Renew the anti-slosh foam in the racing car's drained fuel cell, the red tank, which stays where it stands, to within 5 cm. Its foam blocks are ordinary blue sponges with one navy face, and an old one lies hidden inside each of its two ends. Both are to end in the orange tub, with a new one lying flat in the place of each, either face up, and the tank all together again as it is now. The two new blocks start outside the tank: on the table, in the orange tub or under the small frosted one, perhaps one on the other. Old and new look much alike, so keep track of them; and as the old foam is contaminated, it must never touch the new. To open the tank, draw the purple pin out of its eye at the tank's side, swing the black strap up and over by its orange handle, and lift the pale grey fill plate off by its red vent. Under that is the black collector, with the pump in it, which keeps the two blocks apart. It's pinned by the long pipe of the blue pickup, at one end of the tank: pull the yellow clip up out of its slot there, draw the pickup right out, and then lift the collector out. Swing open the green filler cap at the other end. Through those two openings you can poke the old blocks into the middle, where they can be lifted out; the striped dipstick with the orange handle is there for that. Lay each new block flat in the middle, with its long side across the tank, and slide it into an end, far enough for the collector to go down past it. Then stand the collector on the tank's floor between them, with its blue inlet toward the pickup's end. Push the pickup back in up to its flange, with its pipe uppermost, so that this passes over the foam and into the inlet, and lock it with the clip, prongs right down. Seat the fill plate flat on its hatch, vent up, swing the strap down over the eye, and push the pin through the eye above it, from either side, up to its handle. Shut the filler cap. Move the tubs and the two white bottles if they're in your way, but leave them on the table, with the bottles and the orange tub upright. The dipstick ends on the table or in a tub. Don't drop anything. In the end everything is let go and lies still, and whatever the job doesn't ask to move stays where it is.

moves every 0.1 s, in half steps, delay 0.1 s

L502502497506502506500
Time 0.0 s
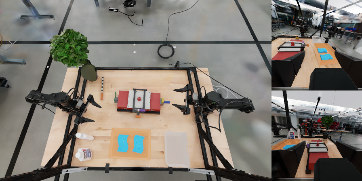C565 R552677322401495516517492598085 L443682299594514468470486406084

L504506493510504511500
L510510485522510526500
L514516478531514537500
L522518469540522545500
L529522466544526547500
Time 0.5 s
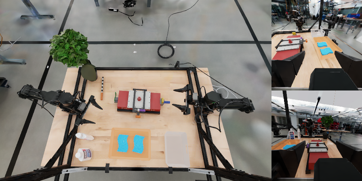C565 R552677322401495516517492598085 L444684295586537465464496407084

L535524463544530547500
L536530459545532548500
L541530455544538547500
L546534451544542547500
L551536450543546544500
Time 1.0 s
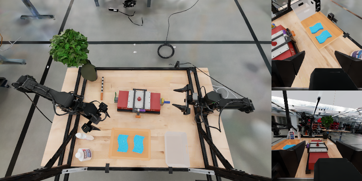C565 R552677322401495516517492598085 L453692285550581469437509423084

L553538443542548541500
L555540443539552539500
L558538442534554536500
L558540442529554533500
L557540444525552528500
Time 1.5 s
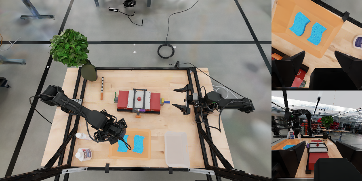C565 R552677322401495516517492598085 L467701271508599487408502461084

L548544450518546521500
L541548458514542516500
L527542472508526510500
L514532485504514505500
L503518495
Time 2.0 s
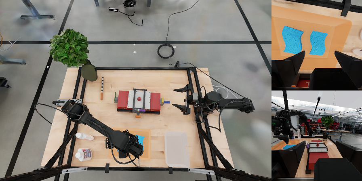C565 R552677322401495516517492598085 L476712261490599499401490493084

L501508498
hold
hold
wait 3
L498518499
L497538498498500499500
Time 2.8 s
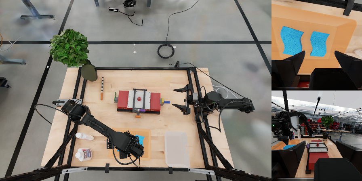C565 R552677322401495516517492598085 L477714261489599500401489493084

L496558500
L496566500499500497500
L497554498
L498542499
L500522500
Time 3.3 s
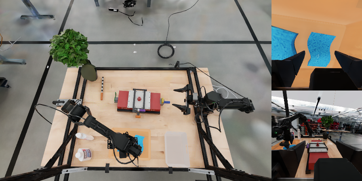C565 R552677322401495516517492598085 L476727260491600499401491494084

L500508500
hold
hold
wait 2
L497502501500500500460
L500500500500500500460
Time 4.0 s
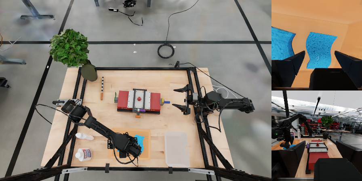C565 R552677322401495516517492598085 L475729260491600499401491494078

L500500500500500500460
L501498498498500499460
L500500500500500500460
L502500501500500500460
L500500500500500500460
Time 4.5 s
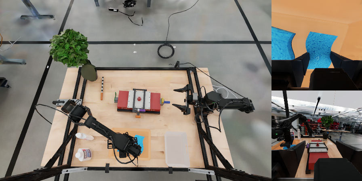C565 R552677322401495516517492598085 L475729260491600499401491494052

L497486501
L499470502
L500444500
L500428500
L500424500
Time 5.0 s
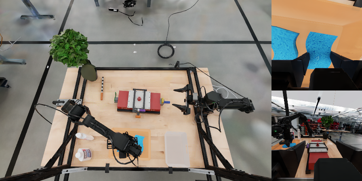C565 R552677322401495516517492598085 L476722260491600499401491494052

L499426502
L484442518499502502490
L471456531498504503490
L449480562497508505490
L428494582497510505490
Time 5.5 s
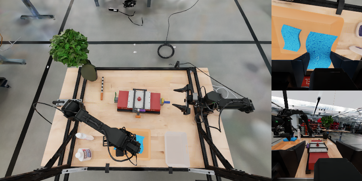C565 R552677322401495516517492598085 L471707265489599499401489495052

L418504595494510501490
L416506594492508495490
L420512589493502493490
L425514580495500490490
L439536566502496497490
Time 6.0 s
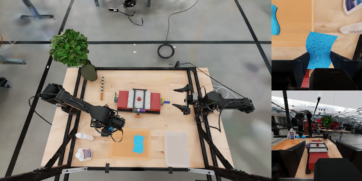C565 R552677322401495516517492598085 L452707288491599493400491502052

L451558554508492503490
L467578545512482508490
L479586536512474508490
L489572521507480504490
L495554508503492502490
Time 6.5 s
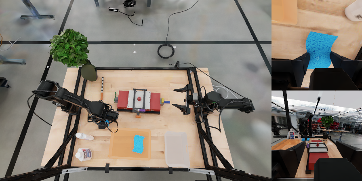C565 R552677322401495516517492598085 L442723299489599499401489488052

L500534500
L500522500
L500510500
hold
hold
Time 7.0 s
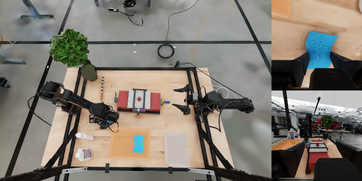C565 R552677322401495516517492598085 L442730300489599499402489486052

hold
L500500500500500500534
L500500500500500500534
L500500500500500500530
L500500500500500500510
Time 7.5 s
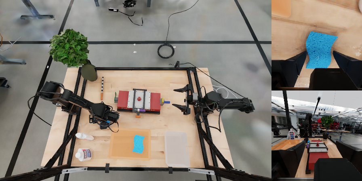C565 R552677322401495516517492598085 L442729300489599499402489486079

hold
hold
L500486500
L503470499
L507446500
L506432502
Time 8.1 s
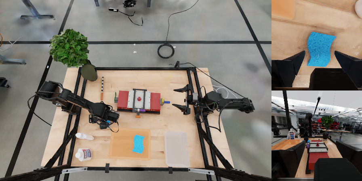C565 R552677322401495516517492598085 L442726300489599499402489486084

L528432489497502498500
L548440476493504496500
L577452457491508492500
L596458443489510491500
L607466436486510489500
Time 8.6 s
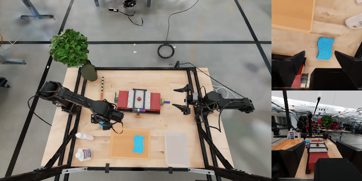C565 R552677322401495516517492598085 L454712294492600496401491490084

L609472434486510489500
L608482431486512489500
L609488430486514489500
L607496428484514488500
L606500427484512485500
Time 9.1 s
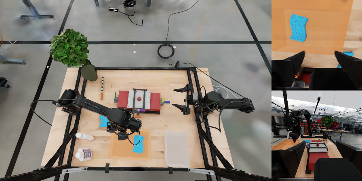C565 R552677322401495516517492598085 L481708277500599484400500501084

L591508435485510486500
L574518443489508488500
L548520462494506491500
L526520478496502495500
L510512492
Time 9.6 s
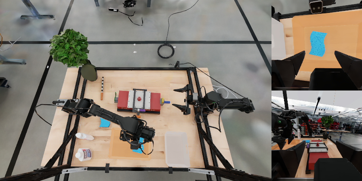C565 R552677322401495516517492598085 L499712264508596474401510507084

L506502499
hold
hold
hold
hold
L502518494500500500490
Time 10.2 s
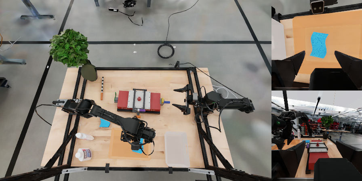C565 R552677322401495516517492598085 L500713263508596474401510507084

L505538489499500497490
L506560483498500499493
L508568479
L508556484
L505542489
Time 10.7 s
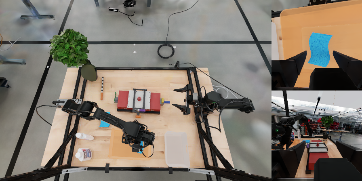C565 R552677322401495516517492598085 L501724259509596473401511508075

L503520495
L501508498
hold
hold
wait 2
R500500500500500500460 L500498500501500498460
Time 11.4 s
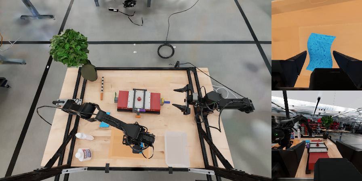C565 R552677322401495516517492598085 L502728258509596473401511508075

R500500500500500500460 L500498500501500498460
R500500500500500500462 L498500499500500500460
R500500500500500500482 L500500500500500500460
R500500500500500500493 L499500502500500500460
L500498500500500500460
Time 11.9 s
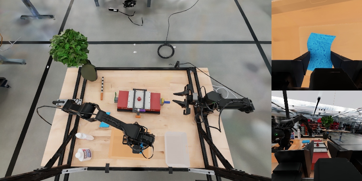C565 R552677322401495516517492598037 L502728258509596473401511508052

hold
hold
R495502497498498492500 L500484500
R490506494497498482500 L500466500
R476512489496494462500 L500442500
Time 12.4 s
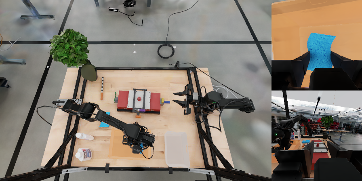C565 R552676321401497516516492598036 L502727258509596473401511508052

R463518484492492445500 L499426502
R448520481489494436500 L498420503
R440524478488494433500 L497422501
R431526478489496431500 L475440520500496504490
R425528476489498431500 L454458539501492510490
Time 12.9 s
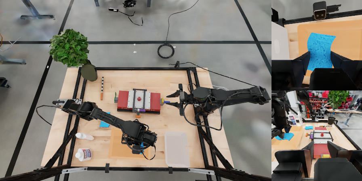C565 R541680317411545509507494600036 L501709259509596473401511507052

R417534473488500433500 L424482563499488516490
R413534473489502436500 L406492580498484518490
R414540476491504444500 L396498588498480511490
R419544479492504452500 L395500587497480505490
R444540488495504471500 L395500587497478498490
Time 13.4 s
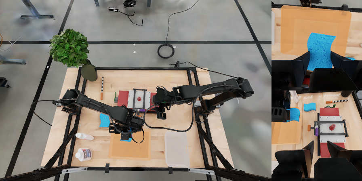C565 R521690311449586504507500600036 L481704277502596473400500494051

R465532495497502486500 L393502586497478493490
R485518498 L395508583497476486490
R496508500 L395514580498476485490
L410526559501486487490
L425536540505496492490
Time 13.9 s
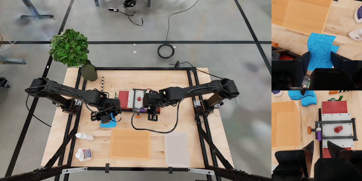C565 R514696310458591503508501600036 L454705297516595472404509475051

L442560513508512498490
L453578496510524504490
L472572492507520504490
L489558495503510502490
L498538499
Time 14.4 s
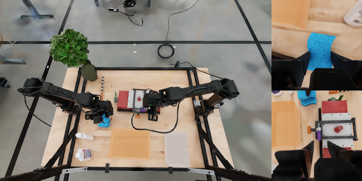C565 R514696310458591503508501600036 L442720299514596476402511486051

L499524502
L499510502
hold
hold
hold
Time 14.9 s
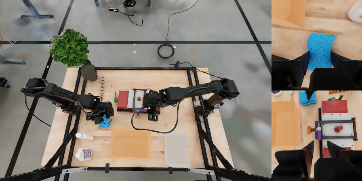C565 R514696310459591503508501600036 L442724299514596476402511487051

hold
R491516499 L500500500500500500535
R482530498 L500500500500500500535
R477544499502500501500 L500500500500500500530
R474550500 L500500500500500500510
R478544500
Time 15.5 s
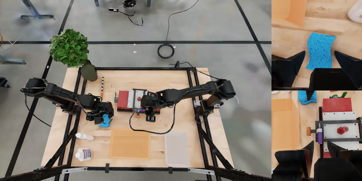C565 R511702310458591503508501600036 L442724299514596476402511487084

R485534502
R492516502
R496506502
hold
hold
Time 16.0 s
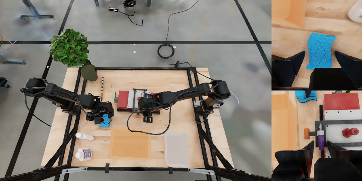C565 R508708310458591503508501600036 L442724299514596476402511487084

hold
R500500500500498500464
R500498500500500500464
R500500500500500500477
R500500500500500500487
R500500500500500500487
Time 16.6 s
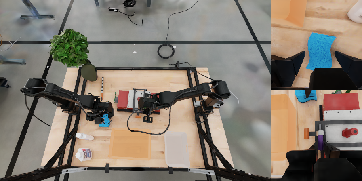C565 R508708310458591503508500600014 L442724299514596476402511487084

R500500500500500500487
R515500498 L498490503
R530502498 L497478505
R545500496 L494460510
R557500496 L491448513
R551484495501498498490 L492456512
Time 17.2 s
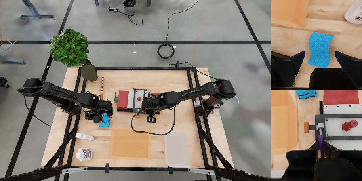C565 R515708309458591503508500600014 L441719301514596476402511486084

R538468496503496499490 L493470507
R530468491507474497490 L499484502
R531482484513454491490 L500494500
R531502477519432486490
R529512473520422484490
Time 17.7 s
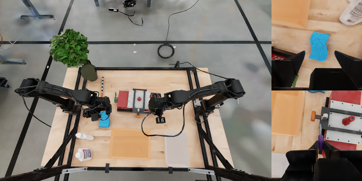C565 R524703307462593500486494599014 L440714302514596476402511486084

R527522472515418484490
R528530471514418483490
R527536470510416485490
R523538467505414484490
R514544459499414487490
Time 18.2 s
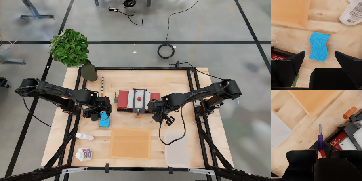C565 R531710300480597489423492563014 L441714302514596476402511486084

R510548452492416490490
R502554449486426496490
R493556451484438499490
R493554470488464500490
R497550486494484501490
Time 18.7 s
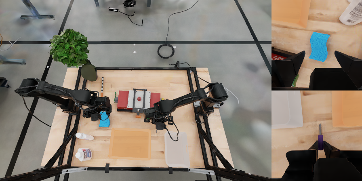C565 R532723288498596474400500506014 L441713302514596476402511486084

R499536497
R500524500
R498510499
R501504498
hold
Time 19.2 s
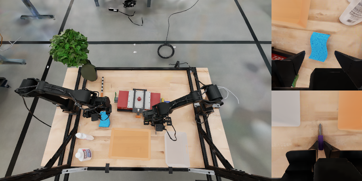C565 R531729287499596472400500503014 L440714302514596476402511486084

hold
hold
R500500500500500500522
R500500500500500500522
R500500500500500500518
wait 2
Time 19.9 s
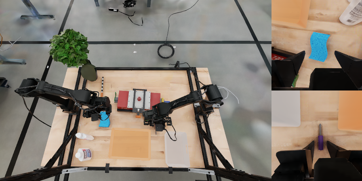C565 R531729287499596472400500503034 L440714302514596476402511486084

hold
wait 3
R500482507
R501466513
R499444516
R500434519500502500500
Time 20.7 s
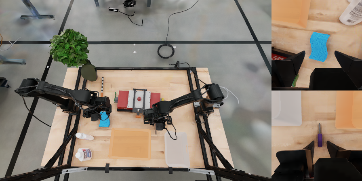C565 R531725289499596472400500503034 L440714302514596476402511486084

R490438520503524507500
R483446520509546513500
R476454515507568519500
R472458518505578522500
R470464517496582526500
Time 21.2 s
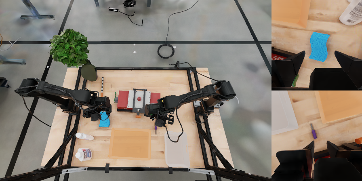C565 R528711293481596480407490536034 L440714302514596476402511486084

R470464514490582527500
R470468514483580530500
R473468513479578529500
R471472515473576530500
R471472515468574532500
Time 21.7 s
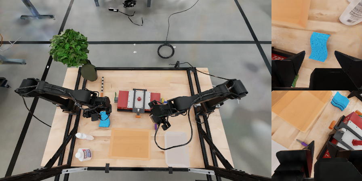C565 R521703297449586494457480588034 L440714302514596476402511486084

R471480512466564531500
R472486511468556527500
R474496507478538519500
R478500505486524515500
R489504502494510506500
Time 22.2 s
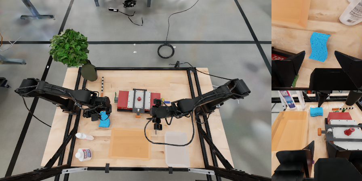C565 R515700299431572504505499600034 L440714302514596476402511486084

R497502501
hold
hold
hold
R486512500500500500494
R473524502502500501494
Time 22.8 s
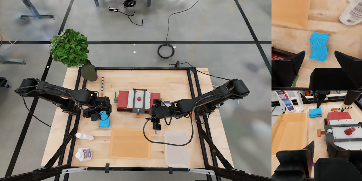C565 R513701299430571505508501600033 L440714302514596476402511486084

R461536501
R457540501
R464534501
R473526502
R486512503
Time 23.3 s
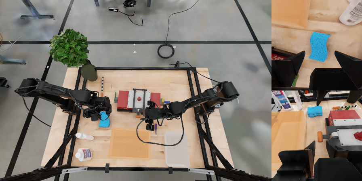C565 R505709300430571506508500600029 L440714302514596476402511486084

R496504500
hold
hold
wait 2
R500500500500500500481 L500500500499500502461
R500500500500500500481 L500500500499500502461
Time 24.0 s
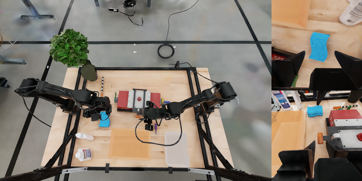C565 R504710300430571506508500600025 L441714302514596476402511486079

R500500500500500500489 L500500500500500500473
R500500500500500500494 L500500500500500500492
R500500500500500500494
R500500500500500500494
R500500500500500500504
R500482500
R502466501498500499500
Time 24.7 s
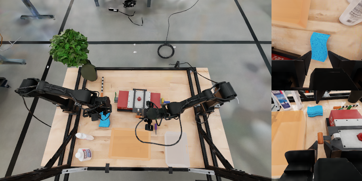C565 R504710300430571505508500600016 L441713302514596475401510486046

R503438507494500501500
R502420511493498500500
R502412523493500500500
R505412529493500500500
R504416538492500502500
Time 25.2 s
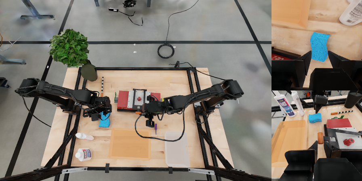C565 R504693303430571502508505600016 L441713302514596475401510486046

R505420544492500502500
R505426551493500500500
R506428558493500500500
R507436564493500500500
R506440568492500502500
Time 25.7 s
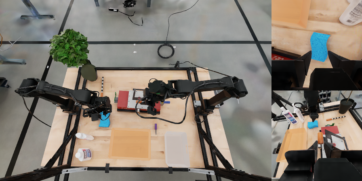C565 R505674315430571497508512599016 L441713302514596475401510486046

R508450574492500502500 L513496506502490501500
R507456578493500500500 L526490514501480503500
R506464580493498500500 L559476530501456503500
R507470583493498500500 L585464545499436502500
R507480585493498500500 L603456554494424501500
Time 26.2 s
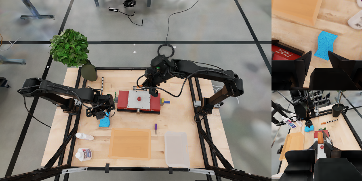C565 R507663335429570492508519598016 L449710306517596479406509467046

R506486587493500500500 L608454557493422500500
R506496587493500500500 L611454561490422496500
R508504588493500500500 L611454561490424494500
R505514589493500500500 L611456564487424491500
R505520586492500502500 L612456562483426489500
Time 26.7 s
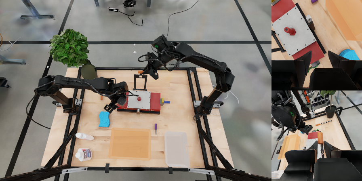C565 R509661357429569488508525596016 L476700321530595489448507415046

R505528581492498502500 L600472552483438489500
R505534577493498500500 L590484545486448489500
R503526554 L561502527493468493500
R502522534496500500500 L538510515495482497500
R500510514 L516510505498494499500
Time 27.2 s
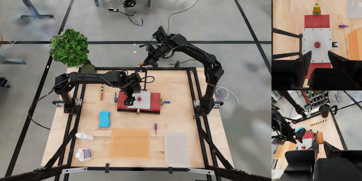C565 R510668375429568484507531595016 L497696331541591495491499400046

R501504503 L503504502
hold
hold
hold
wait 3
R500502500500500500514 L508512498
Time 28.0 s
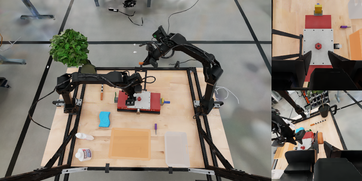C565 R510669376429568483507531595016 L499697331541591496491499400046

R498500499500500500513 L517528499499498497500
R500500500500500500510 L523540501
L525548502
L522540500
L516532501
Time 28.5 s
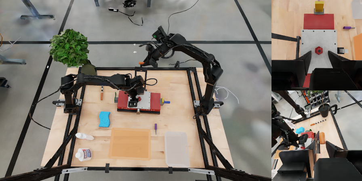C565 R510669376429568483507532595028 L503705331542590496492499400046

L509516501
L502506501
hold
hold
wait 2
R500500500500500500522 L500500500500500500460
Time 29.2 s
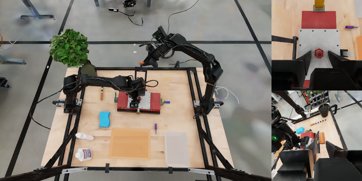C565 R510669376429568483507532595028 L504708331542591495492499400046

R500500500500500500522 L500500500500500500460
R500500500500500500513 L500500500500500500467
L500500500500500500483
L500500500500500500483
L502498501501500498483
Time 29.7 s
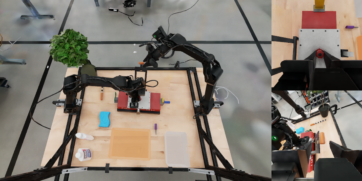C565 R510669376429568483507532595049 L504708331542591496492499400018

hold
R511490502 L500486500
R521478504 L500472500
R537466505 L494448498499498502490
R546460503 L489434498499496502490
R551482480504502493500 L450432501501484506490
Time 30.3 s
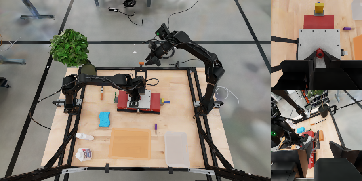C565 R515665377429568483508532594049 L504701331542591496493498400018

R550504458506504490500 L415438503502472511490
R551534431510506488500 L391456511502460515490
R553548420515508488500 L386470520501452517490
R554558411519506493500 L395496542499438516490
R554560411520504498500 L406512561498426515490
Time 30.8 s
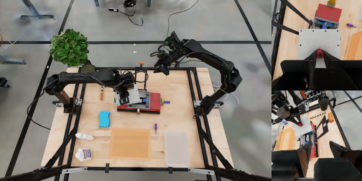C565 R528669362434575492514522597049 L481689334531595509524501403018

R555562410520502506500 L421528580497418512490
R555562407522502510500 L432534587496416510490
R553566406523498517500 L454538594499416502490
R552566407519494522500 L470540599502416494490
R542564423514492523500 L487546603504418486490
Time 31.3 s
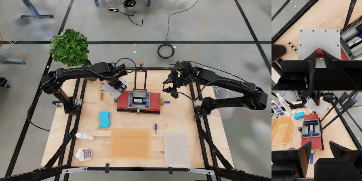C565 R543686337427568506512504599049 L464697357511596524585504448018

R531562437509492523500 L499548606506420480490
R516546463505496515500 L506556591511438483490
R505532482502498508500 L507560575512454489490
R500514496 L506578554516474501490
R500504500 L505592541516486508490
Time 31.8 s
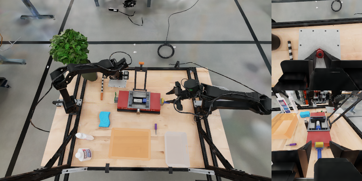C565 R547696328419559506508500600049 L464710377507593536600496492018

L502582520512494508490
L502562508505498503490
L501538503
L502524501
L502510501
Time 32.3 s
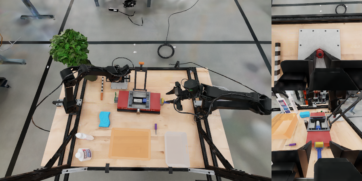C565 R547697328419558506508500600049 L464726380501591542600500497018

hold
hold
hold
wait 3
R497512498 L500498500500500500528
R494520498 L498498499500500500528
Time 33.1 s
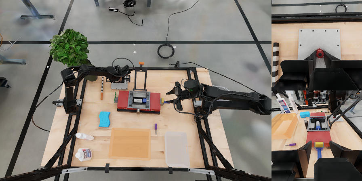C565 R547697328419558506508500600049 L465726380501591542600500497019

R491538499 L500500500500500500524
R488546500502500501500 L500500500500500500506
R491544499
R493534500
R494524501
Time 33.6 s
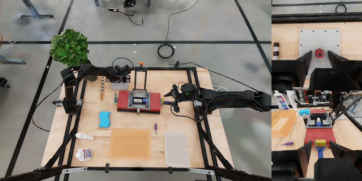C565 R545705327418557506507500600049 L464726380501590543600500497045

R494520501
R497510501
R500506500
hold
hold
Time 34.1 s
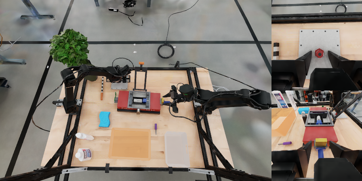C565 R544708328418557506507500600049 L465726380501590543600500497045

hold
hold
R500500500500500500460
R500500500500500500460
R500500500500500500463
R500500500500500500471
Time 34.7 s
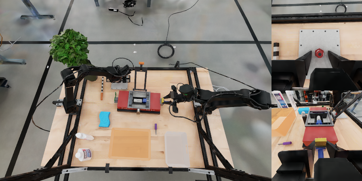C565 R544708328418557506507500600030 L465726380501590543600500497045

R500502500498500499471
R500500500500500500471
R500488500 L498484492
R501478498 L498468485
R499456502 L498450477
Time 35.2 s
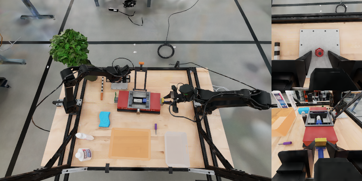C565 R544708328419558506507500600030 L464725379501591542600500496045

R500444500 L498440473
R508444510502504497490 L498444463496520507500
R516452520504508493490 L499454457490540515500
R533478538505516482490 L499464450484562521500
R548500552504522472490 L501466443483574523500
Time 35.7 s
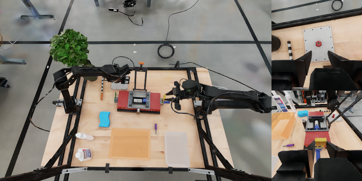C565 R546697330422561510511498599030 L464712371502592538598506479045

R556530550491528461490 L498472444483580520500
R555550540481530459490 L499476445484582518500
R551562521461538461490 L499480445483582515500
R545564507449544465490 L498480447484582514500
R540558497444552469490 L499482445484582511500
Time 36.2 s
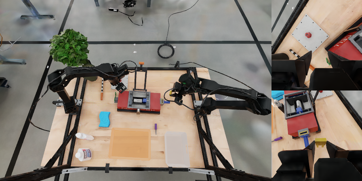C565 R560707339450585515538506592030 L464706358507598519560511421045

R533550493445554474490 L498484447486582508500
R527538487446556477490 L500492452488574504500
R524532485446556477490 L499498457489566502500
R520524480447556476490 L498506470492544502500
R518518479447558476490 L497514482494528501500
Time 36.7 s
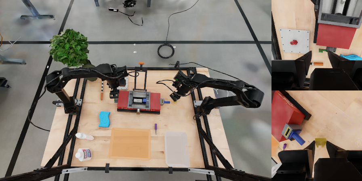C565 R568717336472595489579529555030 L464703346509600501500501400045

R517514477448558474490 L498510492497512501500
R515512476448558474490 L499504497
R514510478450558470490
R514512478451558469490
R510516480459550471490
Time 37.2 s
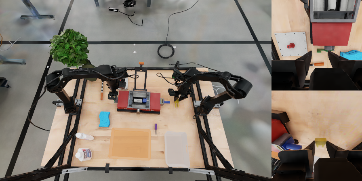C565 R572721330481589459598519496030 L464705345509600498492499400045

R509518482464540475490
R504528490479524484490
R499534497490510494490
R499530497
R500520500
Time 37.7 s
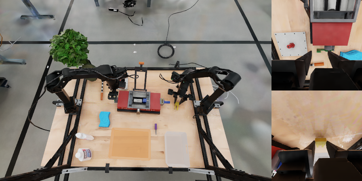C565 R574727327483582446596500471030 L464705345508600498492499400045

R500510500
hold
hold
hold
R500500500500500500521 L500500500500500500460
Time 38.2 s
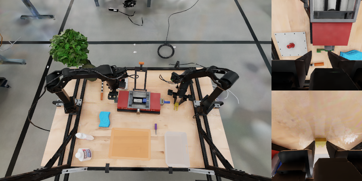C565 R574729326483582445596500470030 L464705344509600498492499400045

R500500500500500500521 L501500498500500500460
R500500500500500500518 L502500501501500498468
L500500500500500500488
R502486511 L500514500
R505472518 L503528502501500498500
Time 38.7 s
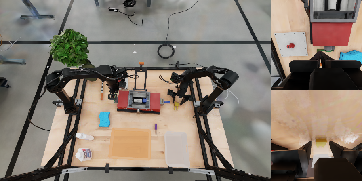C565 R574729327483582445596500470049 L464705344509600498492499400000

R507456530 L502540501
R510446537 L500540500
R503450528508484505500 L494534501
R494456517515468510500 L488528504
R481460504523446517500 L463516502
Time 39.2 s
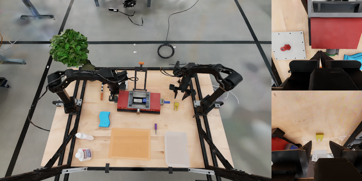C565 R575718333485583446597503477049 L463714345509600499493499400000

R474462500526434519500 L439506499
R469466492528426520500 L431504485
R468468491528426520500 L437502472
R467470488528424520500 L447502457
R466472490528424520500 L454502449
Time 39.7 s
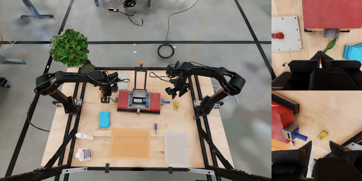C565 R568710333498592461591517537049 L449715341510600499492499400000

R464472489529424518500 L469502437
R463474488527426517500 L481502433
R462476485528426516500 L494500446
R462478485528426516500 L500500462
R464484486526432512500 L499500483
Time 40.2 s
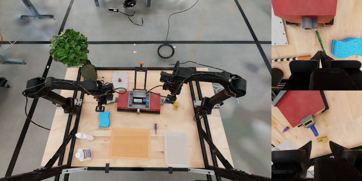C565 R560704329503599484546513588049 L444715327510600499493500400000

R467492488522442510500 L499500494
R477502492517460506500
R484510495511476505500
R494508498506490502500
hold
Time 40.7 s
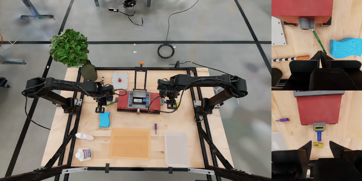C565 R553703327500600499509501600049 L444715326509600499493500400000

hold
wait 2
R500518500498498499491
R501536498498500499491
R501552498498500499494
R498558499
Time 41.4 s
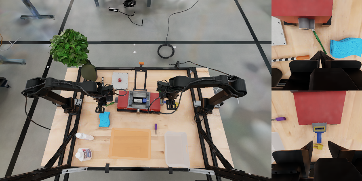C565 R554708327501600500508500600041 L444715326510600499493500400000

R498550499
R500540500
R500520500
R500508500
hold
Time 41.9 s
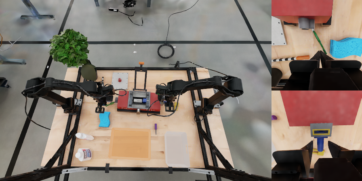C565 R554717327501600499508500600041 L444715326509600499493500400000

hold
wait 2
R500500500500500500460
R500500500501500498460
R500500500500500500473
R500500500500500500484
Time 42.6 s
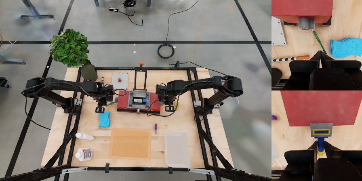C565 R553717327501600499508501600017 L444715326509600499493500400000

R500500500500500500484
R500500500500500500484
R514500500 L500484500497500501500
R527500498 L500468504
R543502496 L500464504
R550502496 L501466503
R564502496 L502480501
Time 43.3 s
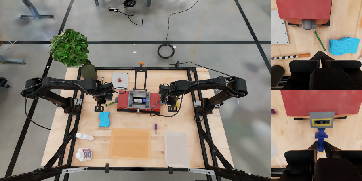C565 R560718327501600499508501600017 L444710327509600498493499400000

R577504495 L500494500
R583504493
R583502493
R580502494501500498490
R579502496
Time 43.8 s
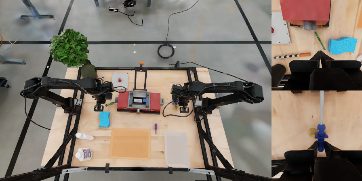C565 R579718325501600499509501600017 L444708327509600498493499400000

R557484496
R535468497
R517468487500482496490
R512478477499468490490
R500500455501446484490
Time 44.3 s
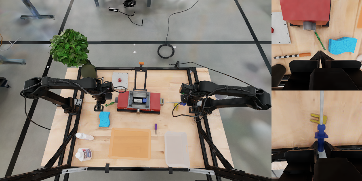C565 R589713323503600499501501600017 L444708327509600498493499400000

R494516439502434475490
R490530437507440478490
R489536446510452485490
R492542469507472493490
R495544485502486497490
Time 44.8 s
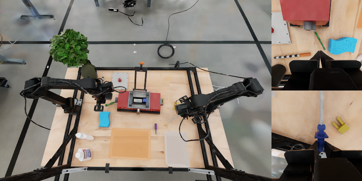C565 R588719310518598508457500590017 L444708327509600498493499400000

R499534497
R500524500
R498512499
R500504500
hold
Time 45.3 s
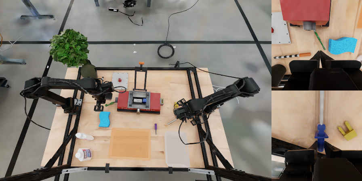C565 R587725309519598510453500588017 L444708327509600498493499400000

hold
hold
R500500500500500500536
R500500500500500500536
R500500500500500500530
R500500500500500500510
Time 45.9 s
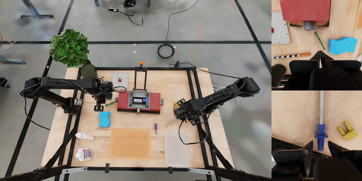C565 R587725309518598510453500588046 L444708327509600498493499400000

hold
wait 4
R497484498
R495470497
R492448495
R490434494
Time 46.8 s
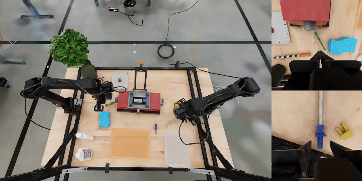C565 R586721309518598510453500588051 L444708327509600498493499400000

R467438500502508504500
R445448508506516506500
R409460520505524510500
R389468529504530512500
R376476535502532515500
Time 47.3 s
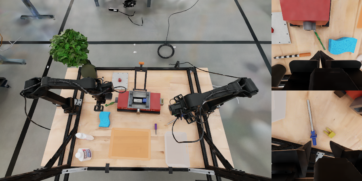C565 R572708311515598510464496593051 L444708327509600498493499400000

R374480534501530517500
R375482536498528518500
R376482537497526519500
R375484539496524521500
R376484537493522522500
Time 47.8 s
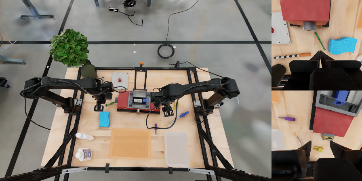C565 R542703320502600508489492599051 L444708327509600498493499400000

R375486539492520523500
R375488539491520525500
R391500533493516522500
R406508528494512520500
R440516516495506511500
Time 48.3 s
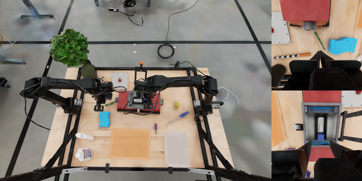C565 R512702329484599503506498600051 L444708327509600498493499400000

R466518509497502505500
R488512504
R496506502
hold
hold
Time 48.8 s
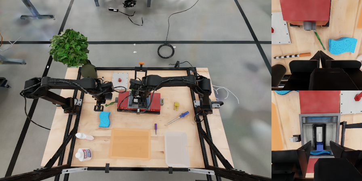C565 R506705331481598502508500600051 L444708327509600498493499400000

R496518500499500502519
R493534500499500502519
R490552501500500500512
R488556500
R490548501
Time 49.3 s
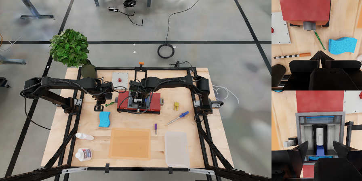C565 R504712331480598501508500600069 L444708327509600498493499400000

R492536502
R496518500
R500508500
hold
hold
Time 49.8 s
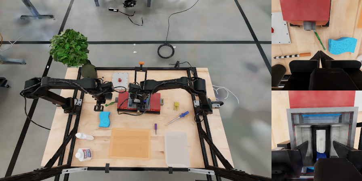C565 R503719331480598501508500600070 L444708327509600498493499400000

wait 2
R498500499500500500460 L500500500499500502540
R500500500500500500460 L500500500499500502540
R500500500500500500460 L500500500500500500531
R500500500500500500460 L500500500500500500512
R500500500500500500460
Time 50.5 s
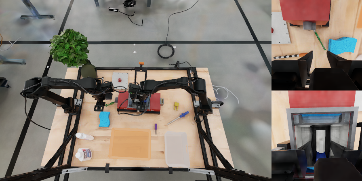C565 R503719331480598501508500600052 L444708327509600498493499400039

R500500500500500500460
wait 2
R500486500 L497498505500492500500
R502472501 L495498508500482500500
R500452500 L490496520500458500500
R500438500 L483494527497438501500
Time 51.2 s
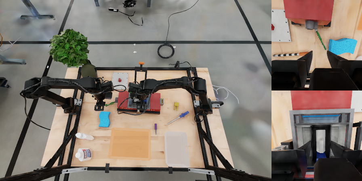C565 R503715331480598501508500600052 L443708328509600498501498400040

R510432499499496502490 L478496534498426499500
R521430497499490502490 L478500534500422500500
R559438500494488498490 L477502535502420501500
R592446504489486495490 L478504534500420500500
R617464510484490492490 L476506534500420500500
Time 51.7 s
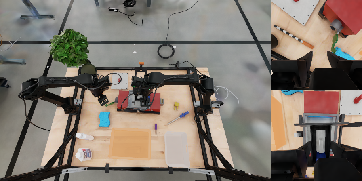C565 R514698331481598496501504600052 L437707337507600506567499426040

R621476511484494492490 L477510533503420499500
R605492522484508492490 L478512534504420498500
R584500532485520493490 L478514534504420498500
R561518560491528499490 L480518532504430498500
R548530585495532504490 L483520527504440498500
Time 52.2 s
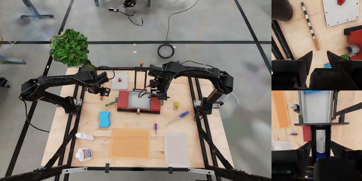C565 R536696337486598485509516598052 L432710344503599512598500479040

R533546604502528508490 L488522519504460498500
R524552615507520512490 L492520512501474498500
R514562604515500507490 L497512505500488500500
R510572592519486503490 L496504502
R505582570523474498490
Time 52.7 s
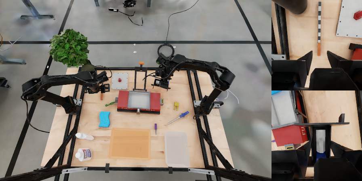C565 R544709362478597492522512597052 L430714348500599515600499505040

R505588560524468496490
R502574534514476497490
R502558515506488499490
R498534506
R498524499
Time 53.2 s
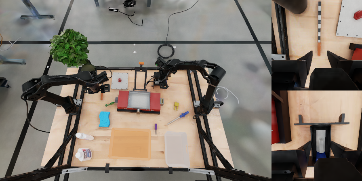C565 R545726372480598500504500600052 L430714348500599515600499505040

R500510500
hold
hold
hold
hold
R499500502500500500518 L502512501
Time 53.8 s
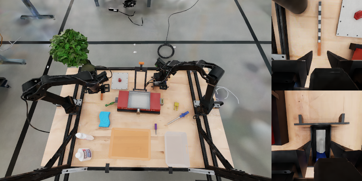C565 R545728372480598500504500600052 L430714348500599515600500505040

R499500502500500500518 L503524502501500498500
R498498499500500500517 L503546507504500498500
L504560509506500499500
L502558508
L502546508
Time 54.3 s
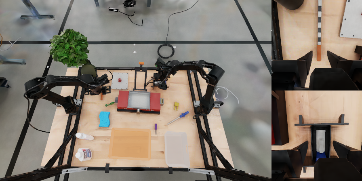C565 R545728372480598501504500600069 L431723349501599517600498505040

L500534507
L500526504
L499514502
L500504500
hold
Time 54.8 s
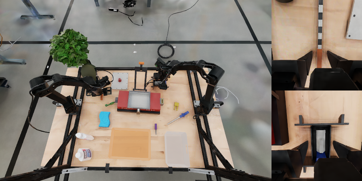C565 R545728372480598500504500600069 L431730350501598518600498505040

hold
hold
L500502500500500500460
L500500500500500500460
L500500500500500500473
L500500500500500500487
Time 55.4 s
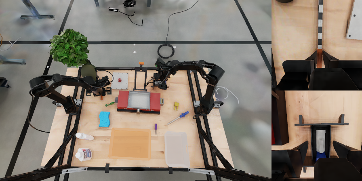C565 R545728372480598500504500600069 L431730350501598517600498505014

L500500500500500500488
L500500500500500500488
R504490500 L498484499
R506478502 L500468500
R510460499 L500456500501510498490
R513448499 L495456497500520500490
R511458498 L488466490497546501490
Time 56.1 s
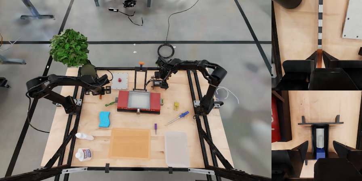C565 R546723372480598501504500600069 L430724349501599517600499502014

R506472499 L482476484496564502490
R503488499 L477488480498576503490
R500494500 L478492479499580502490
L478496479502582501490
L480498480503582499490
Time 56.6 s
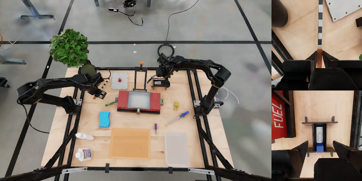C565 R547718372480598501504500600069 L425719346508599511584499446014

L479500482503580499490
L479500482503580499490
L480500480504578498490
L481502481502578497490
L485502483502568497490
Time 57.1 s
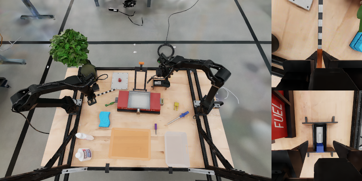C565 R547718372480598501504500600069 L420719340516599503524498403014

L488500485502560497490
L492500490501540498490
L496500495501524498490
L497500498500510500490
hold
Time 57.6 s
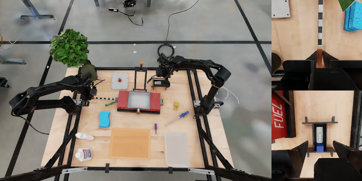C565 R547718372480598501504500600069 L418719338518598497492499400013

hold
hold
hold
L506498499
L510498499503500499490
L509498501
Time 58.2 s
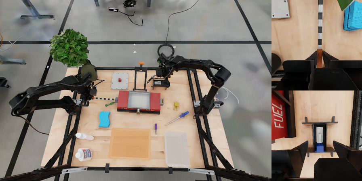C565 R547718372480598501504500600069 L419719338518598497491499400013

L509498501504498498490
L506498502
L507500500
L507500500
L510500499
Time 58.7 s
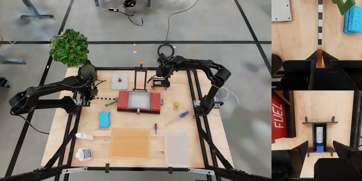C565 R547718372480598501504500600069 L421719338520598499492501400013

L510500499
L507500500
L507500500
L504500500
L507498500
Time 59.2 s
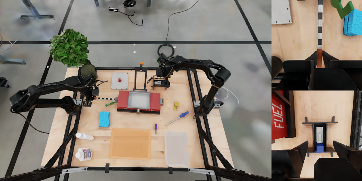C565 R547718372480598501504500600069 L423719338519598499492501400013

L510500499
L510500499
L509500501
L507500500
hold
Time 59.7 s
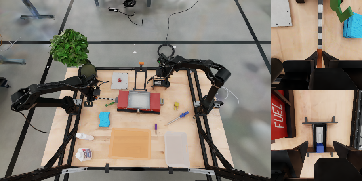C565 R547718372480598501504500600069 L425719338519598499492501400013

hold
hold
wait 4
L514498500
L527498498498500499490
L547498497
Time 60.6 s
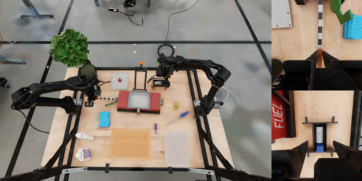C565 R547718372480598501504500600069 L427719338519598499492501400013

L557500496
L563498495
L562498497
L560500495498500499490
L563500495
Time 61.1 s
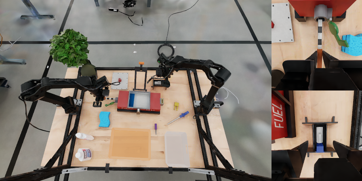C565 R547718372480598501504500600069 L441719337519598499492500400014

L563498495
L564498493
L548498495
L533500497
L514502500
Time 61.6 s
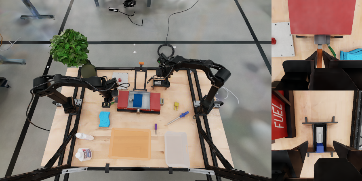C565 R547718372480598501504500600069 L455719335520598498492500400014

L504500500
hold
hold
hold
R492490490500496496515 L486500500
R483482478501494491515 L471502501
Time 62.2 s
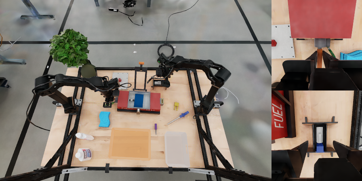C565 R547717372480598501504500600072 L456719336520598498492500400014

R474460452500484486510 L436502504
R466444431499476483500 L410502507
R464440411498460485500 L396504507
R472450399497450486500 L391504507501500503490
R468460413501436491500 L395504504
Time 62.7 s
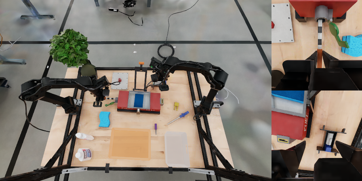C565 R540706356493600497482502598084 L437719337520598499493500400014

R462468429506428494500 L400502505
R453478447508422495500 L427492503
R450484456509420494500 L450482501
R439492461508420495500 L474474500
R431498463505418496500 L486474500
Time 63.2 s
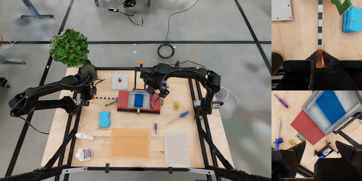C565 R528700341500600498426501567084 L418716338519598498493500400014

R420506466502418497500 L496484500
R413508468504418498500 L497494501
R418516472503430502500 L500500500
R427524477503438502500
R450526485502458501500
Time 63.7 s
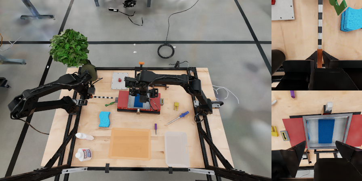C565 R507702333501600501400501506084 L417714338520598498493500400014

R470522491500474500500
R488514497500492500500
R496506500
hold
hold
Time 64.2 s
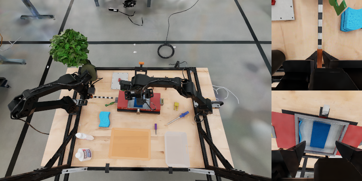C565 R502706331501600501400501491084 L417714338520598498493500400014

hold
R502518501500502500500
R503534499499506502500
R501552498
R498558499
R500548500
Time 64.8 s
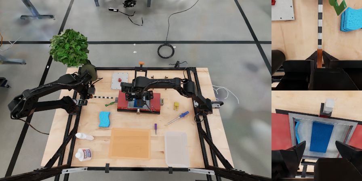C565 R502713331500600501400500493084 L417714338520598498493500400014

R500536500
R500520500
R500508500
hold
hold
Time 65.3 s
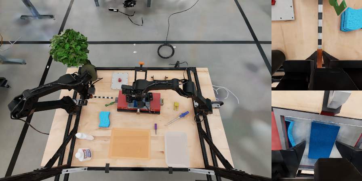C565 R502720331500600501400500493084 L417714338520598498493500400014

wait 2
R498500499496504500500
R500500500493510500500
R500500500487514501500
R498500499486514500500
R499500497486514500500
R499498497486514500500
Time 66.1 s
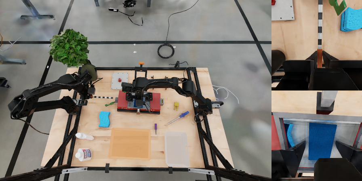C565 R502720331499600493400499502084 L417714338520598498493500400014

R501502498487514501500
R497500501489512502500
R500500500494506501500
hold
hold
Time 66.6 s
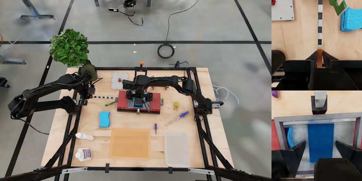C565 R502720331497599484401499511084 L417714338520598498493500400014

hold
hold
R499500502500500500460
R500500500500500500460
R498500499500500500460
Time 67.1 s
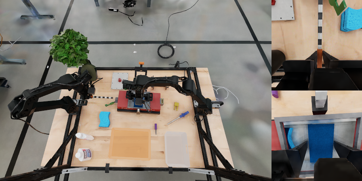C565 R502720330497599484401499511063 L417714338520598498493500400014

R501502498499500497460
R500500500501500498460
R500500500500500500460
R500500500500500500460
R500482500
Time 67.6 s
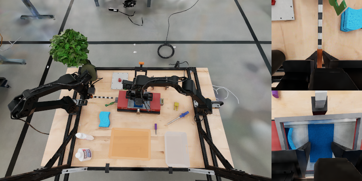C565 R502720330498599485401499511053 L417714338520598498493500400014

R500466500
R500442500
R503428499
R502420497499512502490
R500422496498524503490
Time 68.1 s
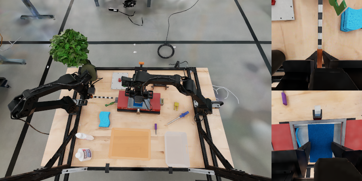C565 R502708330497599485401499512053 L417714338520598498493500400014

R497440472498538499490
R496456447500546496490
R492478416503554492490
R492492400506556490490
R492502393508558491490
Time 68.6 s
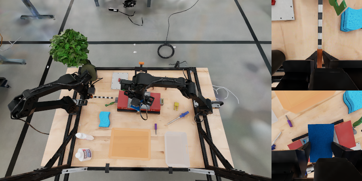C565 R500696315495599489414502552053 L417714338520598498493500400014

R492506390509558494490
R493514391507560497490
R493516391504560500490
R495524392501560503490
R495526392498562506490
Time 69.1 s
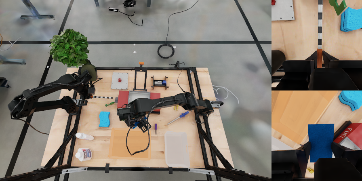C565 R499699290494600497446499584053 L417714338520598498493500400014

R496532391496564507490
R496538391495564508490
R497552401495558508490
R497564412495550508490
R497572448495530504490
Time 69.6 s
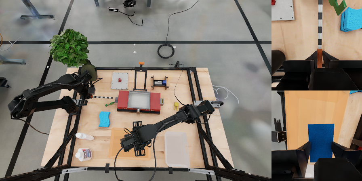C565 R499710264486599500496499600053 L417714338520598498493500400014

R496574476498514503490
R498566496
R498556499
R500536500
R499524502
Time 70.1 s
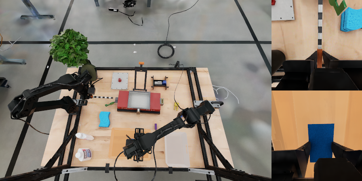C565 R498726259483599500506501600053 L417714338520598498493500400014

R499510502
hold
hold
hold
hold
R498498499500498500532 L515492498505504492490
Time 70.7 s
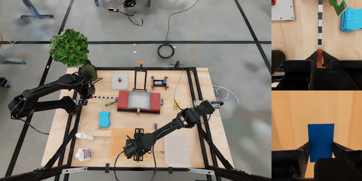C565 R498728259483599500506501600053 L417714338520598498493500400014

R500500500500500500532 L531482496510508480490
R500500500500500500528 L567466488518524461490
R501500498500500500509 L592454483523540448490
L603446476530554446490
L605444472533558448490
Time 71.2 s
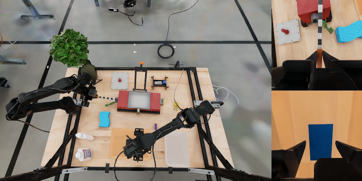C565 R498728259484599500506501600084 L432707336546588504475517405014

R503482499 L604440467537560450490
R506466499 L601438465538558448490
R510446499 L597434463542554446490
R513434501 L597434460546552446490
R513436513507484507500 L596428457550546444490
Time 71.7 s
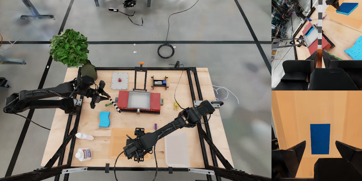C565 R500720259484599500505501600084 L458692327581558495452562437014

R511446524516468515500 L593426455550540444490
R509456541530448524500 L587422453548534443490
R505458551537438528500 L580422456547528442490
R504456564541438536500 L570432461541520448490
R501448572541442543500 L560438465536514452490
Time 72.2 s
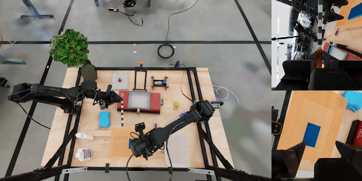C565 R502707268465593510470479593084 L480674316597518482479596483014

R501440581544450550500 L539458475524508466490
R502434587547456553500 L524472485516504479490
R505434586548468552500 L510488495505500492490
R507434583548476552500 L504496498
R509434579547486549500
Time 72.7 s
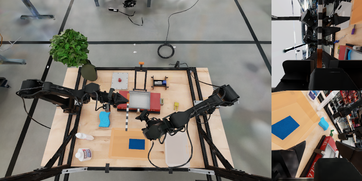C565 R502691288425563520458432560084 L487666311597500477500600500014

R510434577548492547500
R506428573550496544500
R503424570554500542500
R497430564552506533500
R493438560547510527500
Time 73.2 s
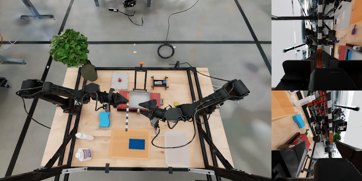C565 R503673306407518532488403520084 L487666311597500478500600500014

R486458541531508518500
R482478529518504509500
R488492511507502504500
R496498502
hold
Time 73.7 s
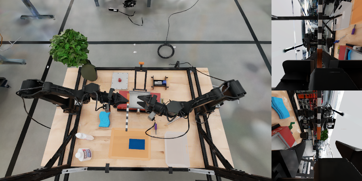C565 R500665314408500538500400500084 L487666311597500478500600500014

hold
hold
hold
R499500502498500499460
R499500502500500500460
R500500500500498500468
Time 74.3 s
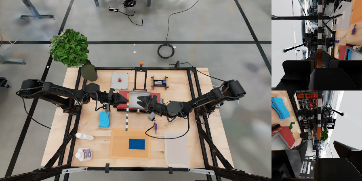C565 R500665314408501539499400500063 L487666311597500478500600500014

R501500498500498500487
hold
hold
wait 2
R484500506
R465504513498500499500
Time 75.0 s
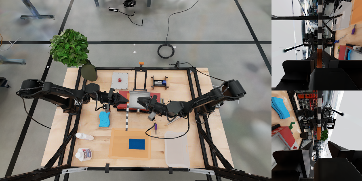C565 R499665314408501538500400500041 L487666311597500478500600500014

R450504518
R444504521497500501500
R453502518
R464502515
R481500507
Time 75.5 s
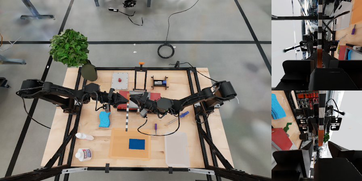C565 R488666319408501538500400502041 L487666311597500478500600500014

R493502500
hold
hold
hold
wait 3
R500500500500500500460
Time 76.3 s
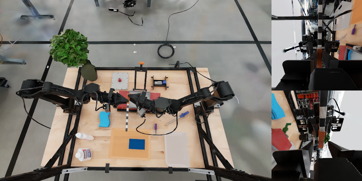C565 R486666319407501538499400502041 L487666311597500478500600500014

R500500500500498500460
R500502500500500500473
R500500500500500500487
R500500500500500500487
R500500500500500500487
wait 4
L500500500500500500527
L502498501501500498527
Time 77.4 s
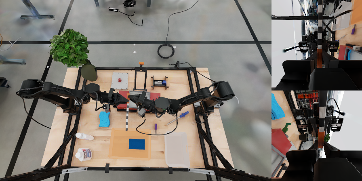C565 R486666319407501538500400502014 L487666311598500478500600499015

L500498500501500498523
L500500500500500500505
hold
hold
hold
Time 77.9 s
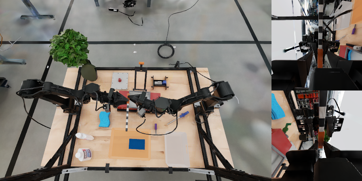C565 R486666319407501538499400502014 L488666311598499478501600500040

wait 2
R516500494
R531500489
R555516488496498488490 L483502504
R574530492493494477490 L467502507
R585548500488492464490 L449504513499500502500
R589562509483492456490 L440506512
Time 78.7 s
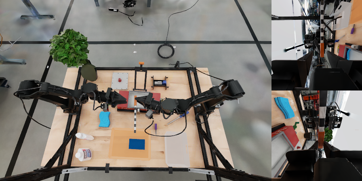C565 R499670317407513536488401505014 L483666313598499478501600500040

R591566513481496452490 L448512514479496515500
R593566514478498453490 L459518516461492525500
R597566512473500450490 L470524517444486536500
R603570513468504449490 L474526519436482540500
R610566513467510448490 L477528518433478542500
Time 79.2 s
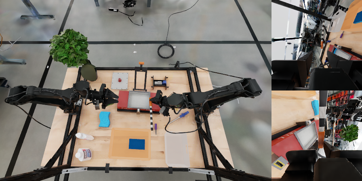C565 R522686320421556527449417523014 L472670316598513484483594471040

R616566512466516445490 L477528518432474540500
R619564510466524442490 L476528515435470539500
R622560509466528442490 L473528516436466540500
R623556507466534442490 L469526516440460542500
R624554506467540441490 L466528516443458542500
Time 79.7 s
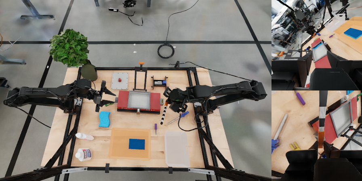C565 R552702323462591515427460555014 L466677321591541494471553420040

R619546503469546440490 L464528515445454541500
R617540503474548441490 L463528517446450539500
R612534500477550443490 L464526515456452536500
R608532498480552442490 L467522515465456532500
R594526498484556447490 L477514509478470524500
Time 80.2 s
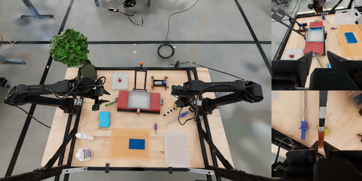C565 R582713324514599497449510586014 L457684325572570505500507400040

R584520499487560454490 L485508505487480513500
R555514499493560470490 L494504501494490506500
R531512503499556483490
R513508501501540491490
R503504502502526497490
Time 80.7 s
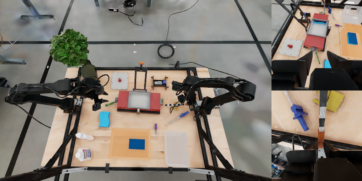C565 R597717324535591477501525597014 L454686325564576507512499401040

R500502500501510498490
hold
hold
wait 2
R496498500
R493498500497500501490
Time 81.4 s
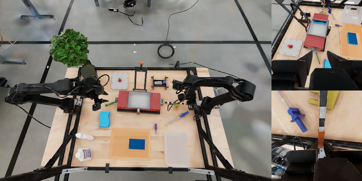C565 R597718324534590474508524597014 L454685325564576507512499401040

R490498501494500501490
R490500501
R493500500
R492500502
R490500501
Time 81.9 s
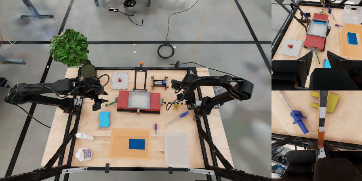C565 R595717324534590472508527596014 L454685325564576507512499401040

R489500502
R490500501
R489500502
R490498501
R490498501
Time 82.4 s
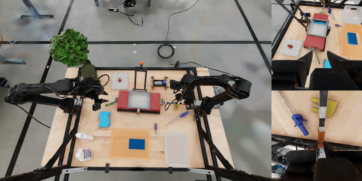C565 R593717324534590472508527596014 L454685325564576507512499401040

R490500501
R490500501
R488500500
R490500501
hold
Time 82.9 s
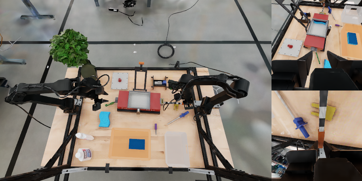C565 R590717324534590472508527596014 L454685325564576507512499401040

hold
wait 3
R488502500
R474506500497500501490
R453506503
R442502506
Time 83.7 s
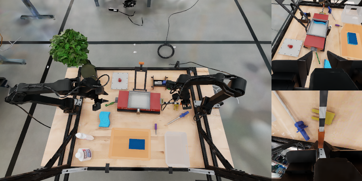C565 R585718325534590471508528596014 L454685325564576507512499401040

R437500505
R438500503
R438500503
R438498503
R437498505
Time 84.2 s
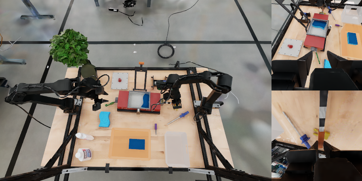C565 R571718326534590471508528596014 L454685325564576507512499401040

R438500503
R453500503
R465498503
R485500502
R496500500
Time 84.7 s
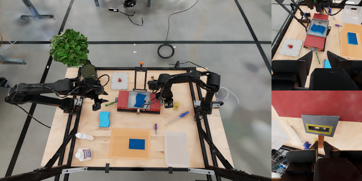C565 R559718327534590471508528596014 L454685325564576507512499401040

hold
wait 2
R517500499
R533500497
R570500495
R597498493501500503490
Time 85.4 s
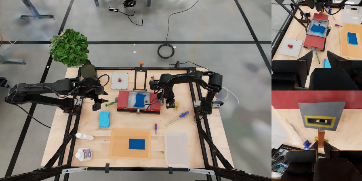C565 R564718326534589470509528596014 L454685325564576507512499401040

R614500492
R614498492
R607498492
R594498494
R565482494
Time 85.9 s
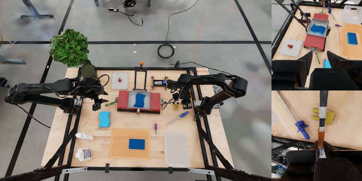C565 R590717324532590471509528596014 L454685325564576507512499401040

R543464496
R517468506507518497490
R506480516512538493490
R488492526515560491490
R476500534518572490490
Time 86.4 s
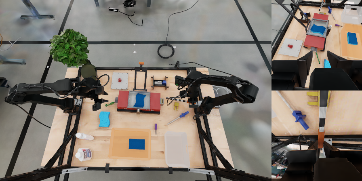C565 R597712325530590470525523594014 L454685325564576507512499401040

R467508541518580490490
R463514543517582492490
R458516544515582495490
R457516546513580499490
R458522544507582497490
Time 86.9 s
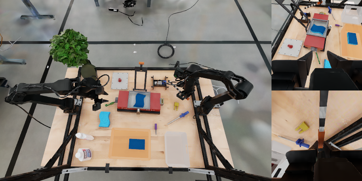C565 R589714335514594468581508557014 L454685325564576507512499401040

R458528544502582497490
R462534537497572498490
R468538532494560498490
R481542519495534497490
R491544511497516498490
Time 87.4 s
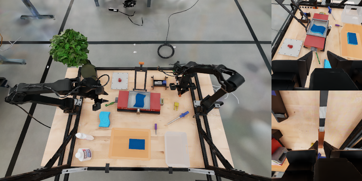C565 R580722344496593465600505501014 L454685325564576507512499401040

R499534502
R500524500
R500510500
hold
hold
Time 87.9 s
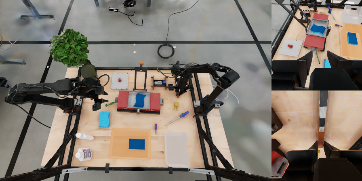C565 R579729344495593464600504497014 L454685325564576507512499401040

hold
hold
R500500500502500501539
R500500500502500501539
R500500500500500500531
R500500500500500500512
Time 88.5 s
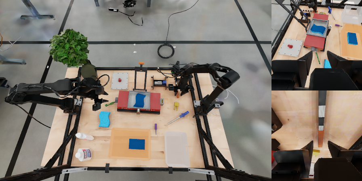C565 R579728344495593464600504496045 L454685325564576507512499401040

hold
hold
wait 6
R501482506
R501464513
R500444522
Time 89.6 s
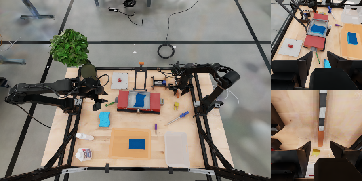C565 R579727345494593464600505496051 L454685325564576507512499401040

R501432524
R465432513502494497500
R432438502503488492500
R397448487509484489500
R379452477514486490500
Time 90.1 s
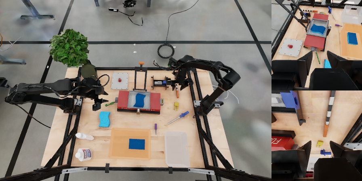C565 R570711348499594465600502502051 L454685325564576507512499401040

R368462468520486491500
R368470466524488492500
R367480460529490495500
R366486457533492500500
R366490453535494505500
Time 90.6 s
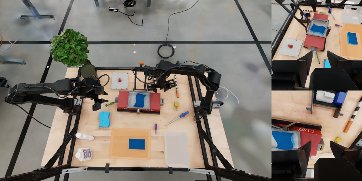C565 R537704340508599485599493512051 L454685325564576507512499401040

R368488451537498509500
R380494454534502514500
R393502460531504518500
R429514478520504513500
R459520490511502509500
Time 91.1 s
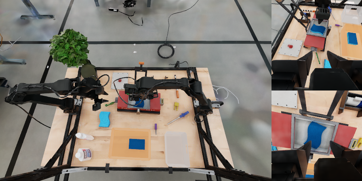C565 R508704329499599514599499512051 L454685325564576507512499401040

R484514499
R496506500
hold
hold
hold
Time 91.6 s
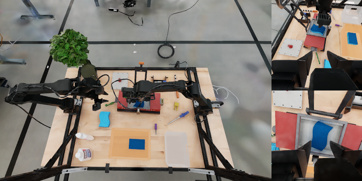C565 R505706328497599516599501511051 L454685325564576507512499401040

hold
R500508500500512500533
R500514500500522500533
R500524500498532499522
R500530500498540499505
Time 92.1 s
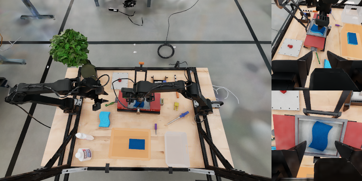C565 R504708328498599517600502501082 L454685325564576507512499401040

R501542503499526497500
R498550506500508500500
R500546507
R501536506
R501518503
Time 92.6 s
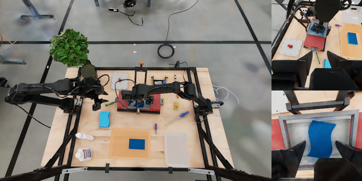C565 R505718329501599517599501487084 L454685325564576507512499401040

R500506500
hold
hold
hold
hold
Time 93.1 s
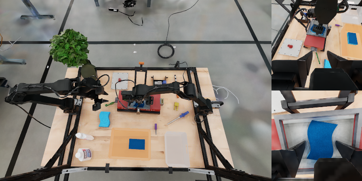C565 R505719329501599517599501487084 L454685325564576507512499401040

R501486498
R502470494
R499450490
R501436487
R501444491
R500462493
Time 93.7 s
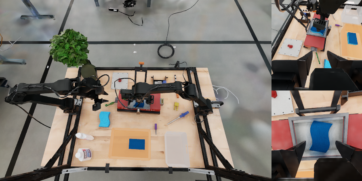C565 R504710328501599517599501487084 L454685325564576507512499401040

R499482497
R501494498
hold
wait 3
R499518502500502500500
R500536504
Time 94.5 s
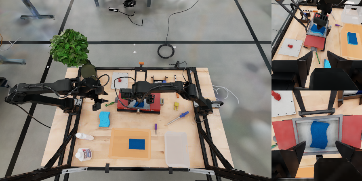C565 R505706327501599517599501487084 L454685325564576507512499401040

R500552507
R501560510
R499550509
R498536506
R498516503
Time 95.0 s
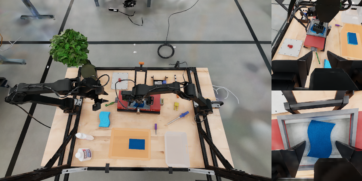C565 R505718329501599517599501486084 L454685325564576507512499401040

R500506500
hold
hold
hold
hold
R500498500500502500460 L500500500500502500540
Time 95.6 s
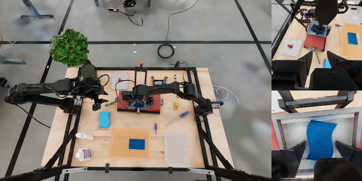C565 R505720329502599517599501486084 L454685325564576507512499401040

R500500500498502499460 L500500500500500500540
R498498499500500500460 L500500500500500500533
R500502500500500500460 L500500500500500500514
R501502498500500500460
R502500501500500500460
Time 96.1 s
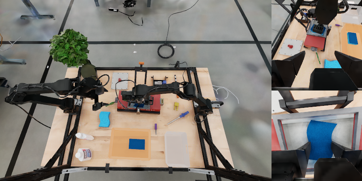C565 R505720329501599517599501486052 L454685326564576507512500401084

R502500501500500500460
hold
R500484500 L497504493504508505500
R500466500 L495510490508514510500
R498442499 L491518477516532520500
R500428500 L488526466523548527500
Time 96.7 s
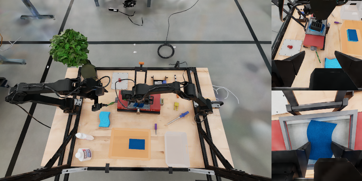C565 R505716329501599517599501486052 L453687324561579505504504400084

R499424497496494502490 L485532460527560532500
R500426496494488506490 L484532459529564533500
R497440475494468506490 L482534458526566533500
R492452452495452504490 L481532459525568532500
R490472423500434500490 L481532459521570530500
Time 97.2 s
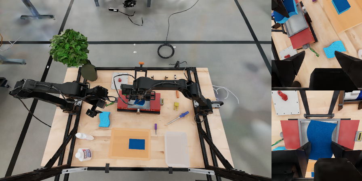C565 R504699326497599513600503500052 L449694314538592497450518415084

R488482407504424498490 L481532459518572531500
R489494398507418497490 L481534459517570530500
R487498397506418499490 L481536459517572530500
R490506394506418499490 L484538466512562526500
R487512390506418499490 L485538471509556523500
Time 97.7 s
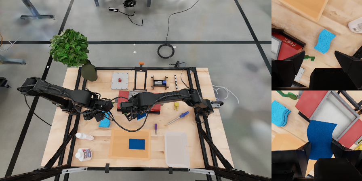C565 R502696303491599511579500562052 L444703304510599497407508463084

R487520383503418499490 L491532480505536515500
R489526377500418500490 L494528487504522509500
R491532373498418503490 L498516496502508504500
R492538374498422503490 L499506497
R493544396497438505490
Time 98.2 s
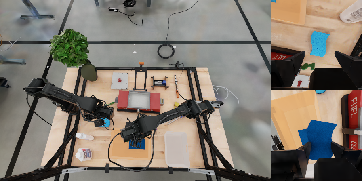C565 R499703273486599503519500598052 L442709300499600499401499486084

R494544416497450505490
R496554455498472503490
R498562480499488502490
R498560496
R498550499
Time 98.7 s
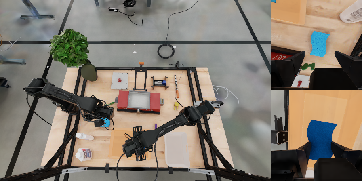C565 R499717259484599497489501599052 L442709300499600499401499487084

R497532501
R499524502
R498508499
hold
hold
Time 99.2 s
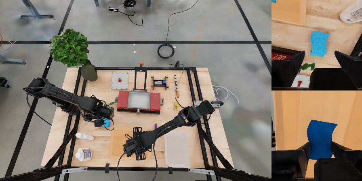C565 R499723259484599497489502599052 L442709300499600499401499487084

hold
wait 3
R500500500500500500534 L500512500
R500500500500500500534 L500524500500502500500
R500500500500500500529 L501544498501504498500
R500500500500500500510 L501560498501504498500
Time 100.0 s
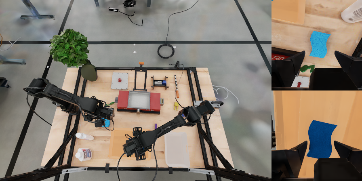C565 R499723259484599497489502599079 L442712300500600499401499487084

L498558499
L500548500
L501534498
L502526501
L500512500
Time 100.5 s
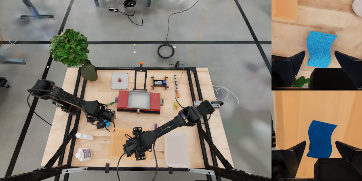C565 R499723259484599497489502599084 L442724300500600500401500489084

L500504500
hold
hold
L500500500500502500460
L500500500500502500460
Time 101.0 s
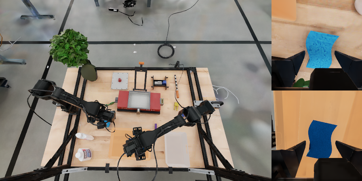C565 R499723259484599497489502599084 L442725300500600500401500489079

L500500500500500500460
L500500500500500500460
L501500498500500500460
L500500500500500500460
L500500500498500499460
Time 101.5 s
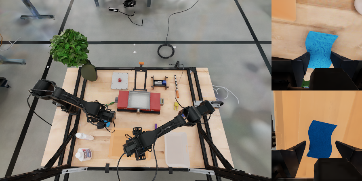C565 R499723259484599497489502599084 L442725300500600500401500489052

R502488501 L500484500
R504476500 L500468500
R509458501 L510446504500492500490
R511446502 L512434510501486503490
R509456501 L541426521500476500490
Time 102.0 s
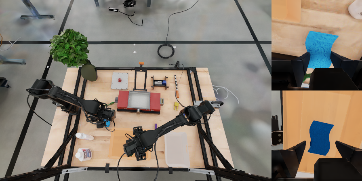C565 R499717259484599497489502599084 L443718301500600499401500487052

R506470502 L565426528498470499490
R504488500 L589436543498478499490
L600450555502486501490
L607462563500496500490
L607468566
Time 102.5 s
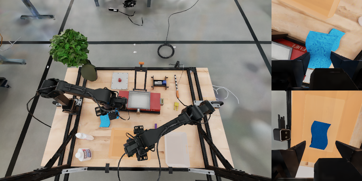C565 R500712260484599496489502599084 L463703310500600499405499469052

L608474569497504493490
L608476569496508491490
L609486567499512490490
L609496563502516489490
L592516545504520490490
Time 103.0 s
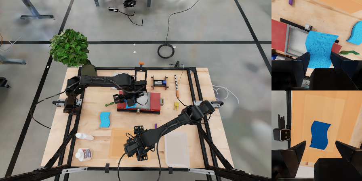C565 R501712260484599496489502599084 L490699327505600497403504474052

L577532528507524493490
L546534510505520496490
L525528502503514499490
L509514501
L503504499
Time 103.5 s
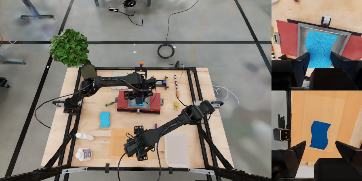C565 R501712260484599496489502599084 L503706332508600499401508490051

hold
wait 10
L499516502
L499528502500498500490
L502548501
L503556499
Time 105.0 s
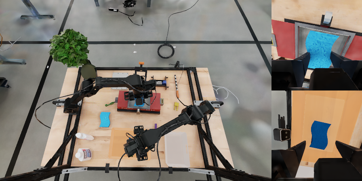C565 R501712260484599496489502599084 L503710331508600499401508490051

L502550501
L499540502
L500520500
L500508500
hold
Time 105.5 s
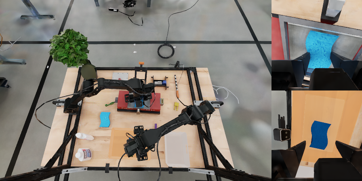C565 R501712260484599496489502599084 L503719332508600499401508490051

hold
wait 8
L501500498500500500535
L500500500500500500535
L500500500500500500530
L500500500500500500510
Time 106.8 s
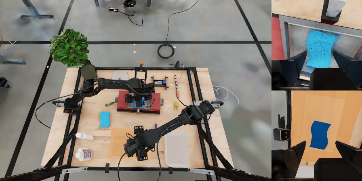C565 R501712260484599496489502599084 L504719332508600499401508490079

hold
hold
L503496499500506493500
L506492499501514487500
L511488498502524478500
L513486499501530472500
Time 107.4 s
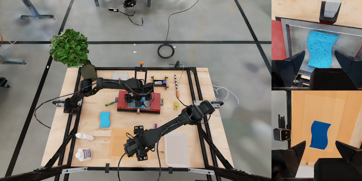C565 R501712260484599496489502599084 L504718331514599499401514496084

L511486498500520469500
L508486498499508468500
L507488500498500470500
L507486500497500467500
L521488497498500477500
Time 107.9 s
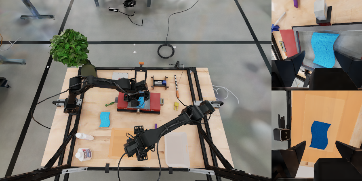C565 R501712260484599496489502599084 L507715331539592495408539507084

L535492497500500486500
L555492495499500490500
L564498496
L564494496
L556496493
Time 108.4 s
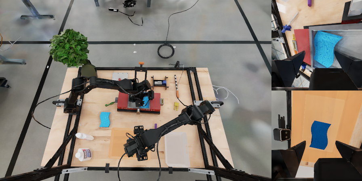C565 R501712260484599496489502599084 L518713330549587494413549506084

L549498493
L548498495
L539498499
L529498499
L514500500
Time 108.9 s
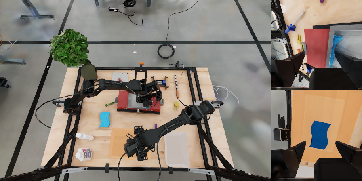C565 R501712260484599496489502599084 L530713329549587494413549506084

L504500500
hold
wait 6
L485496502
L469492504
L445476505
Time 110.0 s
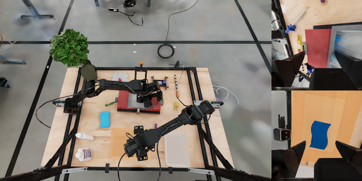C565 R501712260484599496489502599084 L529713329548587494413548506084

L427462506500502500500
L419444505
L417434507
L420444499499498502500
L421460490498496506500
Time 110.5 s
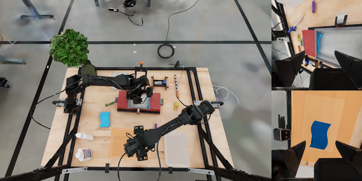C565 R501712260484599496489502599084 L511700331549587494413549506084

L404490468495490518500
L386512448492484528500
L374528437493482533500
L374532437496482533500
L374534437498484532500
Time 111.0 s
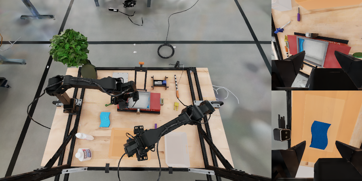C565 R501712260484599496489502599084 L485699320531595495405531495084

L374534437500486531500
L376536438501490529500
L375536439502494527500
L389540448501496524500
L403540455502498520500
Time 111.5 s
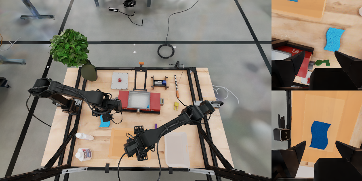C565 R501712260484599496489502599084 L454707305507600498401507486084

L439538473501500513500
L467532484501500506500
L489518495
L497506498
hold
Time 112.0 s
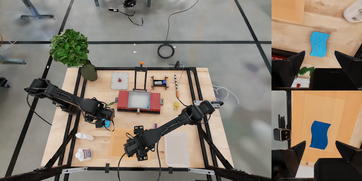C565 R501712260484599496489502599084 L442714300500600500401500485084

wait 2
L500520500498502499500
L500540500
L498560499500504500500
L498570499
L500558500
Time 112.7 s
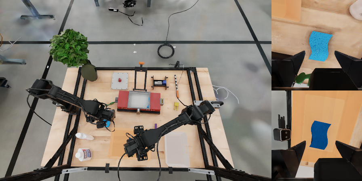C565 R501712260484599496489502599084 L442723300500600499401500487084

L500542500
L500522500
L500510500
L500502500
hold
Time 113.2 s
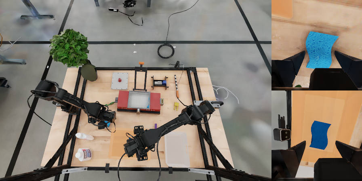C565 R501712260484599496489502599084 L442730300500600499401500487084

hold
hold
L500500500500500500460
L500500500500500500460
L500500500500500500460
L500500500500500500460
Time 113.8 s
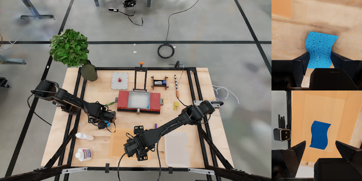C565 R501712260484599496489502599084 L442730300500600499401500487053

L500500500500500500460
L500500500500500500460
L500500500500500500460
L500484500
L498468499
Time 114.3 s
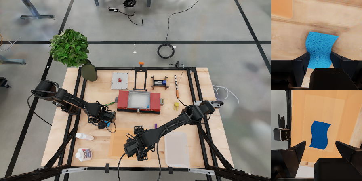C565 R501712260484599496489502599084 L442730300501600499401500487052

L507446504498492499490
L511436509499484502490
L540422516498466499490
L564412522499452497490
L581420537501458498490
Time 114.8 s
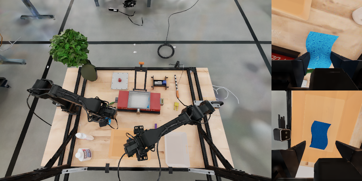C565 R501712260484599496489502599084 L447715302500600499404500472051

L585434549503472499490
L595450563503490499490
L602460570501500498490
L606472572499510497490
L606474572496514495490
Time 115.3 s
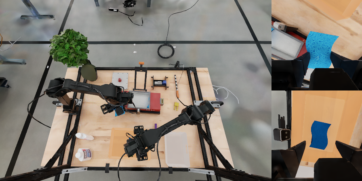C565 R501712260484599496489502599084 L471701316501600500410501457051

L607484571498522492490
L609492567499528490490
L595514549503534492490
L579528532506536494490
L549532512504528498490
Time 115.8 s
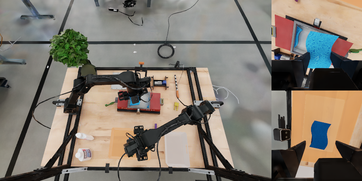C565 R501712260484599496489502599084 L496701331507600498403506478051

L528528501503518499490
L510516499501508498490
L503506499
hold
hold
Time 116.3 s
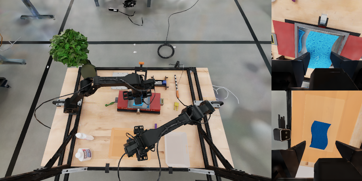C565 R501712260484599496489502599084 L501706331508600498401508490051

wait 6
L500514500
L503526499502498501490
L503546499
L503556499
L500552500
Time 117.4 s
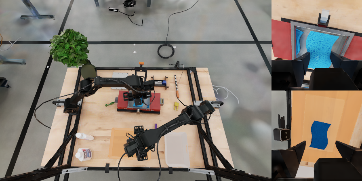C565 R501712260484599496489502599084 L502712331508600498401508490051

L502538501
L500520500
L500508500
hold
hold
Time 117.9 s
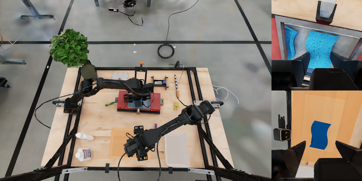C565 R501712260484599496489502599084 L502719331507600499401507490051

hold
hold
R500500500500500500460 L500498500500500500535
R500500500500500500460 L500500500500500500535
R500500500500500500460 L500498500500500500530
R500500500500500500460 L499500502500500500510
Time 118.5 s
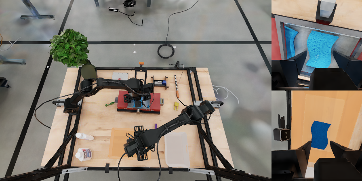C565 R501712260484599496489502599047 L502719331507600499401507490079

R500500500500500500460
R499500502500502500474
R500500500500500500493 L497486501
L496470500
L496446500
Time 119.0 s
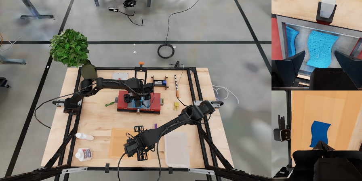C565 R501712260484599496489502599000 L502717331508600499401508489084

L494430501
L484432499498490499500
L475440498498480499500
R503496518501502498500 L452454493494456494500
R506490535502502497500 L433458490492438490500
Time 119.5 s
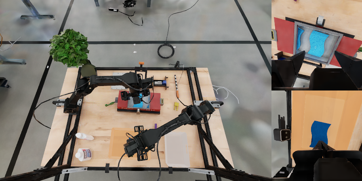C565 R501712260484599497489502599000 L495701331508600499403508476084

R515480576503502492500 L422468488491426485500
R523472605503502488500 L422470488489424481500
R527472629503506488500 L422476488486424477500
R528476634502508489500 L424476489484426473500
R532480636501510491500 L424476492481430467500
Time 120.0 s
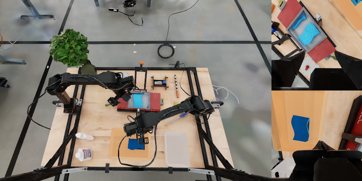C565 R505706283491600499493500600000 L478694329524597501436516425084

R532482636500512493500 L427476491479432463500
R532484636499512497500 L430478491475436461500
R533486637500514500500 L431478489474438459500
R529494625501514503500 L442482491474448462500
R524502610501512506500 L451484495475456465500
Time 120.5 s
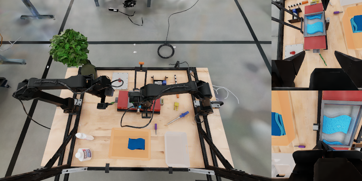C565 R513702317495600500504500600000 L460688326552585505492510401084

R515514569502506504500 L467488496483472475500
R507522538 L481492497489484484500
R503514514 L491496499495494492500
R502506504
hold
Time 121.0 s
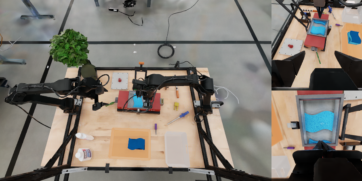C565 R516704330492600501508500600000 L454686326564576507512500401084

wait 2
R498516499499502502500
R498534499
R494552501
R494564501
R494556501
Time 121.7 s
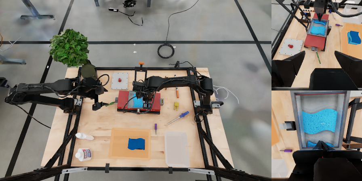C565 R516712330492600501509500600000 L454686326564576507512500401084

R497544501
R498520499
R500508500
R482500503499500509500
R467498503501500517500
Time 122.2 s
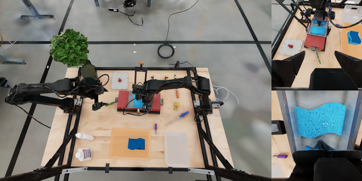C565 R515719330491600500509500600000 L454686326564576507512500401084

R447498504502500527500
R435498506503500533500
R432498506501500524500
R432496506500500514500
R430496505502500508500
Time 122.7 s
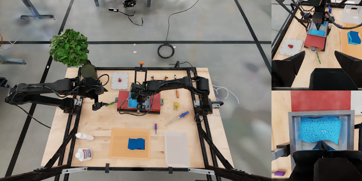C565 R500719331471596502508501600000 L454686326564576507512500401084

R435498506500502507500
R447498504500502507500
R462498504
R480500502
R493500500
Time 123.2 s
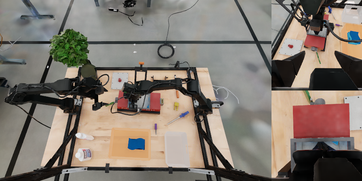C565 R488719332466594502509501600000 L454686326564576507512500401084

hold
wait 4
R514494500500498500540
R530486498502498501540
R549470498500500500540
R559454497500500500540
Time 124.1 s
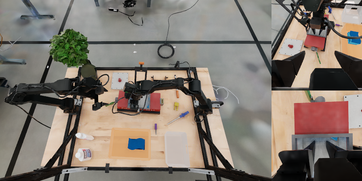C565 R491717332467594502508501600035 L454686326564576507512500401084

R562440497501500498528
R560434498501500498514
R580446516497502493500
R600462533494506487500
R611488557495504482500
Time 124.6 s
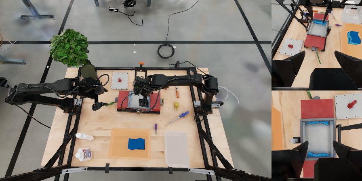C565 R508703334469595502510501600069 L454686326564576507512500401084

R607502571496502483500
R600514585499496487500
R592518594501494491500
R587524598502492494500
R586528600502492497500
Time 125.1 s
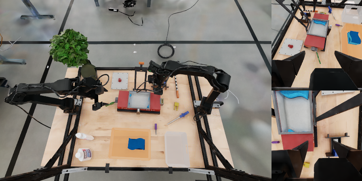C565 R533704354480598499509502600069 L454686326564576507512500401084

R574532588504494498500
R560536576504494500500
R534532548
R517530525502498501500
R505516508
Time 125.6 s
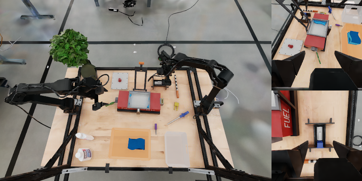C565 R548711372480598501505500600069 L454686326564576507512500401084

R503508502
hold
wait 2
R497512498
R496522500
R488544500
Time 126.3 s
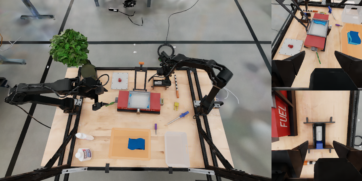C565 R548714372480598501504500600069 L454686326564576507512500401084

R484558499
R487556499
R490546501
R492534502
R494526501
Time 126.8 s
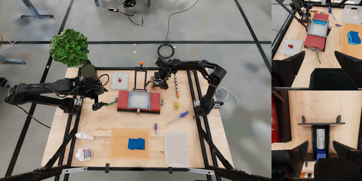C565 R545726372480598501504500600069 L454686326564576507512500401084

R497514501
R500506500
hold
hold
hold
R499500502499500502460
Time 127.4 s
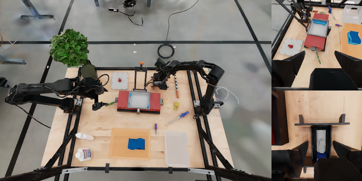C565 R545729372480598501504500600069 L454686326564576507512500401084

R500500500499500502460
R500500500500500500460
R500500500498500499460
R500498500500500500460
R500500500500500500460
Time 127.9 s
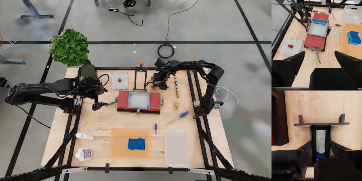C565 R545729372480598500504500600052 L454686326564576507512500401084

R501484498
R500468500
R499442494496506502490
R500426486493512503490
R498414458483526504490
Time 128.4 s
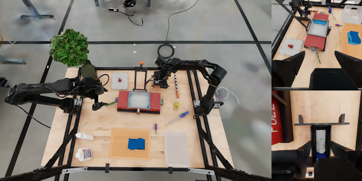C565 R545721371480598499506502600052 L454686326564576507512500401084

R497410438475536503490
R491422418475526498490
R485436408481510493490
R478446393488492490490
R473448386490484489490
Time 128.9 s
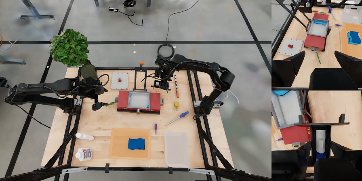C565 R542702353481597487524518595052 L454686326564576507512500401084

R463458398497476493490
R454466416504472498490
R434484444512472503490
R415498462515476507490
R393512482518488509490
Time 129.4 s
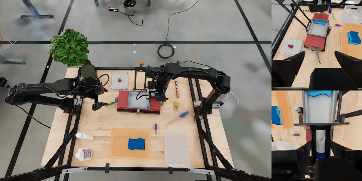C565 R530695332487598485503515599052 L454686326564576507512500401084

R381522490520498510490
R392534498517508511490
R409542501513514509490
R447536504507514504490
R473530504502510501490
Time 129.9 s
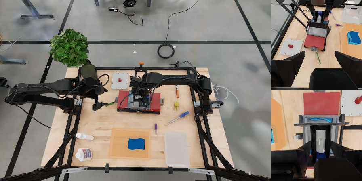C565 R505703331480598499505502600052 L454686326564576507512500401084

R492516502
R497506501
hold
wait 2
R500508500
R500520500503500502490
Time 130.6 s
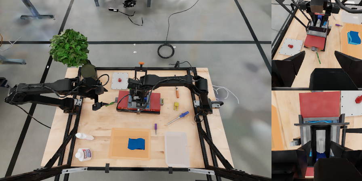C565 R503706331480598500508501600052 L454686326564576507512500401084

R500532500
R500534500
R500536500
R500538500
R500534500
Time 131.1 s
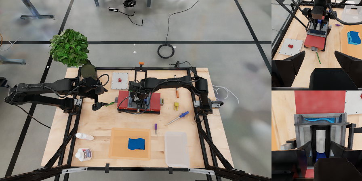C565 R503714331479598502508500600052 L454686326564576507512500401084

R500528500
R500516500
R500506500
hold
hold
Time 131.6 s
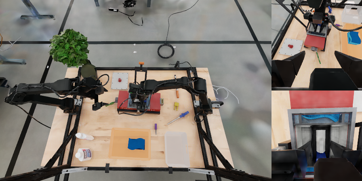C565 R503718331479598502508500600052 L454686326564576507512500401084

hold
hold
R500502500499500497490
R502506501
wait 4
R500502500500498500518
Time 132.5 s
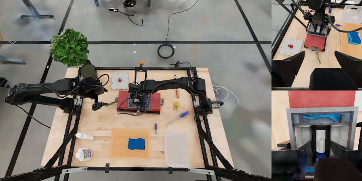C565 R503719331480598501508500600052 L454686326564576507512500401084

R500502500500498500518
R500500500498500499517
hold
R503484499
R508470498
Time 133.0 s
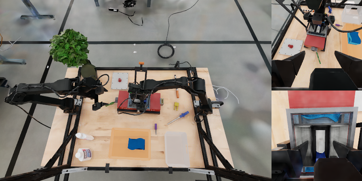C565 R503718331481598501508501600069 L454686326564576507512500401084

R512448500
R514432500
R534440491502496497500
R552452486503494492500
R588476473506490483500
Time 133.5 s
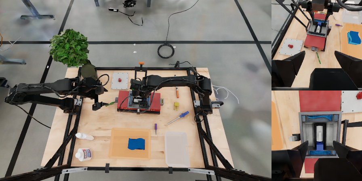C565 R508705330482598501507500600069 L454686326564576507512500401084

R612488465508486477500
R626500462507482474500
R627502460506480475500
R627506460507478478500
R626506462506476480500
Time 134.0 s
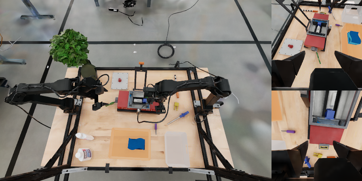C565 R537703321500600505492495600069 L454686326564576507512500401084

R626508462503474481500
R626508462502472482500
R627510465501470484500
R626512466498468485500
R612520474496470488500
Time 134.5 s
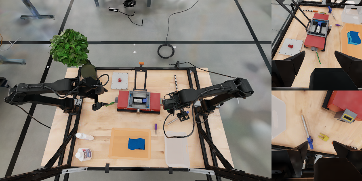C565 R568704312513599509468495595069 L454686326564576507512500401084

R594526479495474490500
R558526487496484495500
R533524493498492496500
R511512498
R504504500
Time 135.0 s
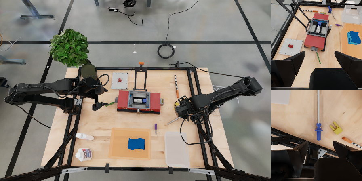C565 R585710308518598509453500588069 L454686326564576507512500401084

hold
hold
hold
hold
R503518499499500502471
R507538500499500502471
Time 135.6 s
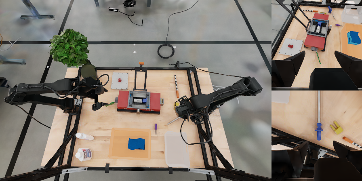C565 R585711308518598509453500589065 L454686326564576507512500401084

R508558503499500502481
R510568504
R508556503
R505540503
R502520501
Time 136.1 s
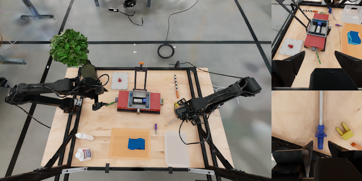C565 R587724309516598508453500588041 L454686326564576507512500401084

R502508501
hold
hold
hold
R500500500500500500460 L502500501500498500460
R500500500500500500460 L500500500500500500460
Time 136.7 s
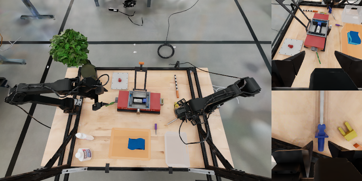C565 R587725309516598508453500588035 L454686326564576507512500401078

R500500500500500500472 L500500500500500500460
R500500500500500500484 L500500500500500500460
R500500500500500500484 L500502500499500502460
R500500500500500500484 L500500500500500500474
L500500500500500500493
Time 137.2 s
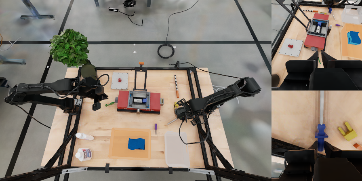C565 R587725309516598508453500588017 L454685326564576507512500401004

hold
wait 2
R500484500 L499510494501502510500
R500468500 L498520489499506521500
R500458507498508503490 L491546477497514546500
R504458517496516502490 L483564470497520564500
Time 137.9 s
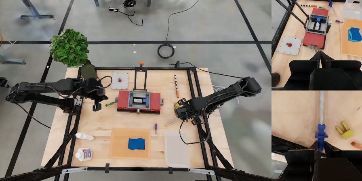C565 R587722309516598508454500589017 L453688324556583505509500400000

R506474539495540508490 L481570467497522567500
R507490556495560516490 L483568470498520563500
R505502560497564519490 L490554479499514542500
R501506555499558521490 L493540488499508523500
R499504539499540516490 L498522496501502510500
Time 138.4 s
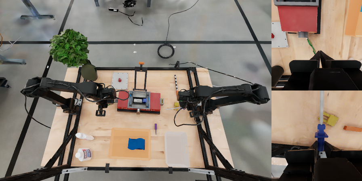C565 R589718320507600500493501600017 L449703318512599499493499400000

R497504524501526510490 L498508499
R497502508500510504490
hold
hold
hold
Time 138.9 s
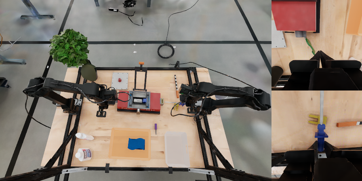C565 R589718324500600499509501600017 L449705317509600498492499400000

hold
R496500502
R492500502502500501490
R490498501
R490498501
R489498502502500501490
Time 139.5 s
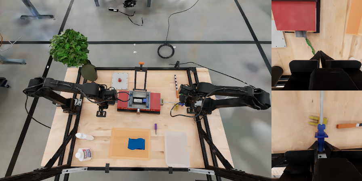C565 R587718324500600499508501600017 L449705317509600498493499400000

R491498504
R492500502
R490500501
R487500501
R489500502
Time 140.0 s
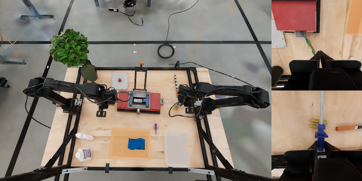C565 R585718324499600500508500600017 L449705317509600498493499400000

R489500502
R492500502
hold
hold
hold
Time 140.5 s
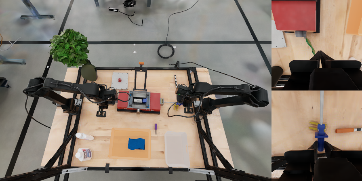C565 R583718325499600500508500600017 L449705317509600498493499400000

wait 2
R491498499
R482498498499498502490
R467496500
R461496501
R446494503
R437496505
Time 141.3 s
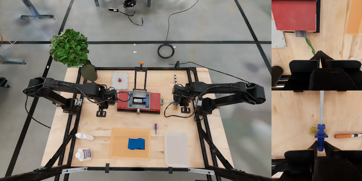C565 R577717325499600500507500600017 L449705317509600498493499400000

R433496505
R436496504
R450496504
R465498503
R483500501
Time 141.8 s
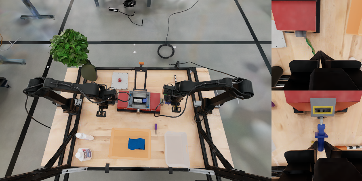C565 R562717326499600500507500600017 L449705317509600498493499400000

R494498498
R500500500
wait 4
R496500500
R492500502
R489498502
R489498502
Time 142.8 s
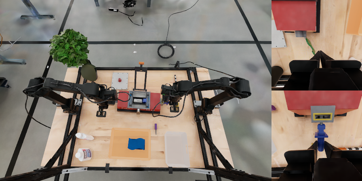C565 R560717326499600500507500600017 L449705317509600498493499400000

R490498501
R493500500
R493500500
R490500501
R490498501
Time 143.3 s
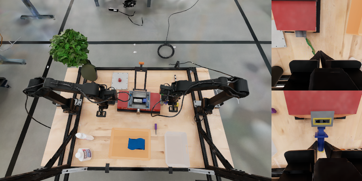C565 R558717327499600500507500600017 L449705317509600498493499400000

R490500501
R487498501
R487498501
R492500502
R490498501
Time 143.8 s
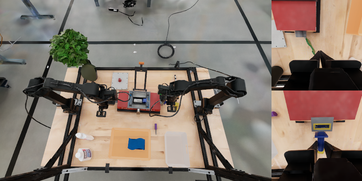C565 R556717327500600500507500600017 L449705317509600498493499400000

R490498501
R487498501
R489498502
R490498501
R493498500
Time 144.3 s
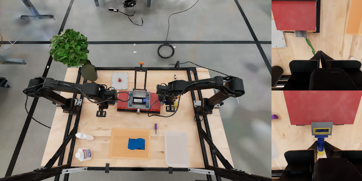C565 R554717327500600500507500600017 L449705317509600498493499400000

R496498500
hold
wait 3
R499500502499502502534 L500516500501500498500
R499500502500502500534 L501528498
R500500500500500500528 L501538498
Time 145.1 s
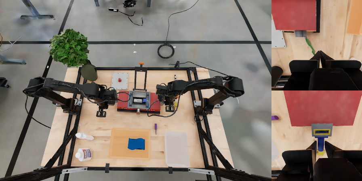C565 R553717327499600500508500600031 L449707317509600499492500400000

R501500498498500499509 L503540499
R503486499 L496534507
R502470501 L488528511
R504456500500502500500 L477516533
R504448500498506499500 L469506552
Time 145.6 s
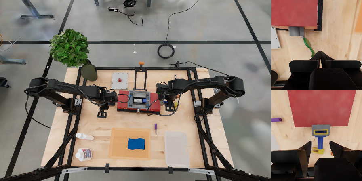C565 R553713327499600499508501600050 L447715319509600499493500400000

R515464507490524496500 L477500566
R525480513484542492500 L489500569501502498500
R533496516476560489500 L506500568
R536500518473570487500 L521498568
R539508518472574484500 L538496560
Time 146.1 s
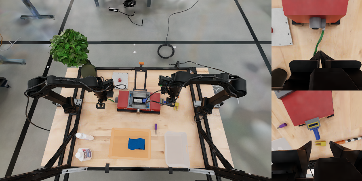C565 R558706330502599487540511591050 L445715335510600499492500400000

R539510518473572483500 L548498552
R537512516474572481500 L547498535
R535514515474572481500 L541500521
R534514514474572481500 L534500510
R534514514474574481500 L529498507
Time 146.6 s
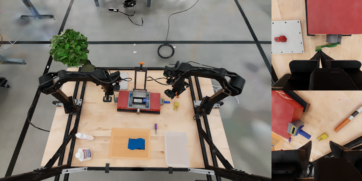C565 R567709334500594465587518546050 L455715344510599499492500400000

R533516512472572480500 L515498502
R533518512472572480500 L506500502
R527520506476562482500 L500484500
R522522502477554483500 L496470500
R514520497484536488500 L496464500
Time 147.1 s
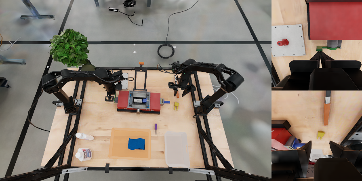C565 R574713336488585449599505486050 L457713345510600499492499400000

R508516495491524492500 L496466500
R502508497498510496500 L498480499
L500492500
hold
hold
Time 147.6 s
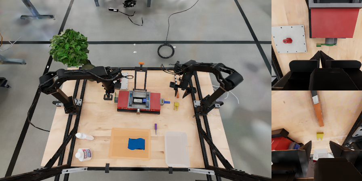C565 R576716336484583446596500471050 L457708345510600499492499400000

R500510493
R499520487497500501500
R496538473
R492550464497500501500
R495548463
R494540472
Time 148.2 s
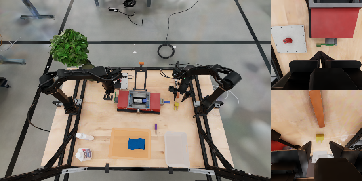C565 R575723330484582445596500472050 L457708345510600499492499400000

R497528479
R495522485
R498512492
R499504497
hold
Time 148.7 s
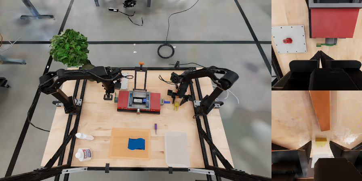C565 R574729326484582445596500472050 L457708345510600499492499400000

hold
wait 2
R500500500499498502460 L502500501500500500540
R500500500499500502460 L500500500502500501540
R500500500500500500462 L500500500500500500536
R501500498498500499471 L500502500500500500516
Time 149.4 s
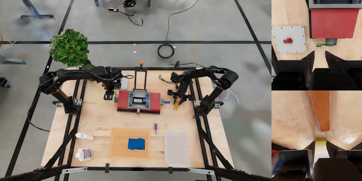C565 R574729326483582445596501472030 L457708345510599499492500400034

R501500498500500500471 L498502499500500500505
R499500502500500500471
hold
hold
R501484498 L503496507503490499500
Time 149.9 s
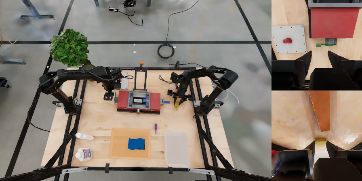C565 R574729326484582445596500472030 L457708345510600499492499400045

R500468500 L505492510503482499500
R498460503507494504490 L508486521505460496500
R496460507511486509490 L510484533507442493500
R492466512526470519490 L512488541510428492500
R488472519538456526490 L514490545510424492500
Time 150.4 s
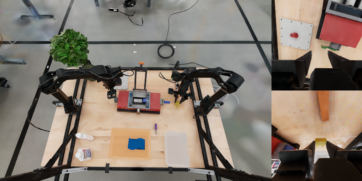C565 R573721327484584448597506478030 L458706350512599507523504403045

R486480522544446531490 L513496546511422490500
R484482525547442530490 L513502546513422491500
R484484525548442528490 L513506546514422490500
R484484525550442525490 L515508547514424485500
R484484525552442523490 L514512549516426482500
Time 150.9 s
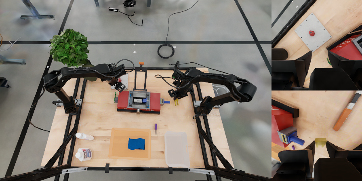C565 R570716333480595475591528531030 L461706361508596526579510439045

R482482524553440522490 L514514549516426482500
R481482519552440519490 L511518545514436483500
R479478518552440519490 L509520541514446483500
R476474511552440519490 L507520530509464489500
R472472506552442519490 L505520522506478494500
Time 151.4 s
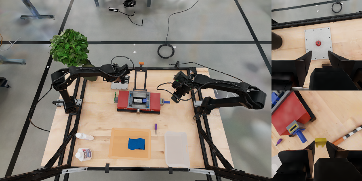C565 R565712338468595504556515582030 L464710372502591542600502490045

R466464497547450523490 L502512511502490497500
R465456495542456527490 L502504504
R463452484525472532490 L500502500
R461450475508486536490
R458454461493490541490
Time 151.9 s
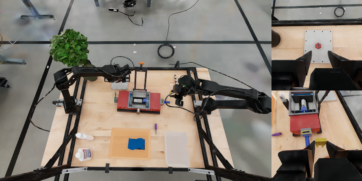C565 R557702337443580518522493597030 L465712374501590544600500497045

R455460455486488541490
R455480462493484533490
R456496472504482527490
R470506483508486517490
R482510491508490510490
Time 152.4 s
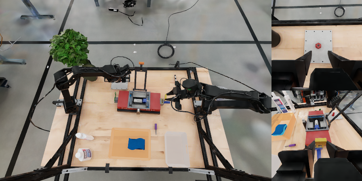C565 R546696329421561508511502599030 L465712374501590544600500497045

R492508497505496503490
R498504499
hold
hold
hold
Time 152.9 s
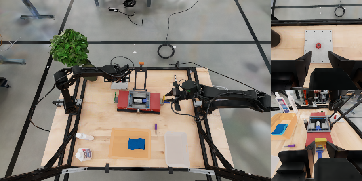C565 R544697328419558507508499600030 L465712374501590544600500497045

hold
R500508500497500501490
R498516499
R497518501
R497520501
R498520499
R500520500
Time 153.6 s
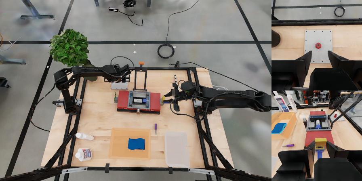C565 R544701328419558506508500600030 L465712374501590544600500497045

R500518500
R500516500
R500518500
R499520502
R500514500
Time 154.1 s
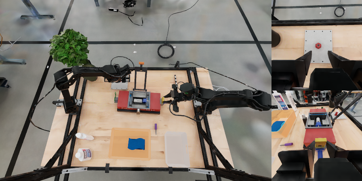C565 R544706328419558506508500600030 L465712374501590544600500497045

R500516500
R500518500
R500514500
R500506500
hold
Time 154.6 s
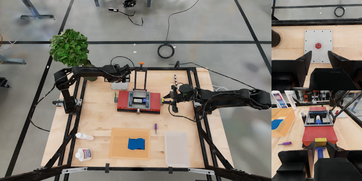C565 R544709328419558506508500600030 L465712374501590544600500497045

R501504498
hold
hold
R500500500
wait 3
R500498500500500500521 L499518509
R500496500500500500521 L500536519498502499500
R500498500500500500519 L496556528
L498564532498502499500
L498554525
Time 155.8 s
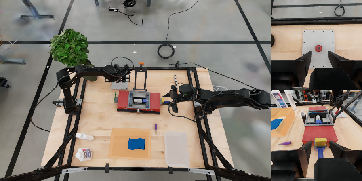C565 R544709328419558506508500600049 L465720378502590543600499496045

L501538517
L500518507
L499508502
hold
hold
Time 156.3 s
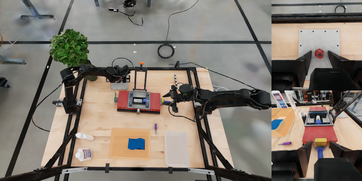C565 R544708328419558506508500600050 L465727381503590543600499496045

hold
L498502499500500500460
L500500500500500500460
L500500500500500500468
L500498500500500500483
L500500500500500500483
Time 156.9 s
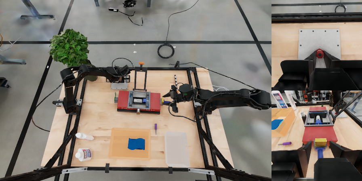C565 R544708328419558506508500600050 L464727381502590543600499496018

L500500500500500500483
R503490499 L500482500
R506478499 L500466500
R509460501 L500430493493502496490
R512448503 L496408483487504491490
R502434527498504489500 L496406462482514491490
R489426550494508480500 L493418441477524495490
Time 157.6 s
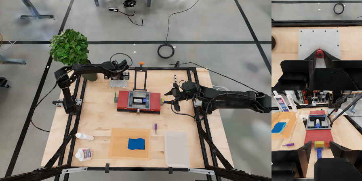C565 R545700329420559507509501600050 L464713378506593537600496495018

R472420574489508476500 L498430411477546502490
R463424588483508475500 L498436387479562508490
R459424595481504478500 L509446375483576508490
R457426594479502484500 L519450377486578503490
R458428592479498492500 L552460389492578495490
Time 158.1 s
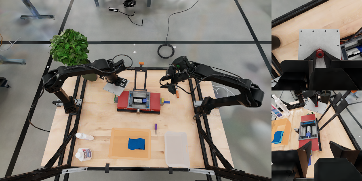C565 R538680349433574503516511598050 L465696354515598514587494451018

R461430591478496498500 L578466396494578487490
R460432588479494503500 L588478421505580482490
R458434587480494509500 L585488441513582480490
R459446576485494512500 L589500464518576479490
R461456565489494514500 L592508478520570480490
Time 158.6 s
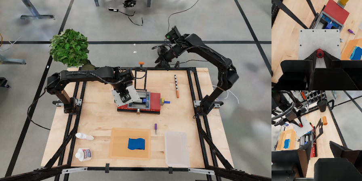C565 R526663374431571486512530595050 L486691332532595498527489404018

R464480541495494511500 L595524489517554480490
R470496521498496506500 L593538500516542482490
R484506506 L563538502512526489490
R494500501 L537528502510518495490
L513514501506508499490
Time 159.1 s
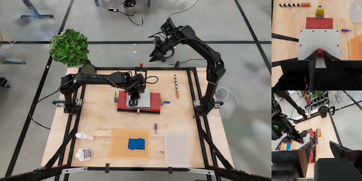C565 R520661380428568483507532594050 L503699332542591496494498400018

L504504500
hold
hold
L502506501
L501516503
L501526503
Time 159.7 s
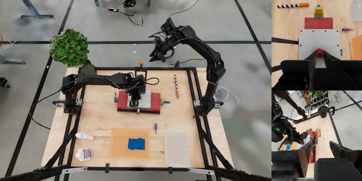C565 R520661380428568483507532594050 L504701331542591496492499400018

L500532500
L500526500
L500522500
L500510500
L500504500
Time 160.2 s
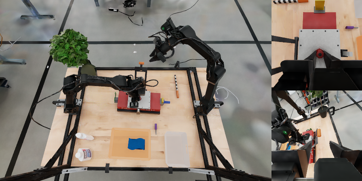C565 R520661379428568483507532594050 L504707332542591496492499400018

hold
hold
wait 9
R488512497499500502478 L501500503501500498528
R474524496499500502478 L500500500501500498528
R463536491497500501486 L500500500500500500524
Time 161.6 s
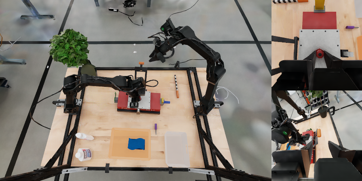C565 R519662379428567482507533594036 L504707332543590496492500400030

R458536488 L498500499500500500506
R463532491
R473526494
R487514499
R496506500
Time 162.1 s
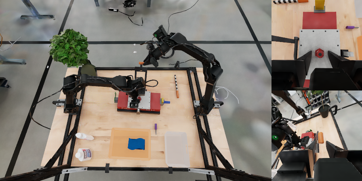C565 R510669377428567482507533594029 L504707332543590496492500400045

hold
hold
hold
R500500500500500500481
R500500500500500500481
R500500500500500500489
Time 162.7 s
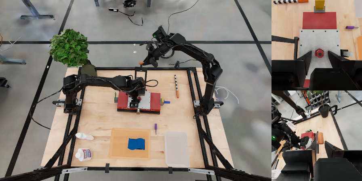C565 R510670377428567481507534594019 L504707332543590496492500400045

R500500500500500500494
R500500500500500500494
R500500500500500500494
R500500500500500500504 L493488500
L487474501
L474456500499500502500
L462444500
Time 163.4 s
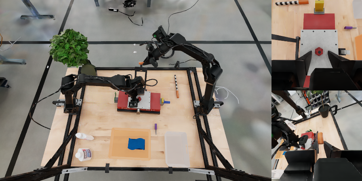C565 R510670377428567481507534594016 L502703332543590497492500400045

R500490486503500499500 L429444495500494500500
R501482472506500499500 L405454489499490497500
R498472447506502499500 L387468485500486493500
R496466429506502499500 L381474481500484488500
R496470417508500498500 L379478482501484484500
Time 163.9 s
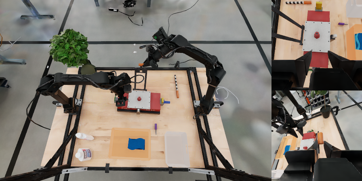C565 R509665369428567484507530595016 L482691329546589499499500400045

R495476414508500498500 L380478483500484478500
R494486413507500500500 L398484485501488477500
R494492413507500500500 L416488487501490477500
R494502413507502500500 L446492492501494484500
R494508413507502500500 L467494496500496488500
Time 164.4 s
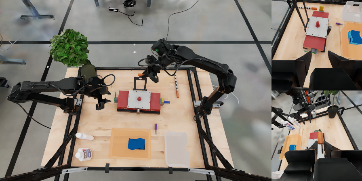C565 R508661347429569489507523597016 L457686326561579506510500401045

R494516413507502500500 L487498499499498494500
R494524416507500500500 L496500500
R494532420507500500500
R495540423508502498500
R495548423507500497500
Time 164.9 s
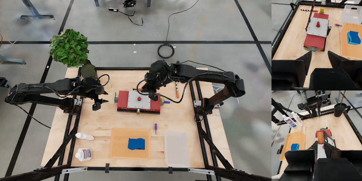C565 R506667326429570494508517598016 L454686326564576507512499401045

R494554427507500500500
R496560436507500500500
R494566439507500500500
R494572446507500500500
R496580450506500499500
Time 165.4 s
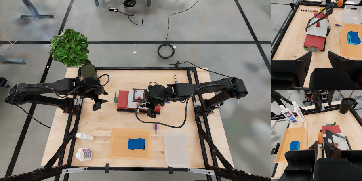C565 R505681309429571499508510599016 L454686326564576507512499401045

R497582460507502500500
R497586467508500498500
R498588477508500498500
R496586483507500500500
R500568493
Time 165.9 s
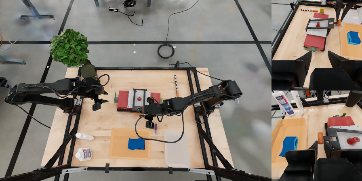C565 R504702301430571503508503600016 L454686326564576507512499401045

R500546496504500498500
R501520498
R502508501
hold
hold
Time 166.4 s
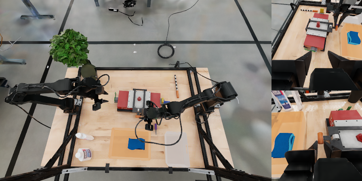C565 R504709300430571505508501600016 L454686326564576507512499401045

R500502500500500500514
R500502500500500500513
R500500500500500500510
hold
R513490499
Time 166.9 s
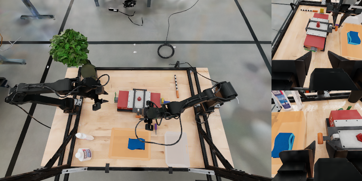C565 R504709300430571505508501600028 L454686326564576507512499401045

R524476499
R535466497503498499500
R543464496505494496500
R542476494516474486500
R539492491526456478500
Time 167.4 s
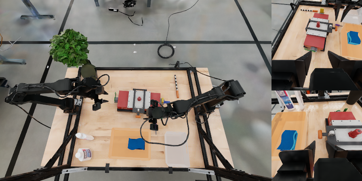C565 R511703299432573504504498600028 L454686326564576507512499401045

R535504489532440473500
R535508489533432471500
R534514491528428471500
R533516490525426471500
R532516487519424474500
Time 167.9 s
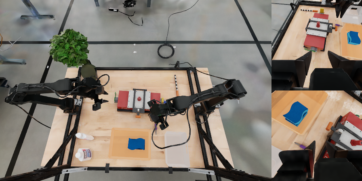C565 R520704297453588492449480584028 L454686326564576507512499401045

R534516488514422474500
R535520487508420477500
R535522487502420478500
R530526486496428481500
R527526487494438484500
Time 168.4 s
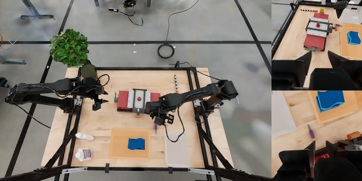C565 R528709294484596477405491531028 L454686326564576507512499401045

R519526489493458488500
R512524489494474494500
R504514493497490498500
R501506498
hold
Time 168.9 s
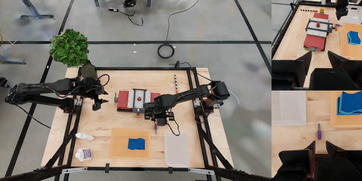C565 R532714292498595470400500504028 L454686326564576507512499401045

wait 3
R499520494498498499507
R498538489497496501507
R497558482
R498566477499496502500
R500556481
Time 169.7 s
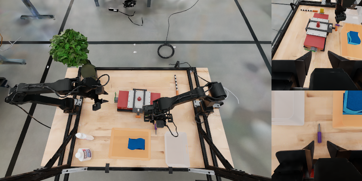C565 R531723289498595469400499502035 L454686326564576507512499401045

R500540486
R497518493
R499506497
hold
hold
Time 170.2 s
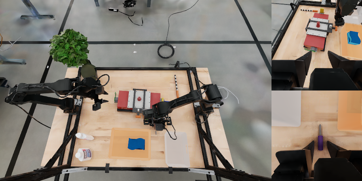C565 R531730287499595469400499501035 L454686326564576507512499401045

R500500500500500500465
R500500500500500500465
R500500500500500500478
R500500500500500500487
R500500500500500500487
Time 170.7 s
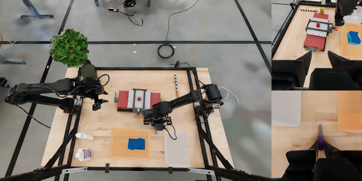C565 R531730287499595469400499501014 L454686326564576507512499401045

R500500500500500500487
R500484500
R502470501
R501452506500508500490
R502444511503514499490
R503442528508538498490
R508444543514558497490
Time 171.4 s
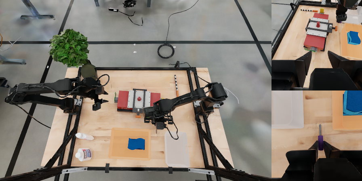C565 R532720289497595470400499509014 L454686326564576507512499401045

R503452547513572499490
R499458547509576501490
R493466541503578502490
R485468538501580506490
R482472536497580508490
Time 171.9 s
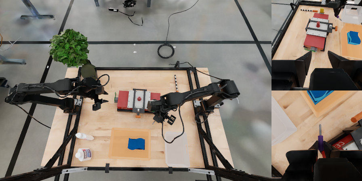C565 R531708300481597486429496571014 L454686326564576507512499401045

R480474532494580510490
R472480532491578511490
R468486532491578511490
R464498527491568511490
R460508522490558508490
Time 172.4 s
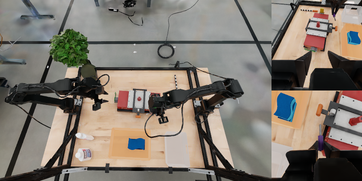C565 R525704308467594499489497599014 L454686326564576507512499401045

R465510513494538506490
R473510509495526504490
R488506504499512502490
R496502502
hold
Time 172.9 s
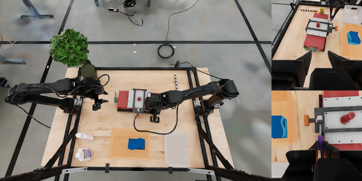C565 R519706309464593502509501600014 L454686326564576507512499401045

hold
hold
R496502500501498503490
R493504500501498506490
R490504501502498508490
R496502500
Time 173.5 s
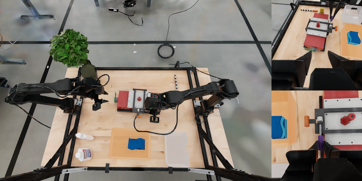C565 R519707309462592503508500600014 L454686326564576507512499401045

R494500501
R493500500
R490500501
R490502501
R490500501
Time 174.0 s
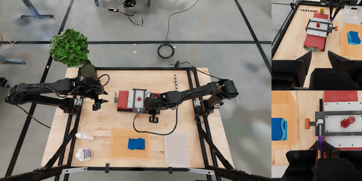C565 R517707309460592503507500600014 L454686326564576507512499401045

R490502501
R490502501
R492498502
R493500500
R490500501
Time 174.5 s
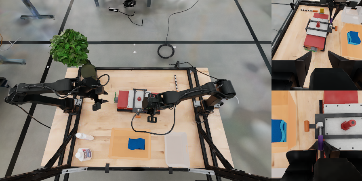C565 R514707310460592503508500600014 L454686326564576507512499401045

R490500501
R490500501
R490500501
R490500501
R490502501
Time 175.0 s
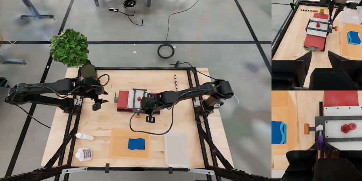C565 R512707310460592503508500600014 L454686326564576507512499401045

R493500500
R493500500
R492502502
R490500501
R490500501
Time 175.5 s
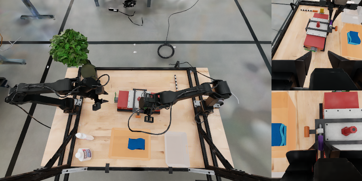C565 R510707310460592503508500600014 L454686326564576507512499401045

R490500501
R492502502
R496500502
hold
hold
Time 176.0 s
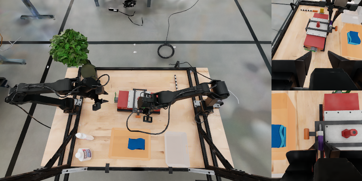C565 R508707310460592503508500600014 L454686326564576507512499401045

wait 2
R498500499500500500537 L500500500500500500540
R498498499500500500537 L500500500500500500540
R500500500500500500530 L499500502500500500528
R502502501500500500511 L500500500500500500508
R507488500
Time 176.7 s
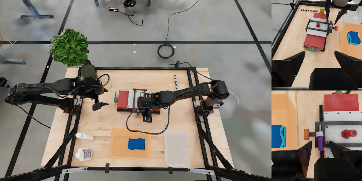C565 R508707310460592503508500600048 L454686326564576507512499401084

R513470499
R528450501
R538440503
R570440516498500506500
R594446531497502512500
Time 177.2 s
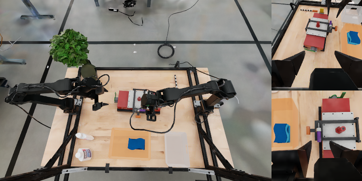C565 R515697311459591503508500600049 L454686325564576507512499401084

R611460545500506519500
R614466549501506524500
R602474544503508525500
R587476539504510527500
R559484523504506519500
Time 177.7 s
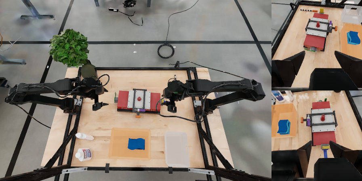C565 R540687321444582506513502599049 L454686325564576507512499401084

R538490515503504514500
R516496505501502506500
R505500503
hold
hold
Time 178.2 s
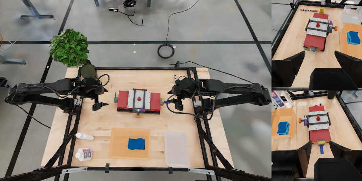C565 R547685325437577510516501599049 L454686325564576507512499401084

hold
hold
hold
hold
hold
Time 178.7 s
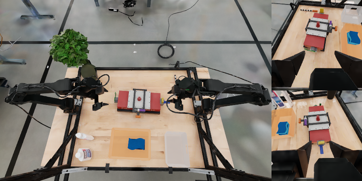C565 R547685325437577510516501599049 L454686325564576507512499401084

hold
hold
hold
hold
hold
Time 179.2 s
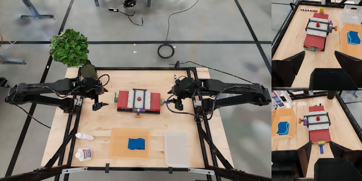C565 R547685325437577509516501599049 L454686325564577507512499401084

hold
hold
hold
hold
hold
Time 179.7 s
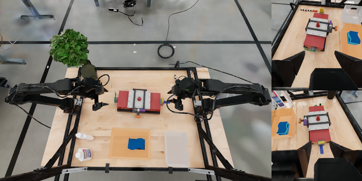C565 R547685325437577509516501599049 L454686325564577507512499401084

done
